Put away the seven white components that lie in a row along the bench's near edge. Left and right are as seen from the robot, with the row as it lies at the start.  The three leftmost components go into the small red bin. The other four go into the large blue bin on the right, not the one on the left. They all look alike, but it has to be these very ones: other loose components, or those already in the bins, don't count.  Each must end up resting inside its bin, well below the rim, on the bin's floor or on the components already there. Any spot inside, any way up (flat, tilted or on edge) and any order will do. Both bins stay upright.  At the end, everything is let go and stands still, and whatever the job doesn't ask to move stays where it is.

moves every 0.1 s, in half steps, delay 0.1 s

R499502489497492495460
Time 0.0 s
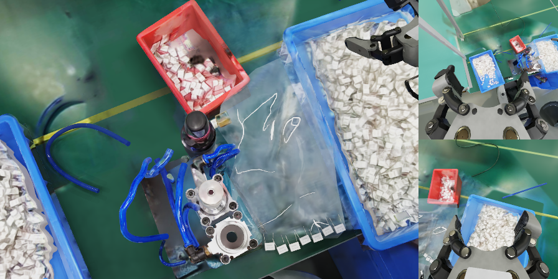C578 R565680338453560565580498559121e602671225 L421580227490560579599502510121e427593117

R498506479495486490460
R500508466491478481460
R499512456489470476460
R499510449489466474460e585460522
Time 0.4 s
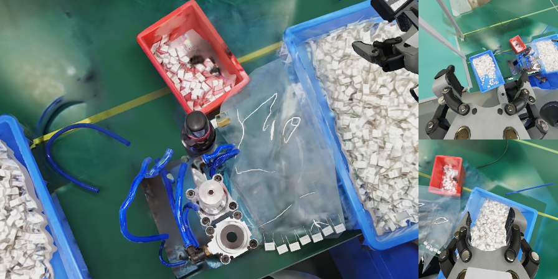C578 R564682332452568555572495569071e607669226 L421580227490560579599502510121e427593117

R500512446488464471464e598446528
R505518441486460464479
R503516442485460466491
R500512446486462469500e570436544
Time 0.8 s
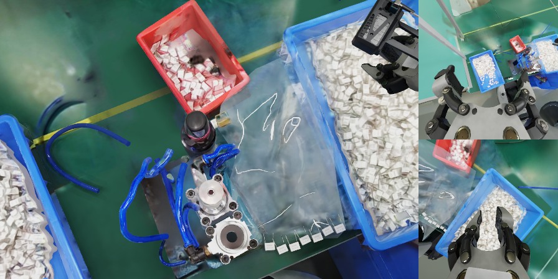C578 R563685320454582535550491586029e622660232 L421580227490560579599502510121e427593117

R499510448488460469500e571424549
R507514444489460467500
R505514443488460469500
R498514430490458472500e546418549
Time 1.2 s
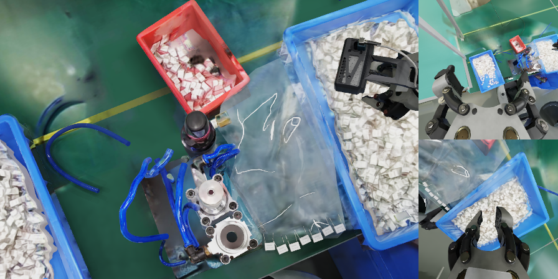C578 R563688308465593514523493597028e632648240 L421580227490560579599502510121e427593117

R502516423493456469500e541416546
R503522409496456472500
R501524400501456477500
R494528389503458484500e522462496
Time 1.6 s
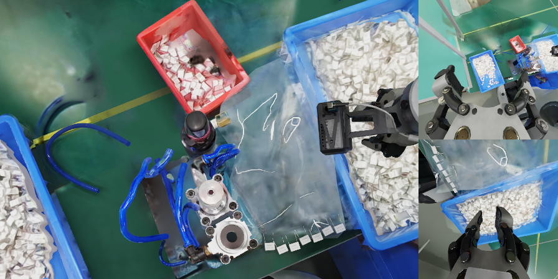C578 R562692292481598502492496600028e639636247 L421580227490560579599502510121e427593117

R493530385502462488500e523462494
R490540388503466489500
R481550392505470489500
R464562399502478492500
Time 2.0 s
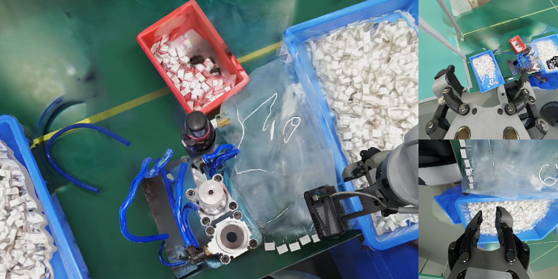C578 R561699272490599503466493594028e640634246 L421580227490560579599502510121e427593117

R451572408500484494500e457552518
R447572434502492494500e448544541
R450570460504494493500
R458556475504498495500
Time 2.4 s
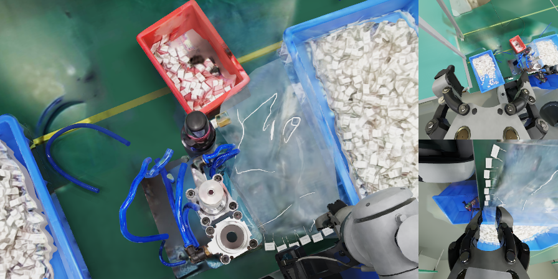C578 R552713256496600505458493590028e633644248 L421580227490560579599502510121e427593117

R466542481503500497500
R481522492e475510520
R492506498e490500514
hold
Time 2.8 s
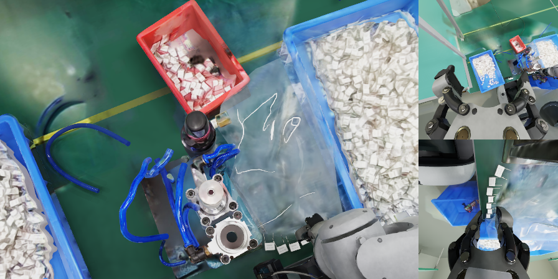C578 R547720253498600507457493590028e626649251 L421580227490560579599502510121e427593117

hold
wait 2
R498514501498500499500
R493528502496500499500
R491542503494502500500
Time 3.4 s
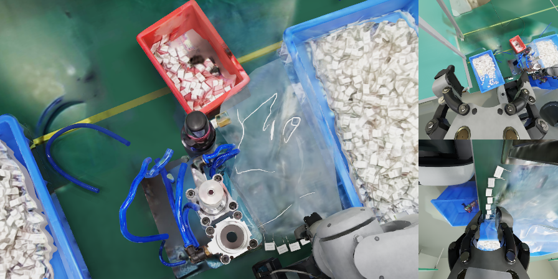C578 R547722253498600506458493590028e625649252 L421580227490560579599502510121e427593117

R487550502494502500500e481506513
R493536502e487500517
R497518503
R499508502
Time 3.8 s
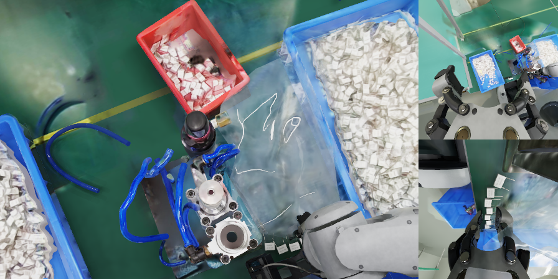C578 R545729254498600503458497591028e623650254 L421580227490560579599502510121e427593117

R500506500
R498502499500500500479
R498502499500500500479e497494511
R500500500500500500488e499494510
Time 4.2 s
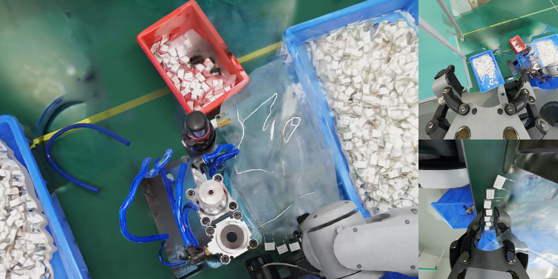C578 R545730254498600503458497591015e622650254 L421580227490560579599502510121e427593117

hold
hold
hold
hold
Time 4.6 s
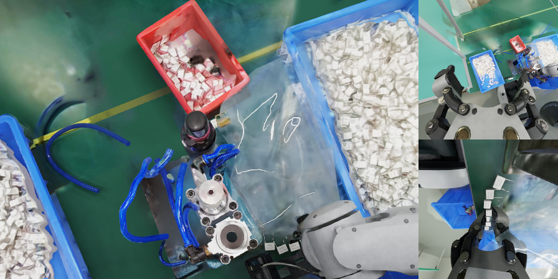C578 R545730254498600503458496591011e622650255 L421580227490560579599502510121e427593117

hold
hold
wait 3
R504482501
R510464503
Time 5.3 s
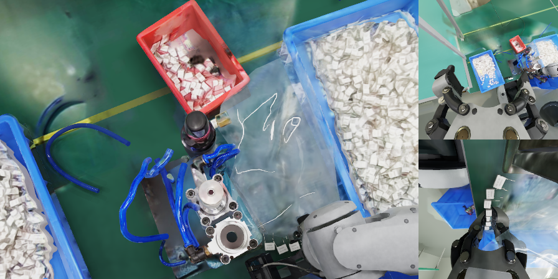C578 R545729254498600503458497591011e623649255 L421580227490560579599502510121e427593117

R526446512
R543436517
R558426524500502500490e559418514
R565422528e565402507
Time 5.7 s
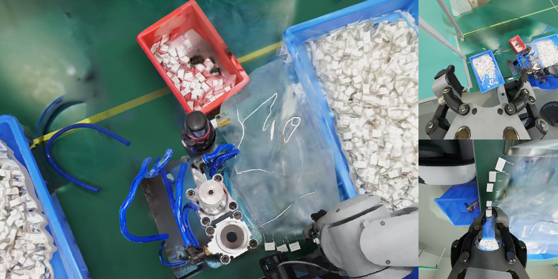C578 R551719254498600501459498591011e629641256 L421580227490560579599502510121e427593117

R573432547499502504504
R577444557496502507500
R586468576494506505500
R583486584492508506490
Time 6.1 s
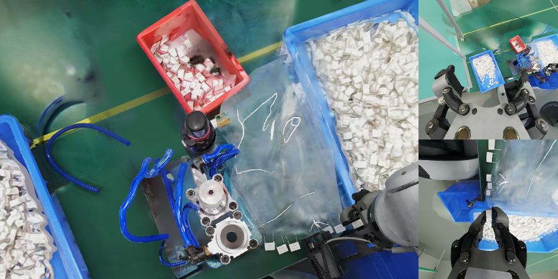C578 R563706261492600496459501591011e641621254 L421580227490560579599502510121e427593117

R581518585492508506490
R572542578492508506504
R550558550493506502500
R528564525
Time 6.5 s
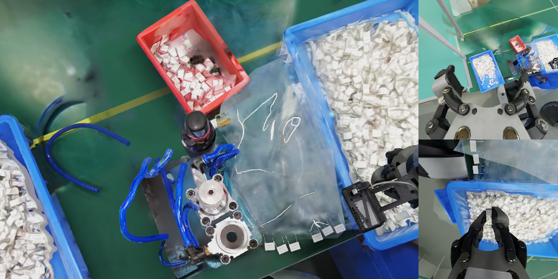C578 R576710276486599490462504592011e646610250 L421580227490560579599502510121e427593117

R508552502496500499490
R503536497
R501518498500500500504
R499508498
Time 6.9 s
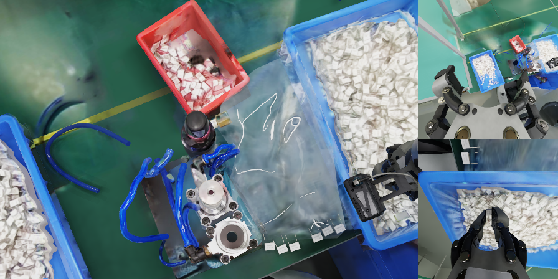C578 R579719278487599489463505593011e645614252 L421580227490560579599502510121e427593117

R501504498
R501504498498500499490
hold
R501502498500500500504
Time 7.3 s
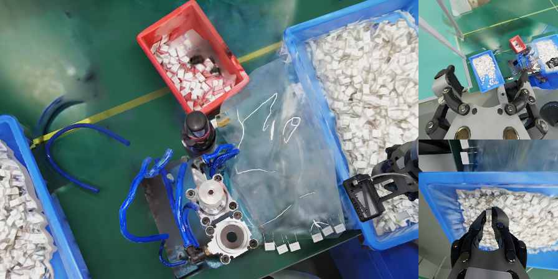C578 R579719278487599489463505593011e645614252 L421580227490560579599502510121e427593117

hold
hold
R500500500500500500490
hold
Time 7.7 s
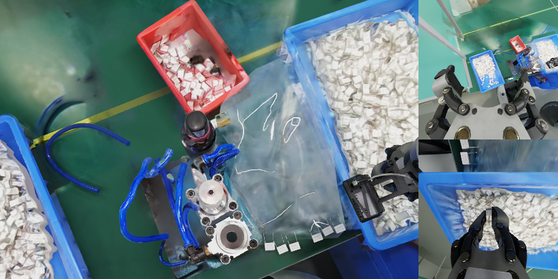C578 R579720278487599490463505593011e645615252 L421580227490560579599502510121e427593117

R500498500500500500514
R500498500500500500510
R499478498500500500507
R497460495
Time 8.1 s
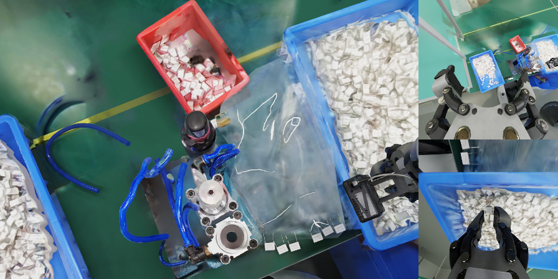C578 R579719278487598489463505593020e645614252 L421580227490560579599502510121e427593117

R483438487503500497500
R472426477507500496500
R438446456512500493511
R421470443516502488511
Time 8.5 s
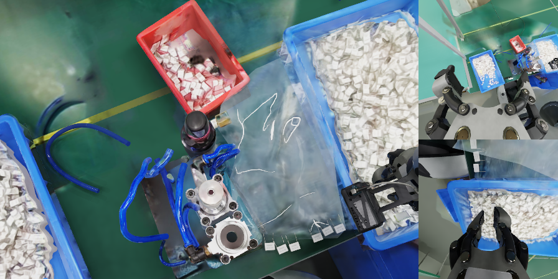C578 R575708274491599493465504594022e645612251 L421580227490560579599502510121e427593117

R402506422512498493507
R405532419510498495500
R426554426
R440564436
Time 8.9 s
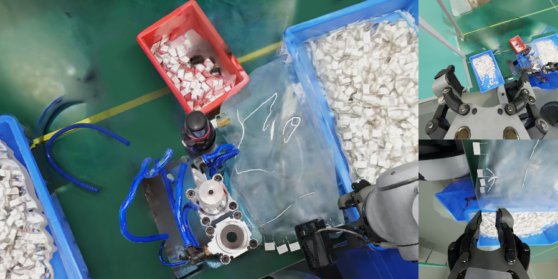C578 R560710262498600504467496594030e638628256 L421580227490560579599502510121e427593117

R467560457
R477548466
R486524483
R494508492
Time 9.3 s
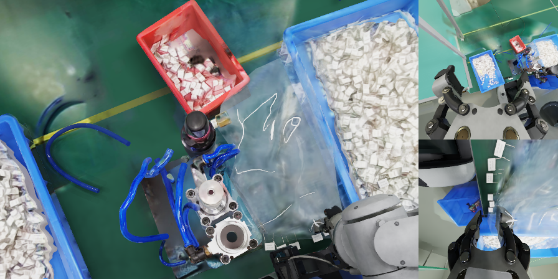C578 R554720254498600503466497594030e631639256 L421580227490560579599502510121e427593117

hold
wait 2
R494514500
R489526501502500499500
R485542500
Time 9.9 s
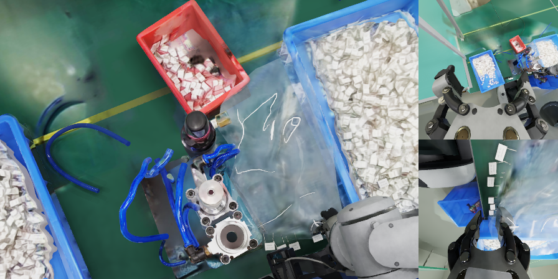C578 R553722254498600503466496594030e630641256 L421580227490560579599502510121e427593117

R484550499
R490534499
R497514497
R498504499500500500477e497494511
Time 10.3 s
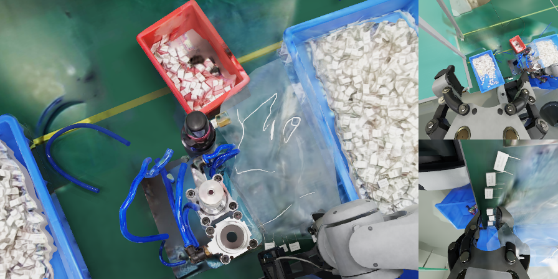C578 R550730254498600504466496594030e626645256 L421580227490560579599502510121e427593117

R500502500500500500477e497494511
R500500500
R500500500500500500510
R502500499500500500511
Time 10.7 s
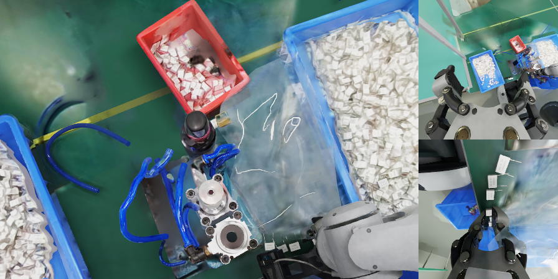C578 R550730254498600503466496594012e626644257 L421580227490560579599502510121e427593117

R502500501500500500508
hold
hold
hold
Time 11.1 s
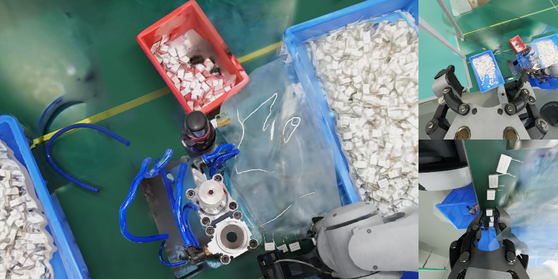C578 R550730253498600503466496594020e626644257 L421580227490560579599502510121e427593117

R499498502500500500486
R499498502500500500486
R500500500500500500493
hold
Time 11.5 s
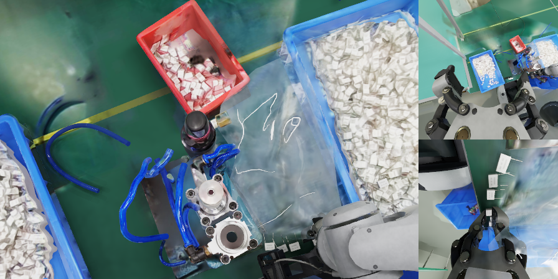C578 R550730254498600503466496594011e626644257 L421580227490560579599502510121e427593117

hold
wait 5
R503482503
R507462504
R516442515
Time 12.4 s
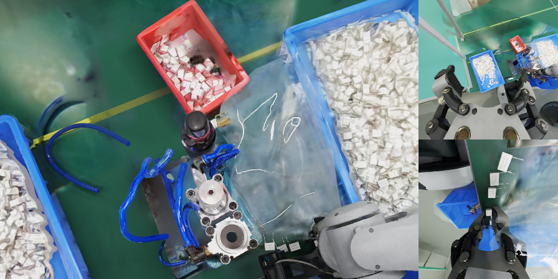C578 R551728253498600503466497594011e627643257 L421580227490560579599502510121e427593117

R529430521
R540422533501500502490
R547416539
R556430557499500504504
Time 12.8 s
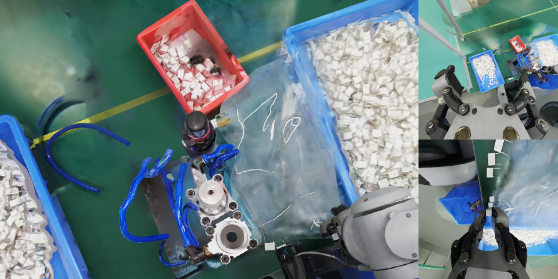C578 R557714256497600501466498594011e634632257 L421580227490560579599502510121e427593117

R562446571494498506500
R571472588492500506500
R571492597491502508490
R565522589493502508490
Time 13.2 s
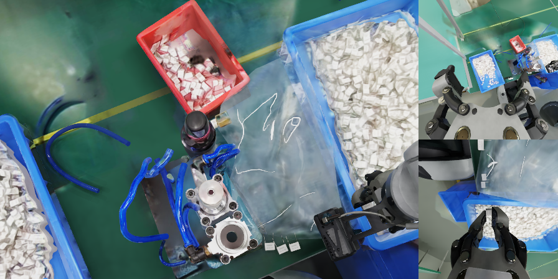C578 R567705268491599493462503593011e644616254 L421580227490560579599502510121e427593117

R559544583494502506504
R539556551
R519562527498502499490
R503550503
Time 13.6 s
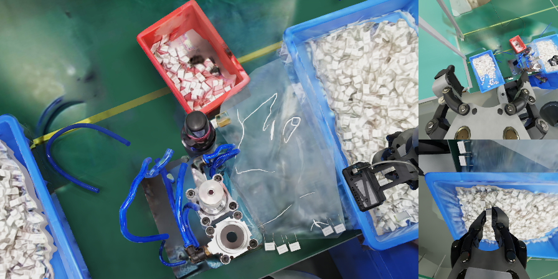C578 R577713283487599491463504593011e645613252 L421580227490560579599502510121e427593117

R500536500496500499504
R498518499
R498506499500500500490
hold
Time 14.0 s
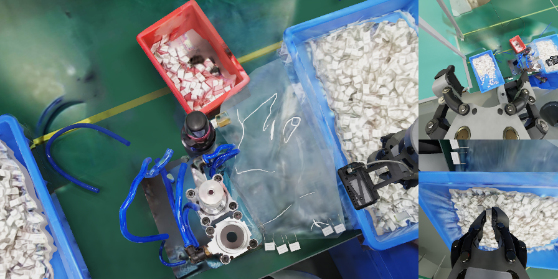C578 R577719283487599489462505593011e643617254 L421580227490560579599502510121e427593117

R501502498500500500504
hold
R501500498500500500514
R500498500500500500509
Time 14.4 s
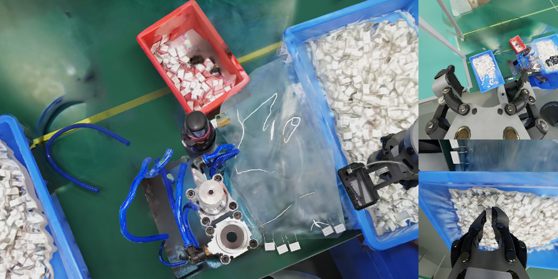C578 R577719283487599490462505593012e643617254 L421580227490560579599502510121e427593117

R499478496500500500506
R498460493
R483438487502498499500
R470426474505498497500
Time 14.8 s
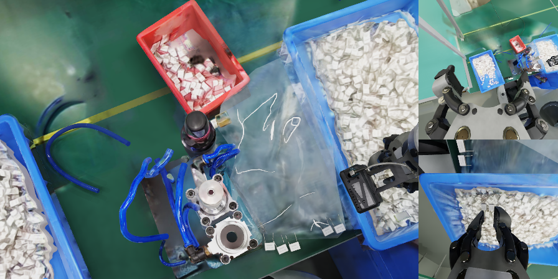C578 R577714281488599489463506593020e644615253 L421580227490560579599502510121e427593117

R441444455512494495511
R422470441517490491511
R407502422512486493507
R408524416510486495500
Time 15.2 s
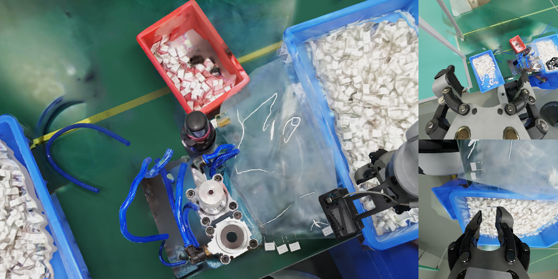C578 R567706273495600498460499592030e642618255 L421580227490560579599502510121e427593117

R437550425506490495500
R458566433500492500500
R485562454
R494552465
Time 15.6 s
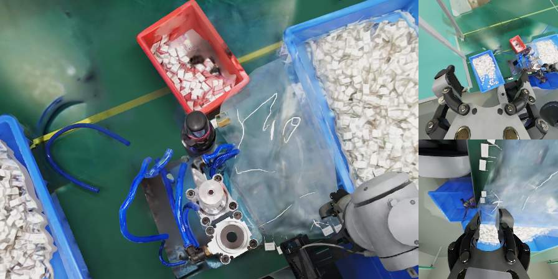C578 R556715260498600503455496589030e634633259 L421580227490560579599502510121e427593117

R499528483
R500510492
hold
hold
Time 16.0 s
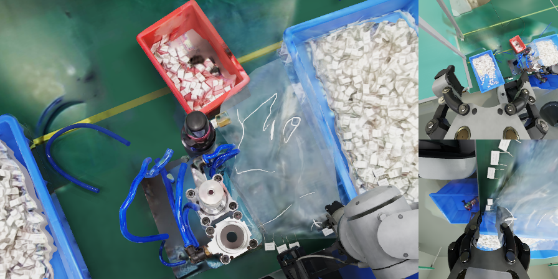C578 R556720257498600502455497589030e632636258 L421580227490560579599502510121e427593117

R498512501
R496526501502502501500
R498540499
R499548498498502499500
R501534498
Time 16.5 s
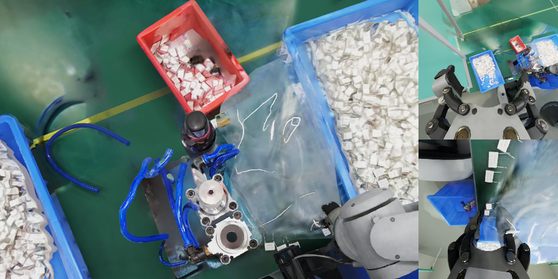C578 R555726258497600503456496590030e631638257 L421580227490560579599502510121e427593117

R501518498
R499508498
R499506498
R498504499500500500477
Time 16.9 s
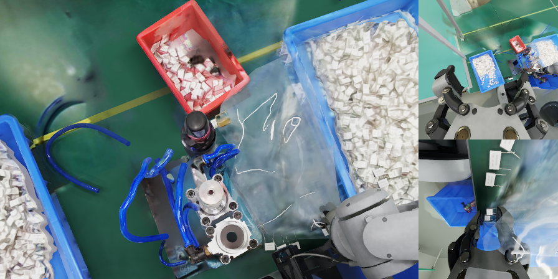C578 R555729257498600503456497590030e630640257 L421580227490560579599502510121e427593117

R500502500500500500477
R500500500500500500486
hold
hold
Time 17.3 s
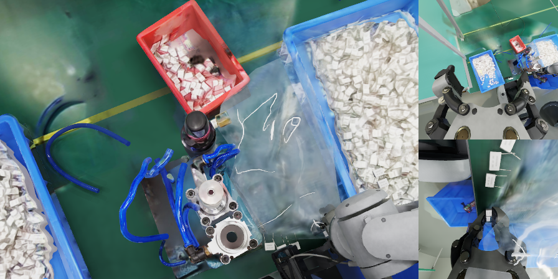C578 R555730257498600503456497590011e630639257 L421580227490560579599502510121e427593117

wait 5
R501482502
R501462504
R501436517
R503422526
R511412541501502502490
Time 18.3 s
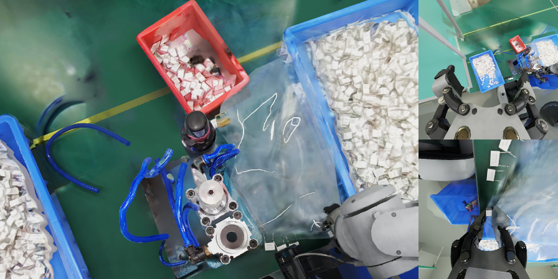C578 R556721258498600501456498590011e632636258 L421580227490560579599502510121e427593117

R521408548499502504490
R550432563498504506504
R571456570496506507500
R593482572492510506500
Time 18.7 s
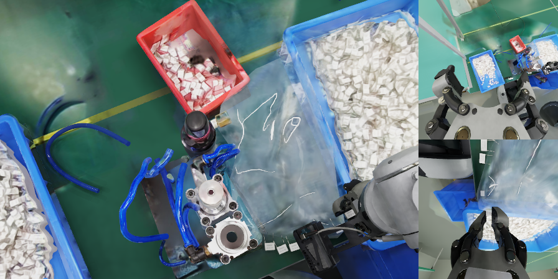C578 R561707265494600497457500590011e639623257 L421580227490560579599502510121e427593117

R597494573492510506490
R594520568493510504490
R583542563494510505504
R555558538496506501500
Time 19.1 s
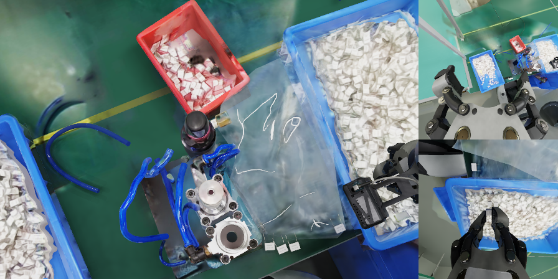C578 R577708278487599491461503592011e646610251 L421580227490560579599502510121e427593117

R532562518
R505548504496500501490
R502534501498500501504
R500516500
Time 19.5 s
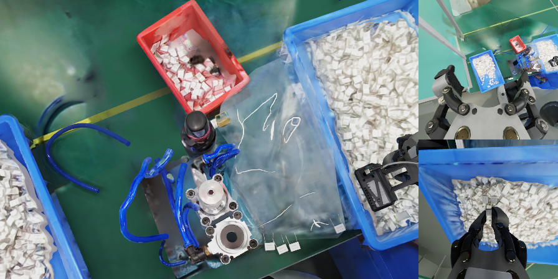C578 R583718282487599490463505593011e645612251 L421580227490560579599502510121e427593117

R499506498
R498502501500500500490
hold
R500500500500500500504
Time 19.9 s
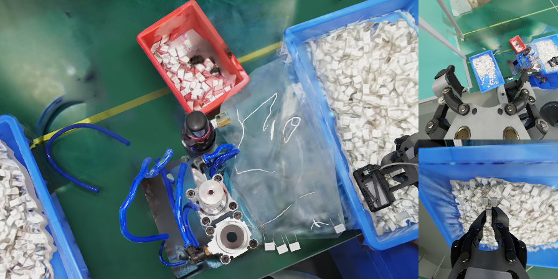C578 R583719282487599489463505593011e645613252 L421580227490560579599502510121e427593117

hold
hold
R500498500500500500517
R500496500500500500517
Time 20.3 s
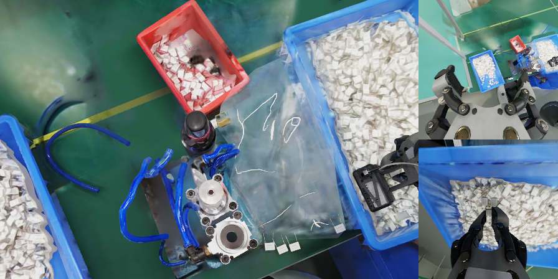C578 R583719282487599489463505593013e645613252 L421580227490560579599502510121e427593117

R501480498500500500512
R499464498
R488444492502500499500
R477432485503500497500
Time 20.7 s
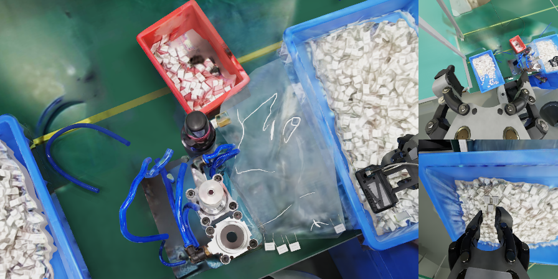C578 R583715281487599489463506593026e646611251 L421580227490560579599502510121e427593117

R449444468508498494500
R429460458511498491500
R411480442509496492500
R405492442511496493500
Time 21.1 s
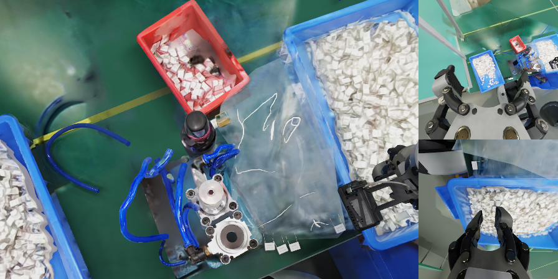C578 R574706274495600495465503593026e644613252 L421580227490560579599502510121e427593117

R411516434509496492500
R419534430509494490500
R448554438507496490500
R468566446504496493500
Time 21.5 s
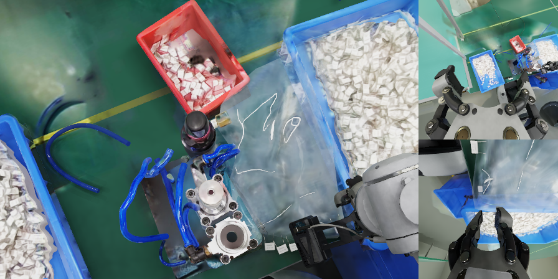C578 R560710264503600504464497593026e635630259 L421580227490560579599502510121e427593117

R494560465502498492500
R500548473502498494500
R502524488e487506509
R500508492e493496510
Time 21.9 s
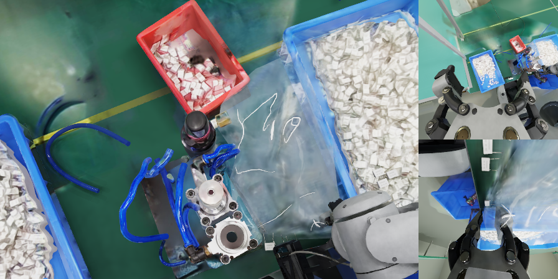C578 R558720258508599507463496593026e629639259 L421580227490560579599502510121e427593117

R496500505
R497500503
hold
hold
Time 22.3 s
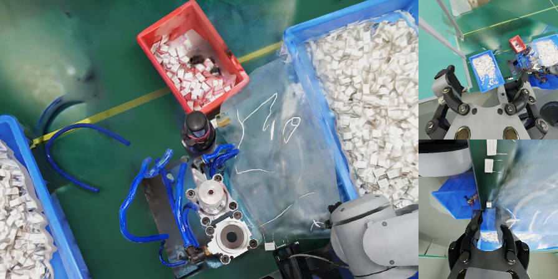C578 R558721258508599507462497593026e628639260 L421580227490560579599502510121e427593117

hold
R503512503
R507524504
R513538504
R518546503
R515534500
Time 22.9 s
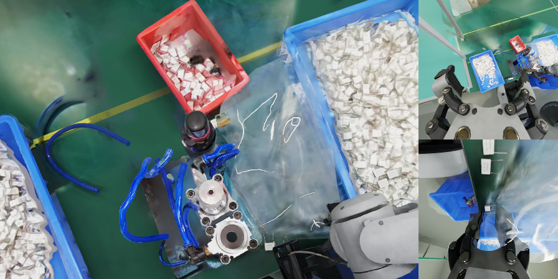C578 R559726259507599508463496593026e628639260 L421580227490560579599502510121e427593117

R507518496e495494509
R501508496e494492513
R499504502
R499502502500498500480
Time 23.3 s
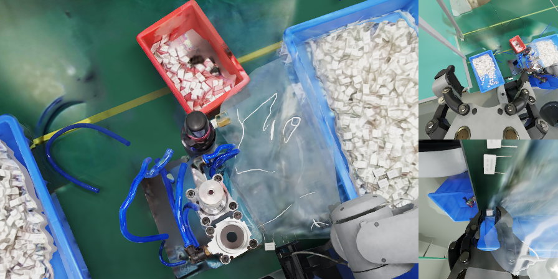C578 R560729258508599507462496593026e628639261 L421580227490560579599502510121e427593117

R500500500500498500480
R499500502500498500489
hold
hold
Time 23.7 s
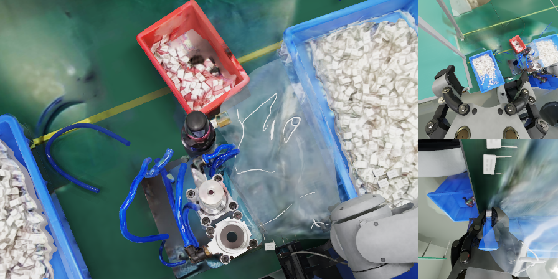C578 R560730259508599507462496592011e628639261 L421580227490560579599502510121e427593117

hold
R500500500500500500504
R500500500500500500490
hold
R500500500500500500504
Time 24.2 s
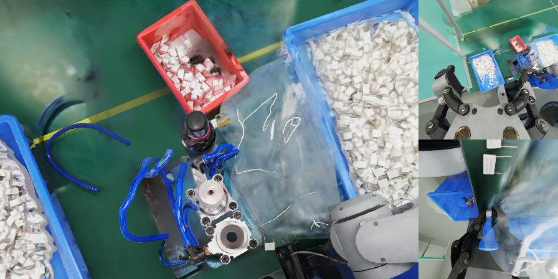C578 R560730259508599507462496592011e628639261 L421580227490560579599502510121e427593117

R499482502
R496464505
R487440515499500502490
R480426523
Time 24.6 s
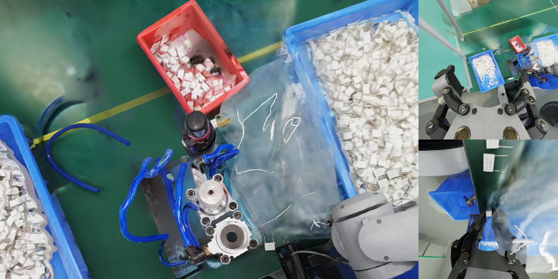C578 R559725259508599506462498592011e628637262 L421580227490560579599502510121e427593117

R481414536501500504504
R483408543498500506500
R514430563495502511500e541424504
R542452575492502519490e565404478
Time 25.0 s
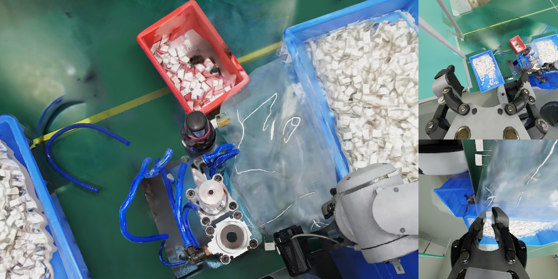C578 R556709264504600502461500592011e630631263 L421580227490560579599502510121e427593117

R577478584489506515490
R586494582488508513504
R582522575490508512500
R570544567490506512500
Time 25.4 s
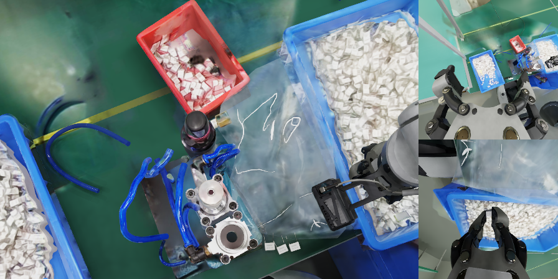C578 R567706279491599493461503592011e641616258 L421580227490560579599502510121e427593117

R548558542493504504500
R528562523
R505548504498500501490
R502534501
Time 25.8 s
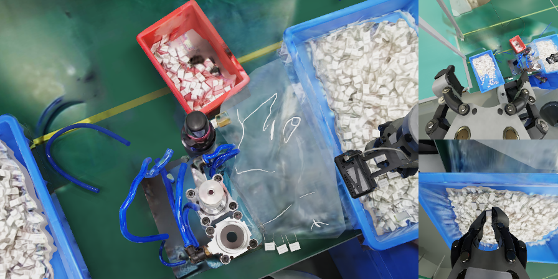C578 R575716287487599490462504593011e642616256 L421580227490560579599502510121e427593117

R502518499498502499504
R501508496
hold
hold
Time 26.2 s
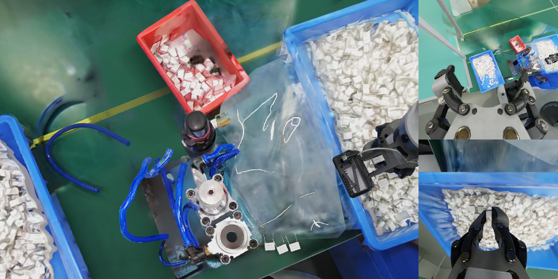C578 R575719287486599489463505593011e641617257 L421580227490560579599502510121e427593117

R501502498500500500490
R501500498500500500518
R501498498500500500518
R500478494500500500515
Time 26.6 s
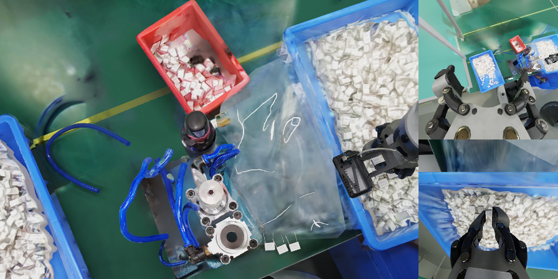C578 R575719287487599489463505593019e641617257 L421580227490560579599502510121e427593117

R498460491
R489438480
R482426463503500503500
R463444437506498506500
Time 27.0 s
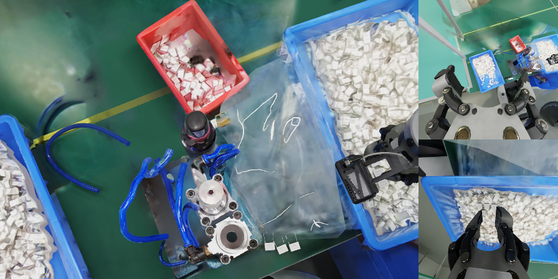C578 R574711283487598489463506593028e643614255 L421580227490560579599502510121e427593117

R452468417508498507500
R441492399506498508500
R438508395503498509500
R428530407500496506500
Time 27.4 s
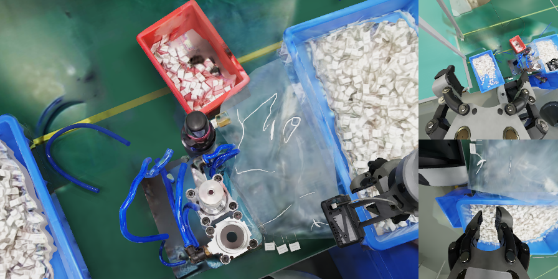C578 R564706268482598495464498593028e644613253 L421580227490560579599502510121e427593117

R420548417499496504500
R419554436
R428556447
R443546466
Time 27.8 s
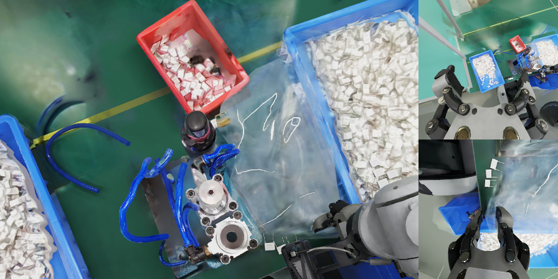C578 R550715255480598496464496593028e637626259 L421580227490560579599502510121e427593117

R456536472e464558502
R477518487e483534495
R490506491
hold
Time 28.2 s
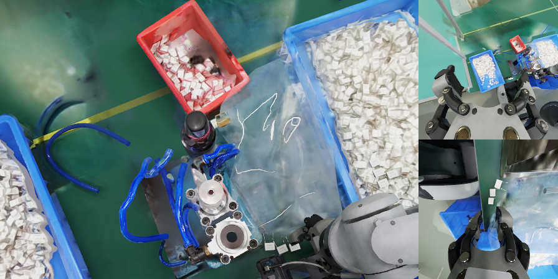C578 R543721250479598495463497593028e630636260 L421580227490560579599502510121e427593117

hold
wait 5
R495512503
R489524503
R485536500
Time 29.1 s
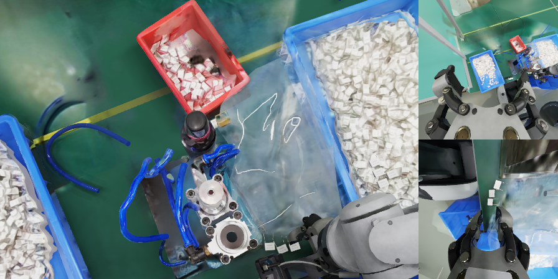C578 R542722251479598496463496593028e630637260 L421580227490560579599502510121e427593117

R484544497
R490532497
R497518497
R499508498
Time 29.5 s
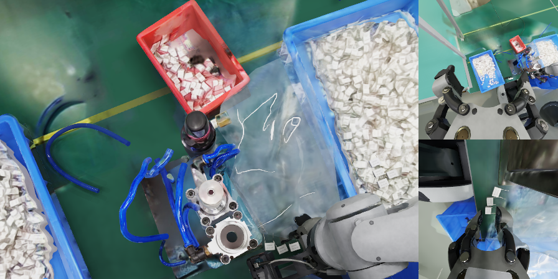C578 R540729251479598495463496593028e626640261 L421580227490560579599502510121e427593117

R501506496
R499502496499498502479
R501502498499498502479
R502502499500500500488
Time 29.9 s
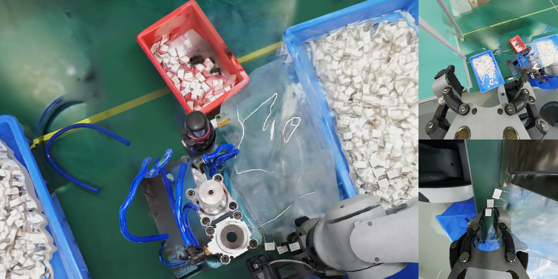C578 R539730251478598495462496593015e626641261 L421580227490560579599502510121e427593117

hold
hold
hold
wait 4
R505480504501500502490
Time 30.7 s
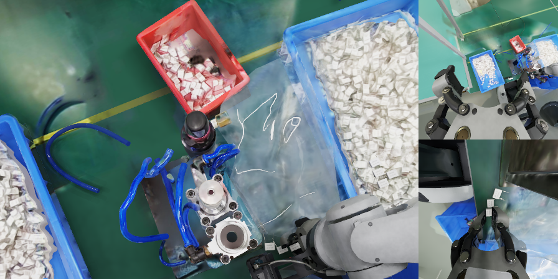C578 R540730251479598495462496593011e627640260 L421580227490560579599502510121e427593117

R510458507505500506490
R522434523512500516504
R532420539518500524500
R531416564517502520490
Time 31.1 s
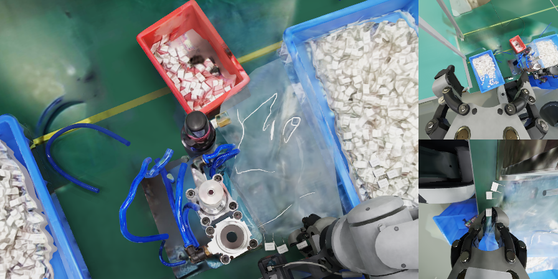C578 R542721253471596500462489592011e633633259 L421580227490560579599502510121e427593117

R515414582514504517490
R490418602511504512504
R478424606506506506500
R466426613506506508500
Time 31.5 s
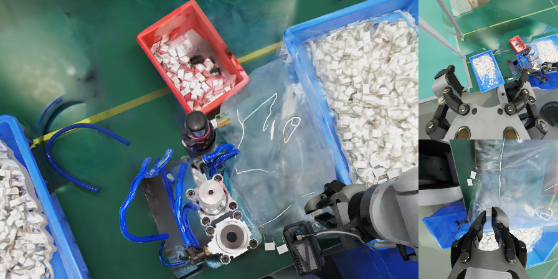C578 R545706267462592506466480592011e641619256 L421580227490560579599502510121e427593117

R464426612506506508490
R464426612506506506490
R460426611506504508504
R456428610506504508500e467526534
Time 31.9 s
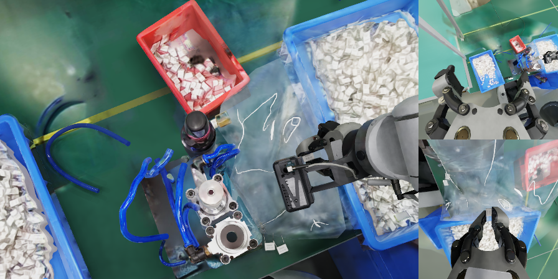C578 R539693288460591509471478593011e638619261 L421580227490560579599502510121e427593117

R454430609506506506500e457532539
R438442600504506507490
R429450598505506506490
R411464592507506504504
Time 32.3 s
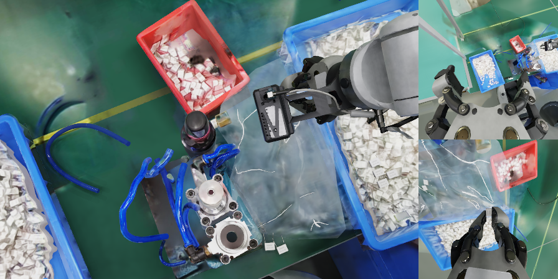C578 R531682309458590513475475594011e629624269 L421580227490560579599502510121e427593117

R399476584507506504500
R393502572505504504500
R394522566506502502490
R403552550502502501490
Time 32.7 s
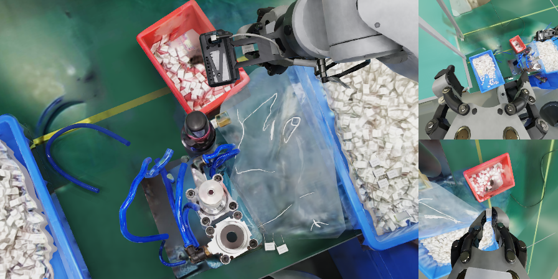C578 R514681326459589519480470593011e611630279 L421580227490560579599502510121e427593117

R411570540502500501504
R425590527e410544500
R432602517e417544492
R440610511495500503490
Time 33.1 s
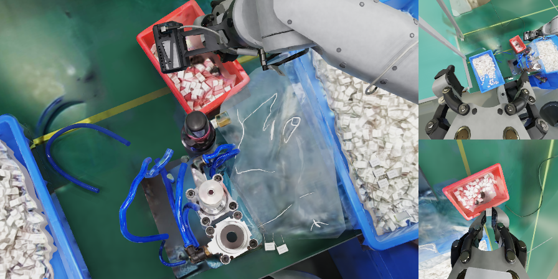C578 R499696335459588522481468593011e593637281 L421580227490560579599502510121e427593117

R447608511
R462592507498500499504
R472578502
R481552501
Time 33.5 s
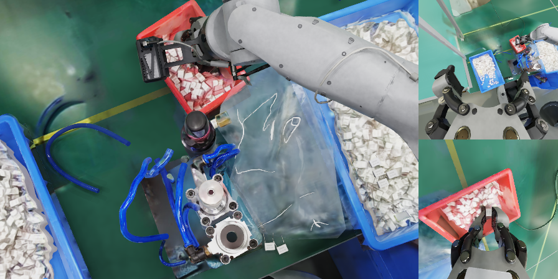C578 R491716338459589521481469593011e579642279 L421580227490560579599502510121e427593117

R485536500498500499490
R489514501
R492502500499500502504
R492494500
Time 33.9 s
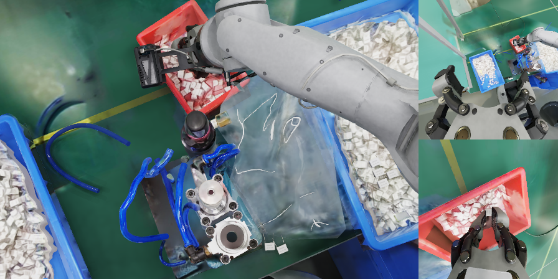C578 R489723338459589521481470593011e574643278 L421580227490560579599502510121e427593117

R494494500
R494494500499498502490
R494494500
R496496501502500501504
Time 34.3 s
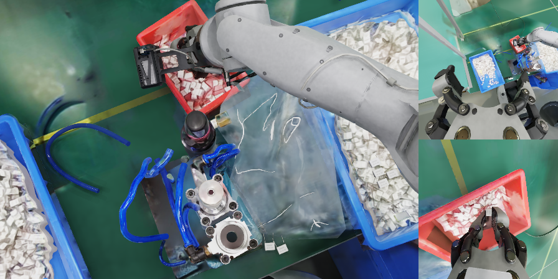C578 R489723338459589520481470593011e574643278 L421580227490560579599502510121e427593117

R496498501
R496498499
R499500498500500500490
hold
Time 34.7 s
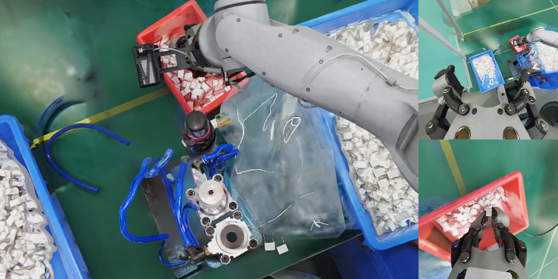C578 R488723338459589521481469593011e574642278 L421580227490560579599502510121e427593117

R500500500500500500504
hold
hold
R500500500500500500516
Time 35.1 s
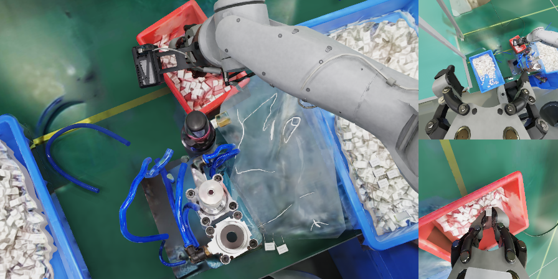C578 R488723338459589521481469593011e574642278 L421580227490560579599502510121e427593117

R500498500500500500516
R505480497500500500512
R507460496
R514434494
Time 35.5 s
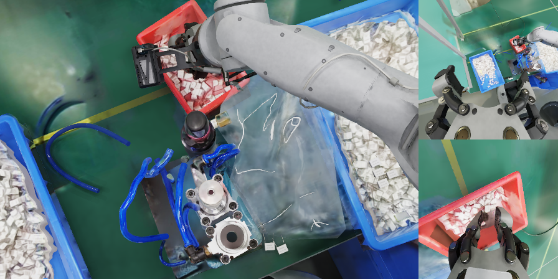C578 R489720338459589521481469593026e576642279 L421580227490560579599502510121e427593117

R521418492
R533402489
R542396486
R549394482
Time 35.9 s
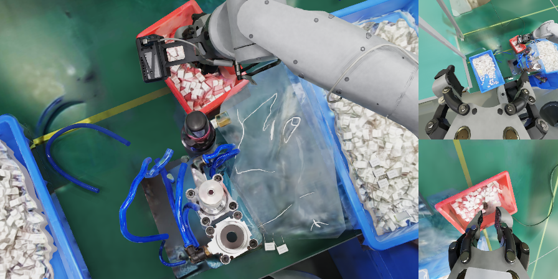C578 R494704334459589520481470594026e586640280 L421580227490560579599502510121e427593117

R550394480
R559404472499498502500
R567414464
R581438453498496501500
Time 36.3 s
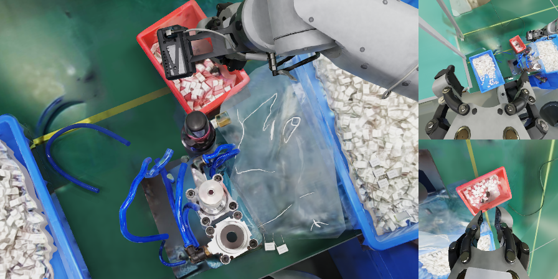C578 R504685328458589518480471594026e600635280 L421580227490560579599502510121e427593117

R584456442496492501500
R591484434494492500500
R589498427494492500500
R583518419494492498500
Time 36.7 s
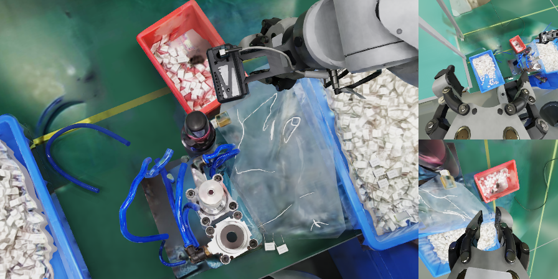C578 R519677315455589512476475594026e618630275 L421580227490560579599502510121e427593117

R576528414496494499500
R565542409497494497500
R557550407497494495500
R545560405497496495500
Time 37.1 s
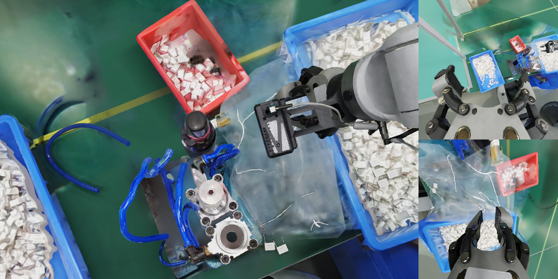C578 R532683298455589508471476593026e633625264 L421580227490560579599502510121e427593117

R540566403497496495500
R536568400497494495500
R535568400497494495500
R535568400497496495500
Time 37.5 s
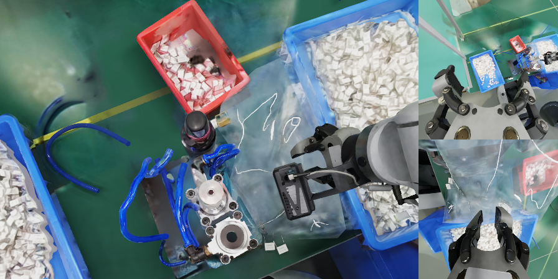C578 R539695281456590508468476592026e640621257 L421580227490560579599502510121e427593117

R533568397497496495500
R525570397494496492500
R514572398491496489500
R487566412485498487500e472582489
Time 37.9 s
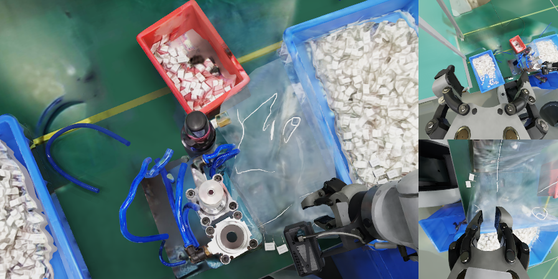C578 R544708263460592507465478591026e642623253 L421580227490560579599502510121e427593117

R468560426482500484500e455604491
R456544451485502489500
R457532464488502492500
R476518482493502496500
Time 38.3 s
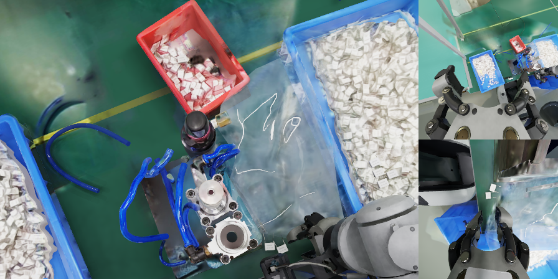C578 R540719251470595498464491593026e635638252 L421580227490560579599502510121e427593117

R487504494
hold
hold
hold
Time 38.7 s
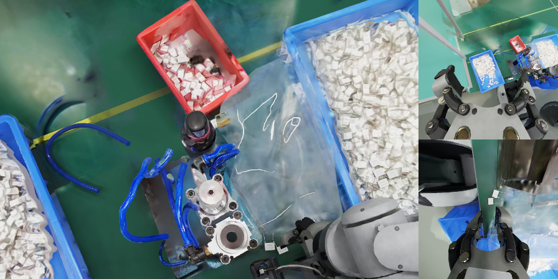C578 R538721249471596495464494593026e632642252 L421580227490560579599502510121e427593117

R493512502
R487524502
R485538500500498500500
R484544499
R490532497
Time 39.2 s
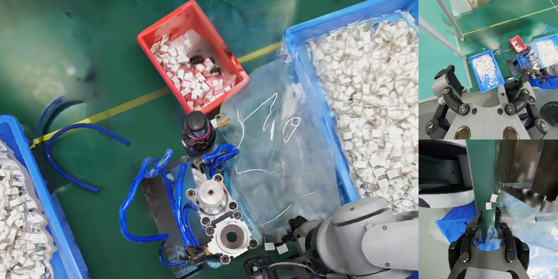C578 R535726250471596496464493593026e630645252 L421580227490560579599502510121e427593117

R497518495
R501510496
R501506496
R499504496500498500481
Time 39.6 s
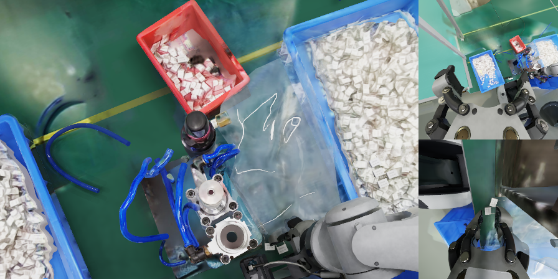C578 R535729250471596496464493593026e628647251 L421580227490560579599502510121e427593117

R501502496500498500481
R501502496500500500488
hold
hold
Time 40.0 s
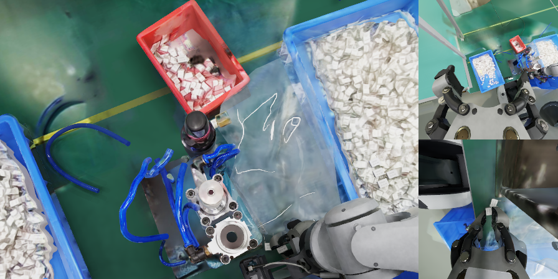C578 R534730250471596496464493593011e628647251 L421580227490560579599502510121e427593117

hold
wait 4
R508482502501500502490
R515462507502500507490
R533446529510500516490
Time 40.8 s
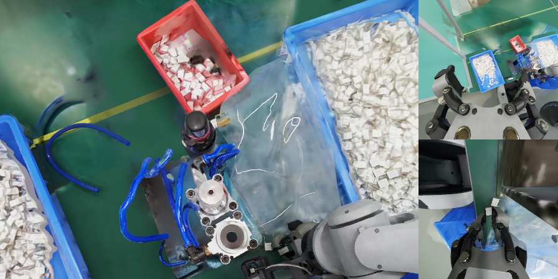C578 R535728250470595496464492593011e630644251 L421580227490560579599502510121e427593117

R551440547514500523490
R547434573512502516490
R529428592510504507490
R499422608509504505490
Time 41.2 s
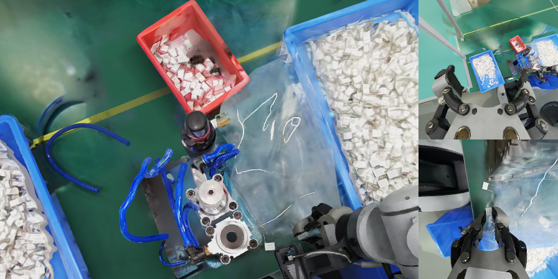C578 R542716258458591501466483592011e640629251 L421580227490560579599502510121e427593117

R486424609505502504490
R480426613506502502490
R480426615506504502490
R474422613505504504490
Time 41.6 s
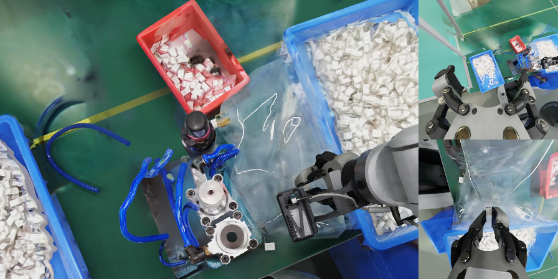C578 R540702277457590502467482593011e640624255 L421580227490560579599502510121e427593117

R474422613505504504490
R468424614506504502490e460532536
R462428612506504502490e447536543
R442436604505506504490
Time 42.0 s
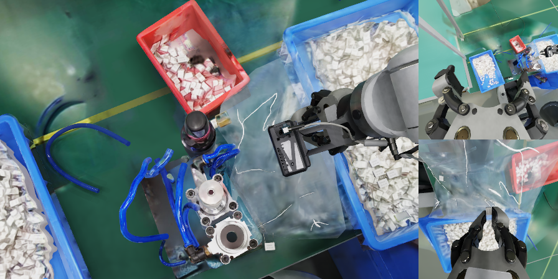C578 R536689297457590503469482593011e633628262 L421580227490560579599502510121e427593117

R430444600506506502490
R411458586506506500490
R399470578507508498504
R390492565506506500500
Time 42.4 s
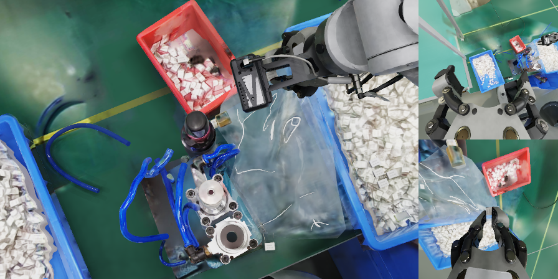C578 R523681316459591509473479594011e617634273 L421580227490560579599502510121e427593117

R390510561507506498490e393496551
R404544548505504497490e404496536
R418564544505502497490
R441592530501502498504
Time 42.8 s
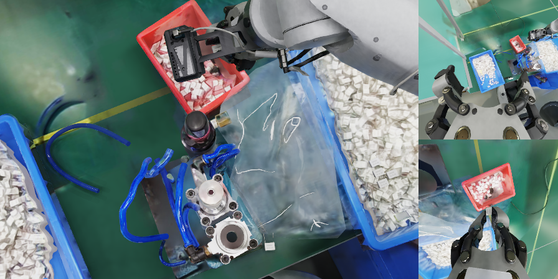C578 R504687328461591514477475594011e597636281 L421580227490560579599502510121e427593117

R450602520
R464612514498500499490
R467612513
R477596508498500499504
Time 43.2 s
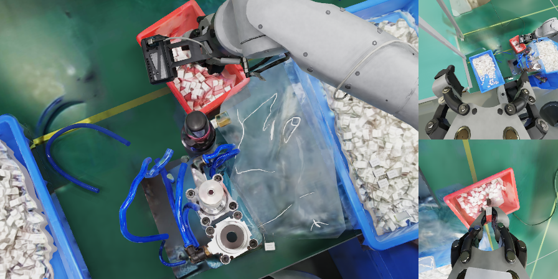C578 R495707333461591515477474594011e585641280 L421580227490560579599502510121e427593117

R482580505
R488554505498500499490
R493536502
R495514503500500500504
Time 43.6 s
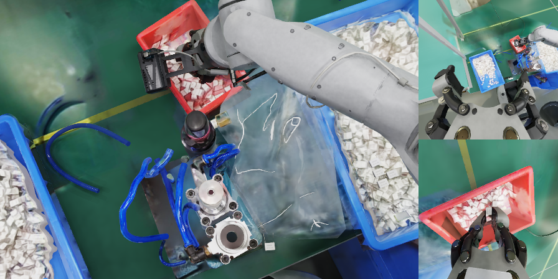C578 R492722334461591514477476594011e577643278 L421580227490560579599502510121e427593117

R498504501
R497498503500500500490
R499498504
R499496502500500500504
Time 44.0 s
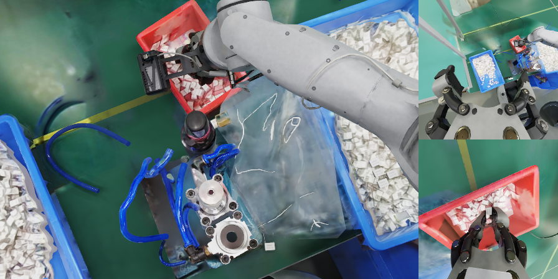C578 R491723334461591514477476594011e575644278 L421580227490560579599502510121e427593117

R497494503
R497496503502500501490
R499496502
R500498500500500500504
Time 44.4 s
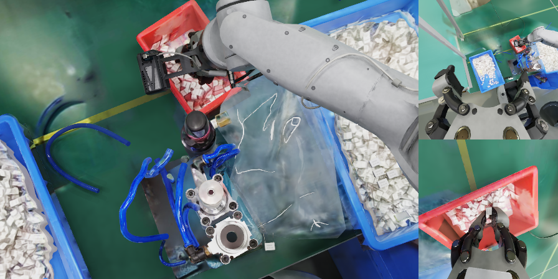C578 R491723334461591514477476594011e575643278 L421580227490560579599502510121e427593117

hold
R501502502500502500490
hold
R500500500500500500504
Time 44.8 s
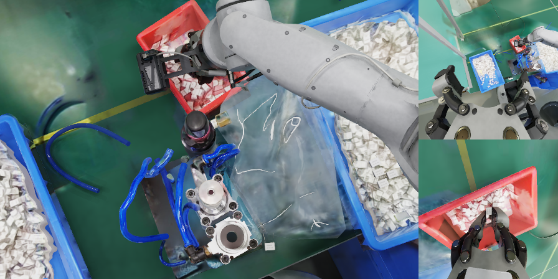C578 R491723334461591514477476594011e575643278 L421580227490560579599502510121e427593117

hold
R500500500500500500490
R500498500500500500514
R500498500500500500510
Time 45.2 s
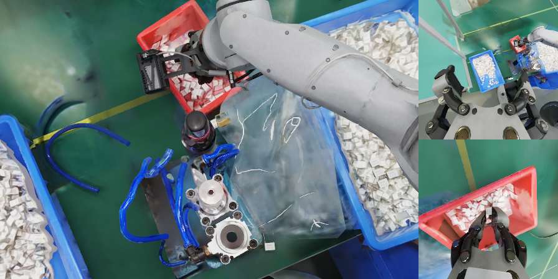C578 R491723334461591514477476594012e575643278 L421580227490560579599502510121e427593117

R503478497500500500507
R508458494
R512430495
R518414495
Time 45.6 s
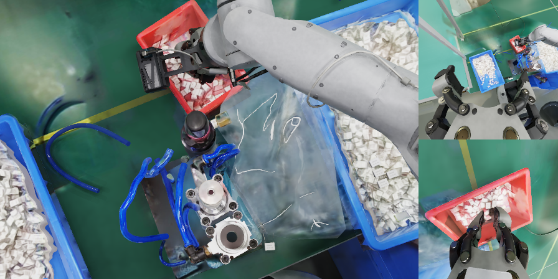C578 R492717333462591514478476595020e579643279 L421580227490560579599502510121e427593117

R521392498502500501480
R525382499502500501480
R537384488500496506491
R549392475497494511500
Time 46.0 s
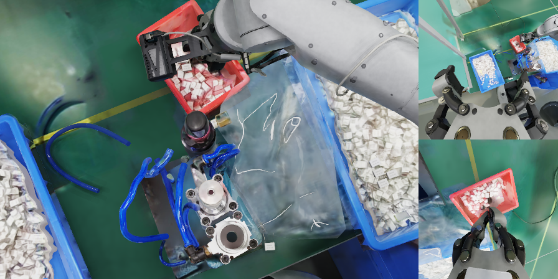C578 R496697330461591513477477595000e588639280 L421580227490560579599502510121e427593117

R570422456490492518500
R581444441485488523500e623474474
R590480425483488522500e628478457
R589498418483490522500
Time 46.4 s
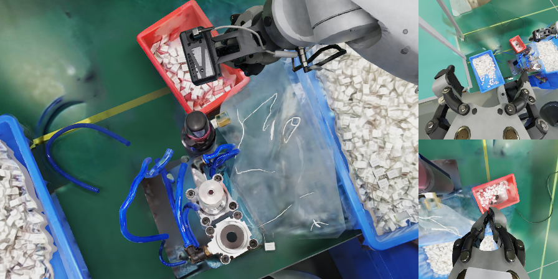C578 R508681320447585501473482595000e608635277 L421580227490560579599502510121e427593117

R578520402483490520500
R568532399485492516500
R553548393488492511500
R543556394491494508500
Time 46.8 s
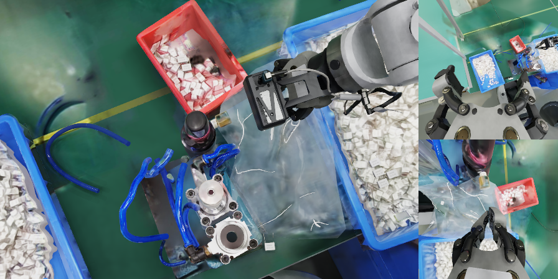C578 R520684301435575489469487594000e628632266 L421580227490560579599502510121e427593117

R534560389491496508500
R531560390494496506500
R532562388494496506500
R530564386492494506500
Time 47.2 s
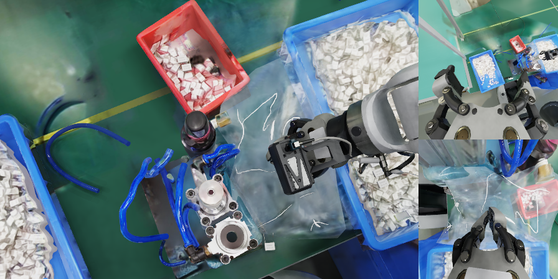C578 R526694281430570485467487593000e638629256 L421580227490560579599502510121e427593117

R530564386490494505500
R528562387492496506500
R513562389494500506500
R498562389494504506500
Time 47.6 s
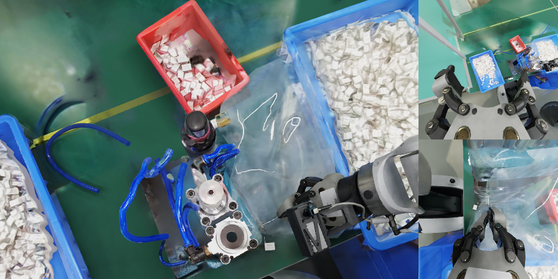C578 R530707260427565481465488593000e642627250 L421580227490560579599502510121e427593117

R464550412498514506500
R438540435501522504500
R434524455502520507500
R446516465501516504500
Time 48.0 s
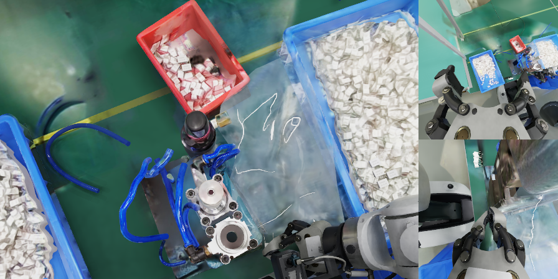C578 R523716247423563491477485596000e640635246 L421580227490560579599502510121e427593117

R472510483499508502500
R487502488
hold
hold
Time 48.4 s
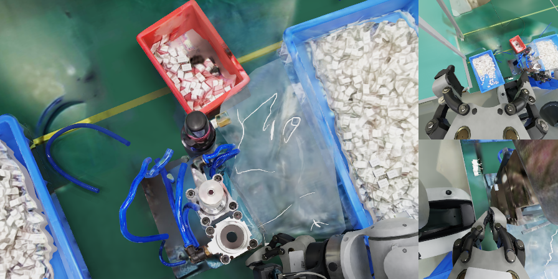C578 R518718244421562495482484597000e637641243 L421580227490560579599502510121e427593117

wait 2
R501514498
R501526498
R501542498
R501548498
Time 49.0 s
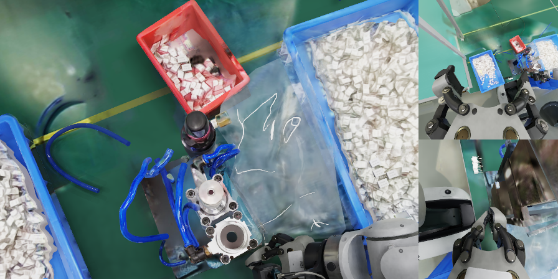C578 R518721244421562495482484597000e636642243 L421580227490560579599502510121e427593117

R501534498
R501514498
R504502501
R511500503
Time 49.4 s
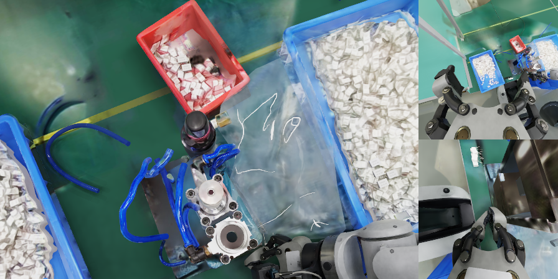C578 R518726244421562495482484597000e635645242 L421580227490560579599502510121e427593117

R519502508
R522502511
R523502513
R526502516
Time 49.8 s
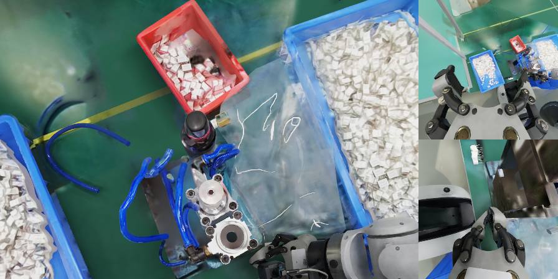C578 R520726245421561495482485597000e636643243 L421580227490560579599502510121e427593117

R527502514
R525502514
R515492505
R506480500
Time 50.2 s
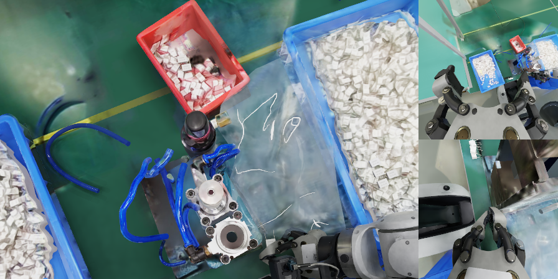C578 R525726247421562495482485597000e638640243 L421580227490560579599502510121e427593117

R506472500503498489500
R515476507505496476500
R519478512509494465540
R524484516513492458540
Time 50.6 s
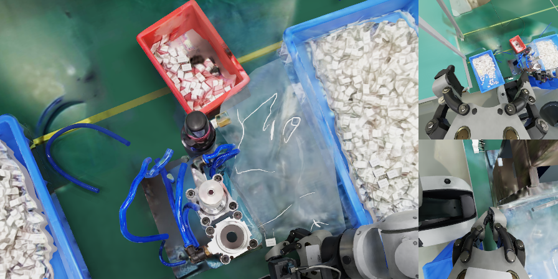C578 R528723246431572495478486596004e639637245 L421580227490560579599502510121e427593117

R522482517513490458539
R518482516511492457519
R512482516512492462507e467544505
R507482512510492467500e464548502
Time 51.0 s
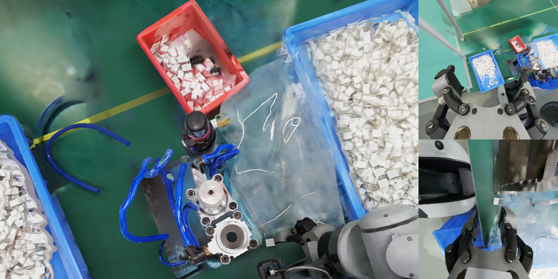C578 R536722249460591498467488594047e636640247 L421580227490560579599502510121e427593117

R505486510506496475500
R500488506505496483500
R496492505504498493500
R494496498
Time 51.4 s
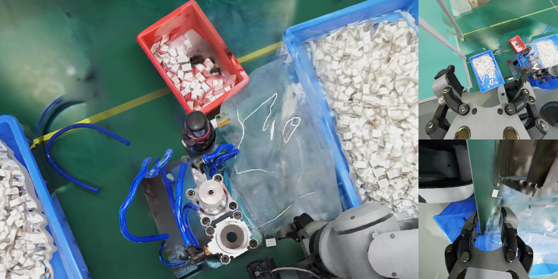C578 R538721251476597501462490592047e630647248 L421580227490560579599502510121e427593117

hold
hold
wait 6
R493506496493500502518
R484512491488500507518
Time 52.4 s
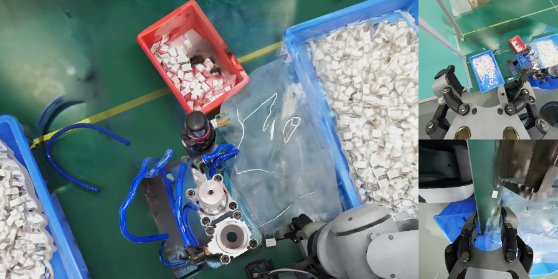C578 R537721250476597500462490592051e630647248 L421580227490560579599502510121e427593117

R478520491483502509511
R474526488480502511500
R481530494485502508500
R488532498493502504500
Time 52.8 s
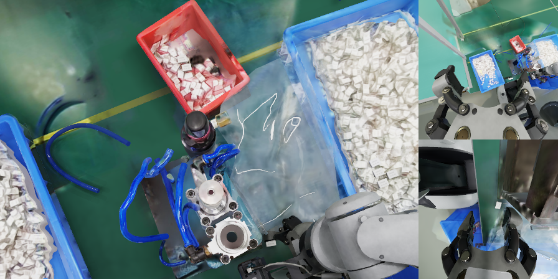C578 R532724248469594489463499593065e628648248 L421580227490560579599502510121e427593117

R496526501
R501520498
R503514497
R503510497
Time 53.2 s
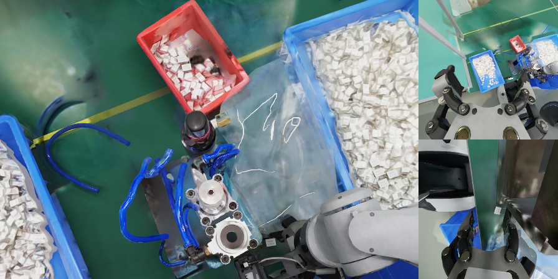C578 R531728248468594487464500593065e627650248 L421580227490560579599502510121e427593117

R501506496498500499460
R501504496498500499460
R501502496498498499460
R502502499500498500473
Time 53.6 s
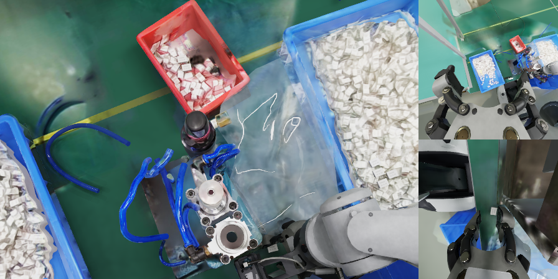C578 R531729248468594487463501593028e627650248 L421580227490560579599502510121e427593117

R502502501500500500485
hold
hold
hold
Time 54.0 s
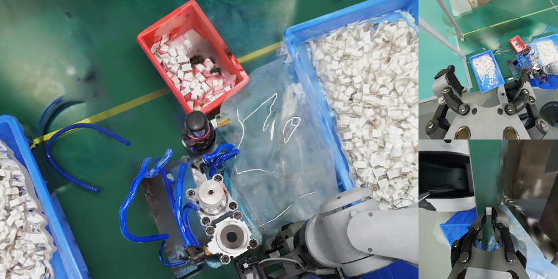C578 R531729248467594486463501593011e627650248 L421580227490560579599502510121e427593117

R502502499500500500504
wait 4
R511484503
R523466507504500501500
R537448528514500510500
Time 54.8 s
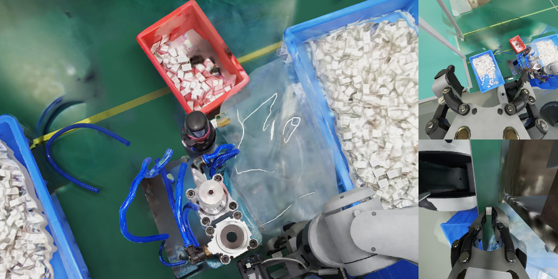C578 R533728248468594486463501593011e629647248 L421580227490560579599502510121e427593117

R552440543518500518500
R558434564520500517500
R554430577519498514500
R523430589514498508500
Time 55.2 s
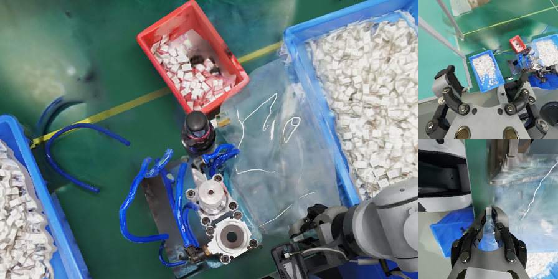C578 R541715257456590496464486592011e640632249 L421580227490560579599502510121e427593117

R500434598508500502500
R473432605505500504500
R466434611
R461432609
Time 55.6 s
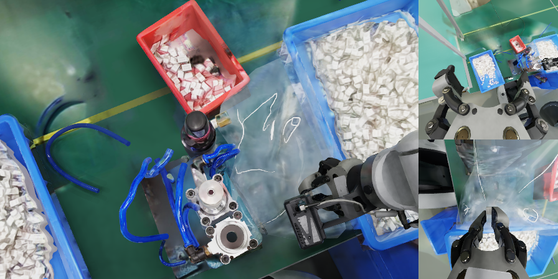C578 R541703274455589498464483592011e641625252 L421580227490560579599502510121e427593117

R459430609
R457432606
R456432606
R448436603504504501500
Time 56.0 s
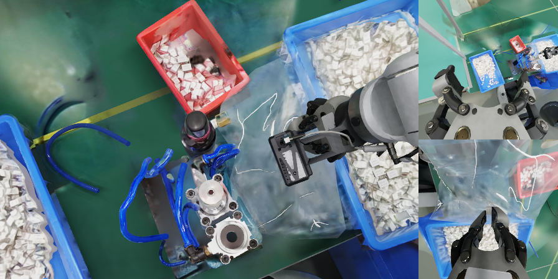C578 R535691294455589499464483592011e633631260 L421580227490560579599502510121e427593117

R442440604502504499500
R427454597503504497500
R417464594504508493500
R405484578503510490500
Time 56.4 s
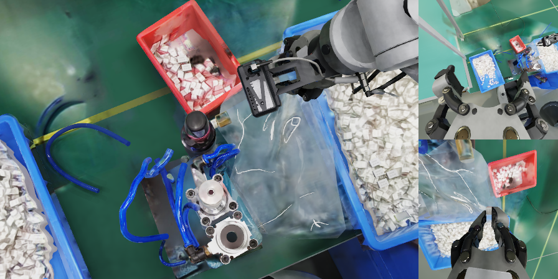C578 R525683314459591502468483593011e617635272 L421580227490560579599502510121e427593117

R399500572503510489500e383480563
R405538551503508490500e397484544
R417562540504506493500
R435592516
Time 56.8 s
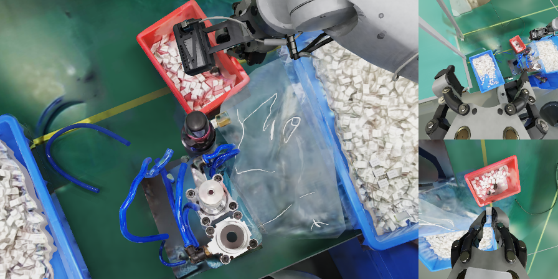C578 R508687328466594507474483595011e597634282 L421580227490560579599502510121e427593117

R444602500
R457612491e448524491
R461612490e447520490
R473596498
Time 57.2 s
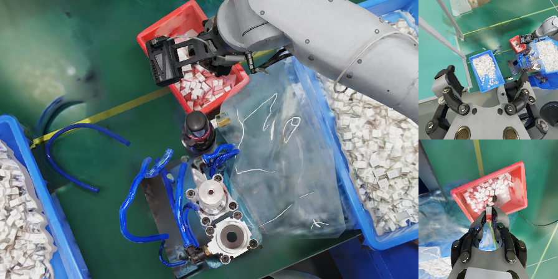C578 R498708330466594508474483595011e584639281 L421580227490560579599502510121e427593117

R480580498
R485554500
R490536497
R492514498
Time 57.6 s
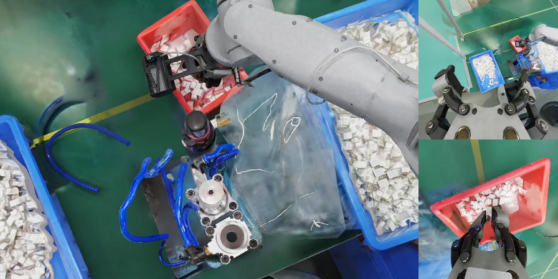C578 R495722330467594508475483595011e577642279 L421580227490560579599502510121e427593117

R495504496
R496500499
hold
R496498499
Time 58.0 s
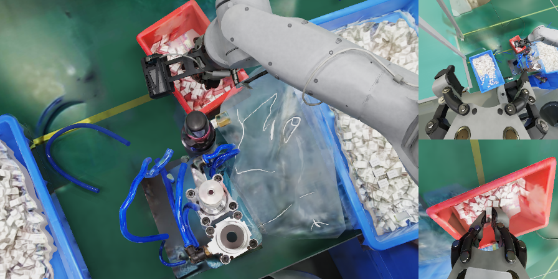C578 R495723330467594507475484595011e575642279 L421580227490560579599502510121e427593117

R495498496
R496498499
hold
hold
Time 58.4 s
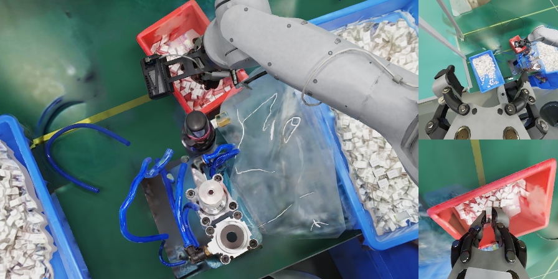C578 R494723330467594507474484595011e575642279 L421580227490560579599502510121e427593117

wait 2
R500498500500500500518
R500496500500500500518
R502480501500500500513
R504466499
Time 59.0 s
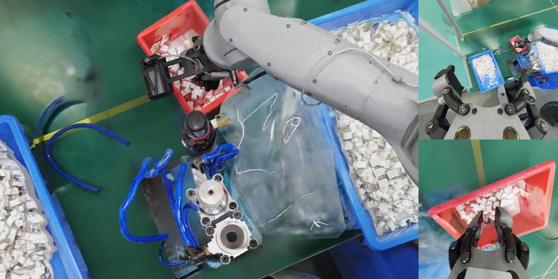C578 R494723330467594507474484595026e576642279 L421580227490560579599502510121e427593117

R507442504
R511428505e534472519
R524414511502500501520e546464522
R538412518502500499520
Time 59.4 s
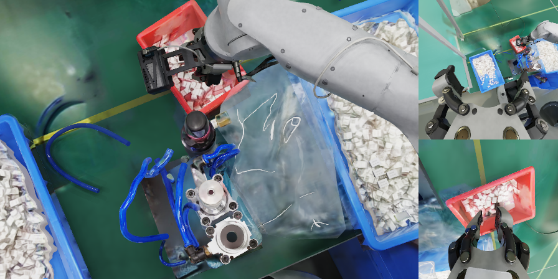C578 R495711329467594506474485595031e581639281 L421580227490560579599502510121e427593117

R548418521502500501513
R549424523
R546442522
R537454517
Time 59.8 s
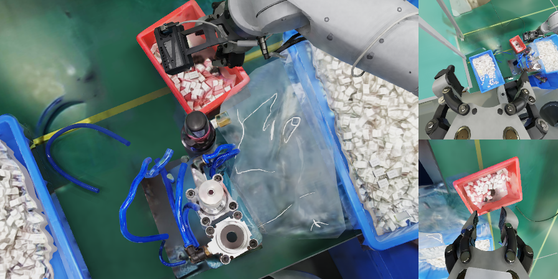C578 R504696332467594506473484595047e589633284 L421580227490560579599502510121e427593117

R520476508
R509490505e511486503
R504498501e505490504
R505498504
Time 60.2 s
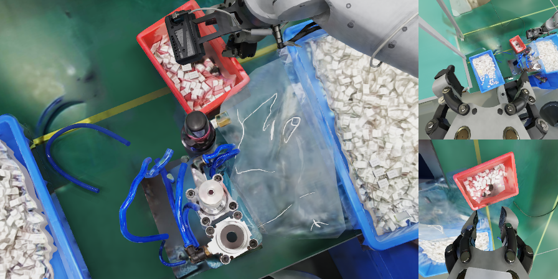C578 R507692333467594507473484595047e593630285 L421580227490560579599502510121e427593117

hold
hold
hold
hold
hold
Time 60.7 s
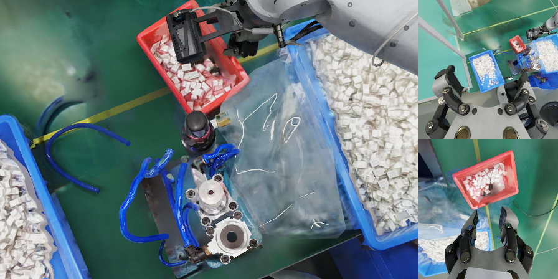C578 R507692334467594507473484595047e593630285 L421580227490560579599502510121e427593117

hold
hold
hold
hold
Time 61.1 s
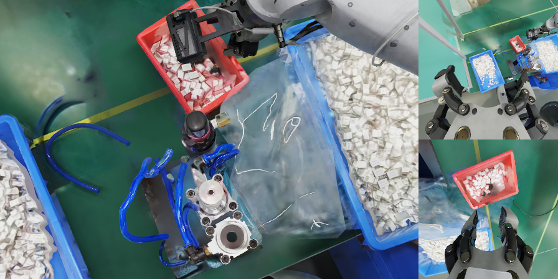C578 R507692334467594507473484595047e593630285 L421580227490560579599502510121e427593117

hold
hold
hold
hold
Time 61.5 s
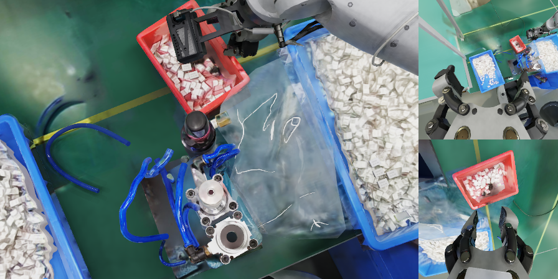C578 R507692334467594507473484595047e593630285 L421580227490560579599502510121e427593117

hold
hold
hold
hold
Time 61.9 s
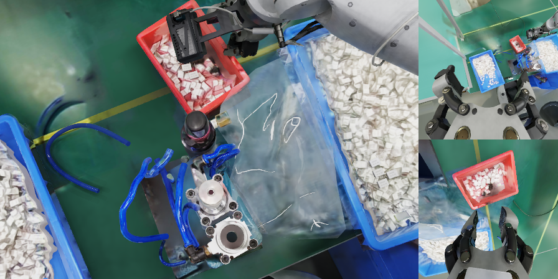C578 R507692334467594507473484595047e593630285 L421580227490560579599502510121e427593117

done
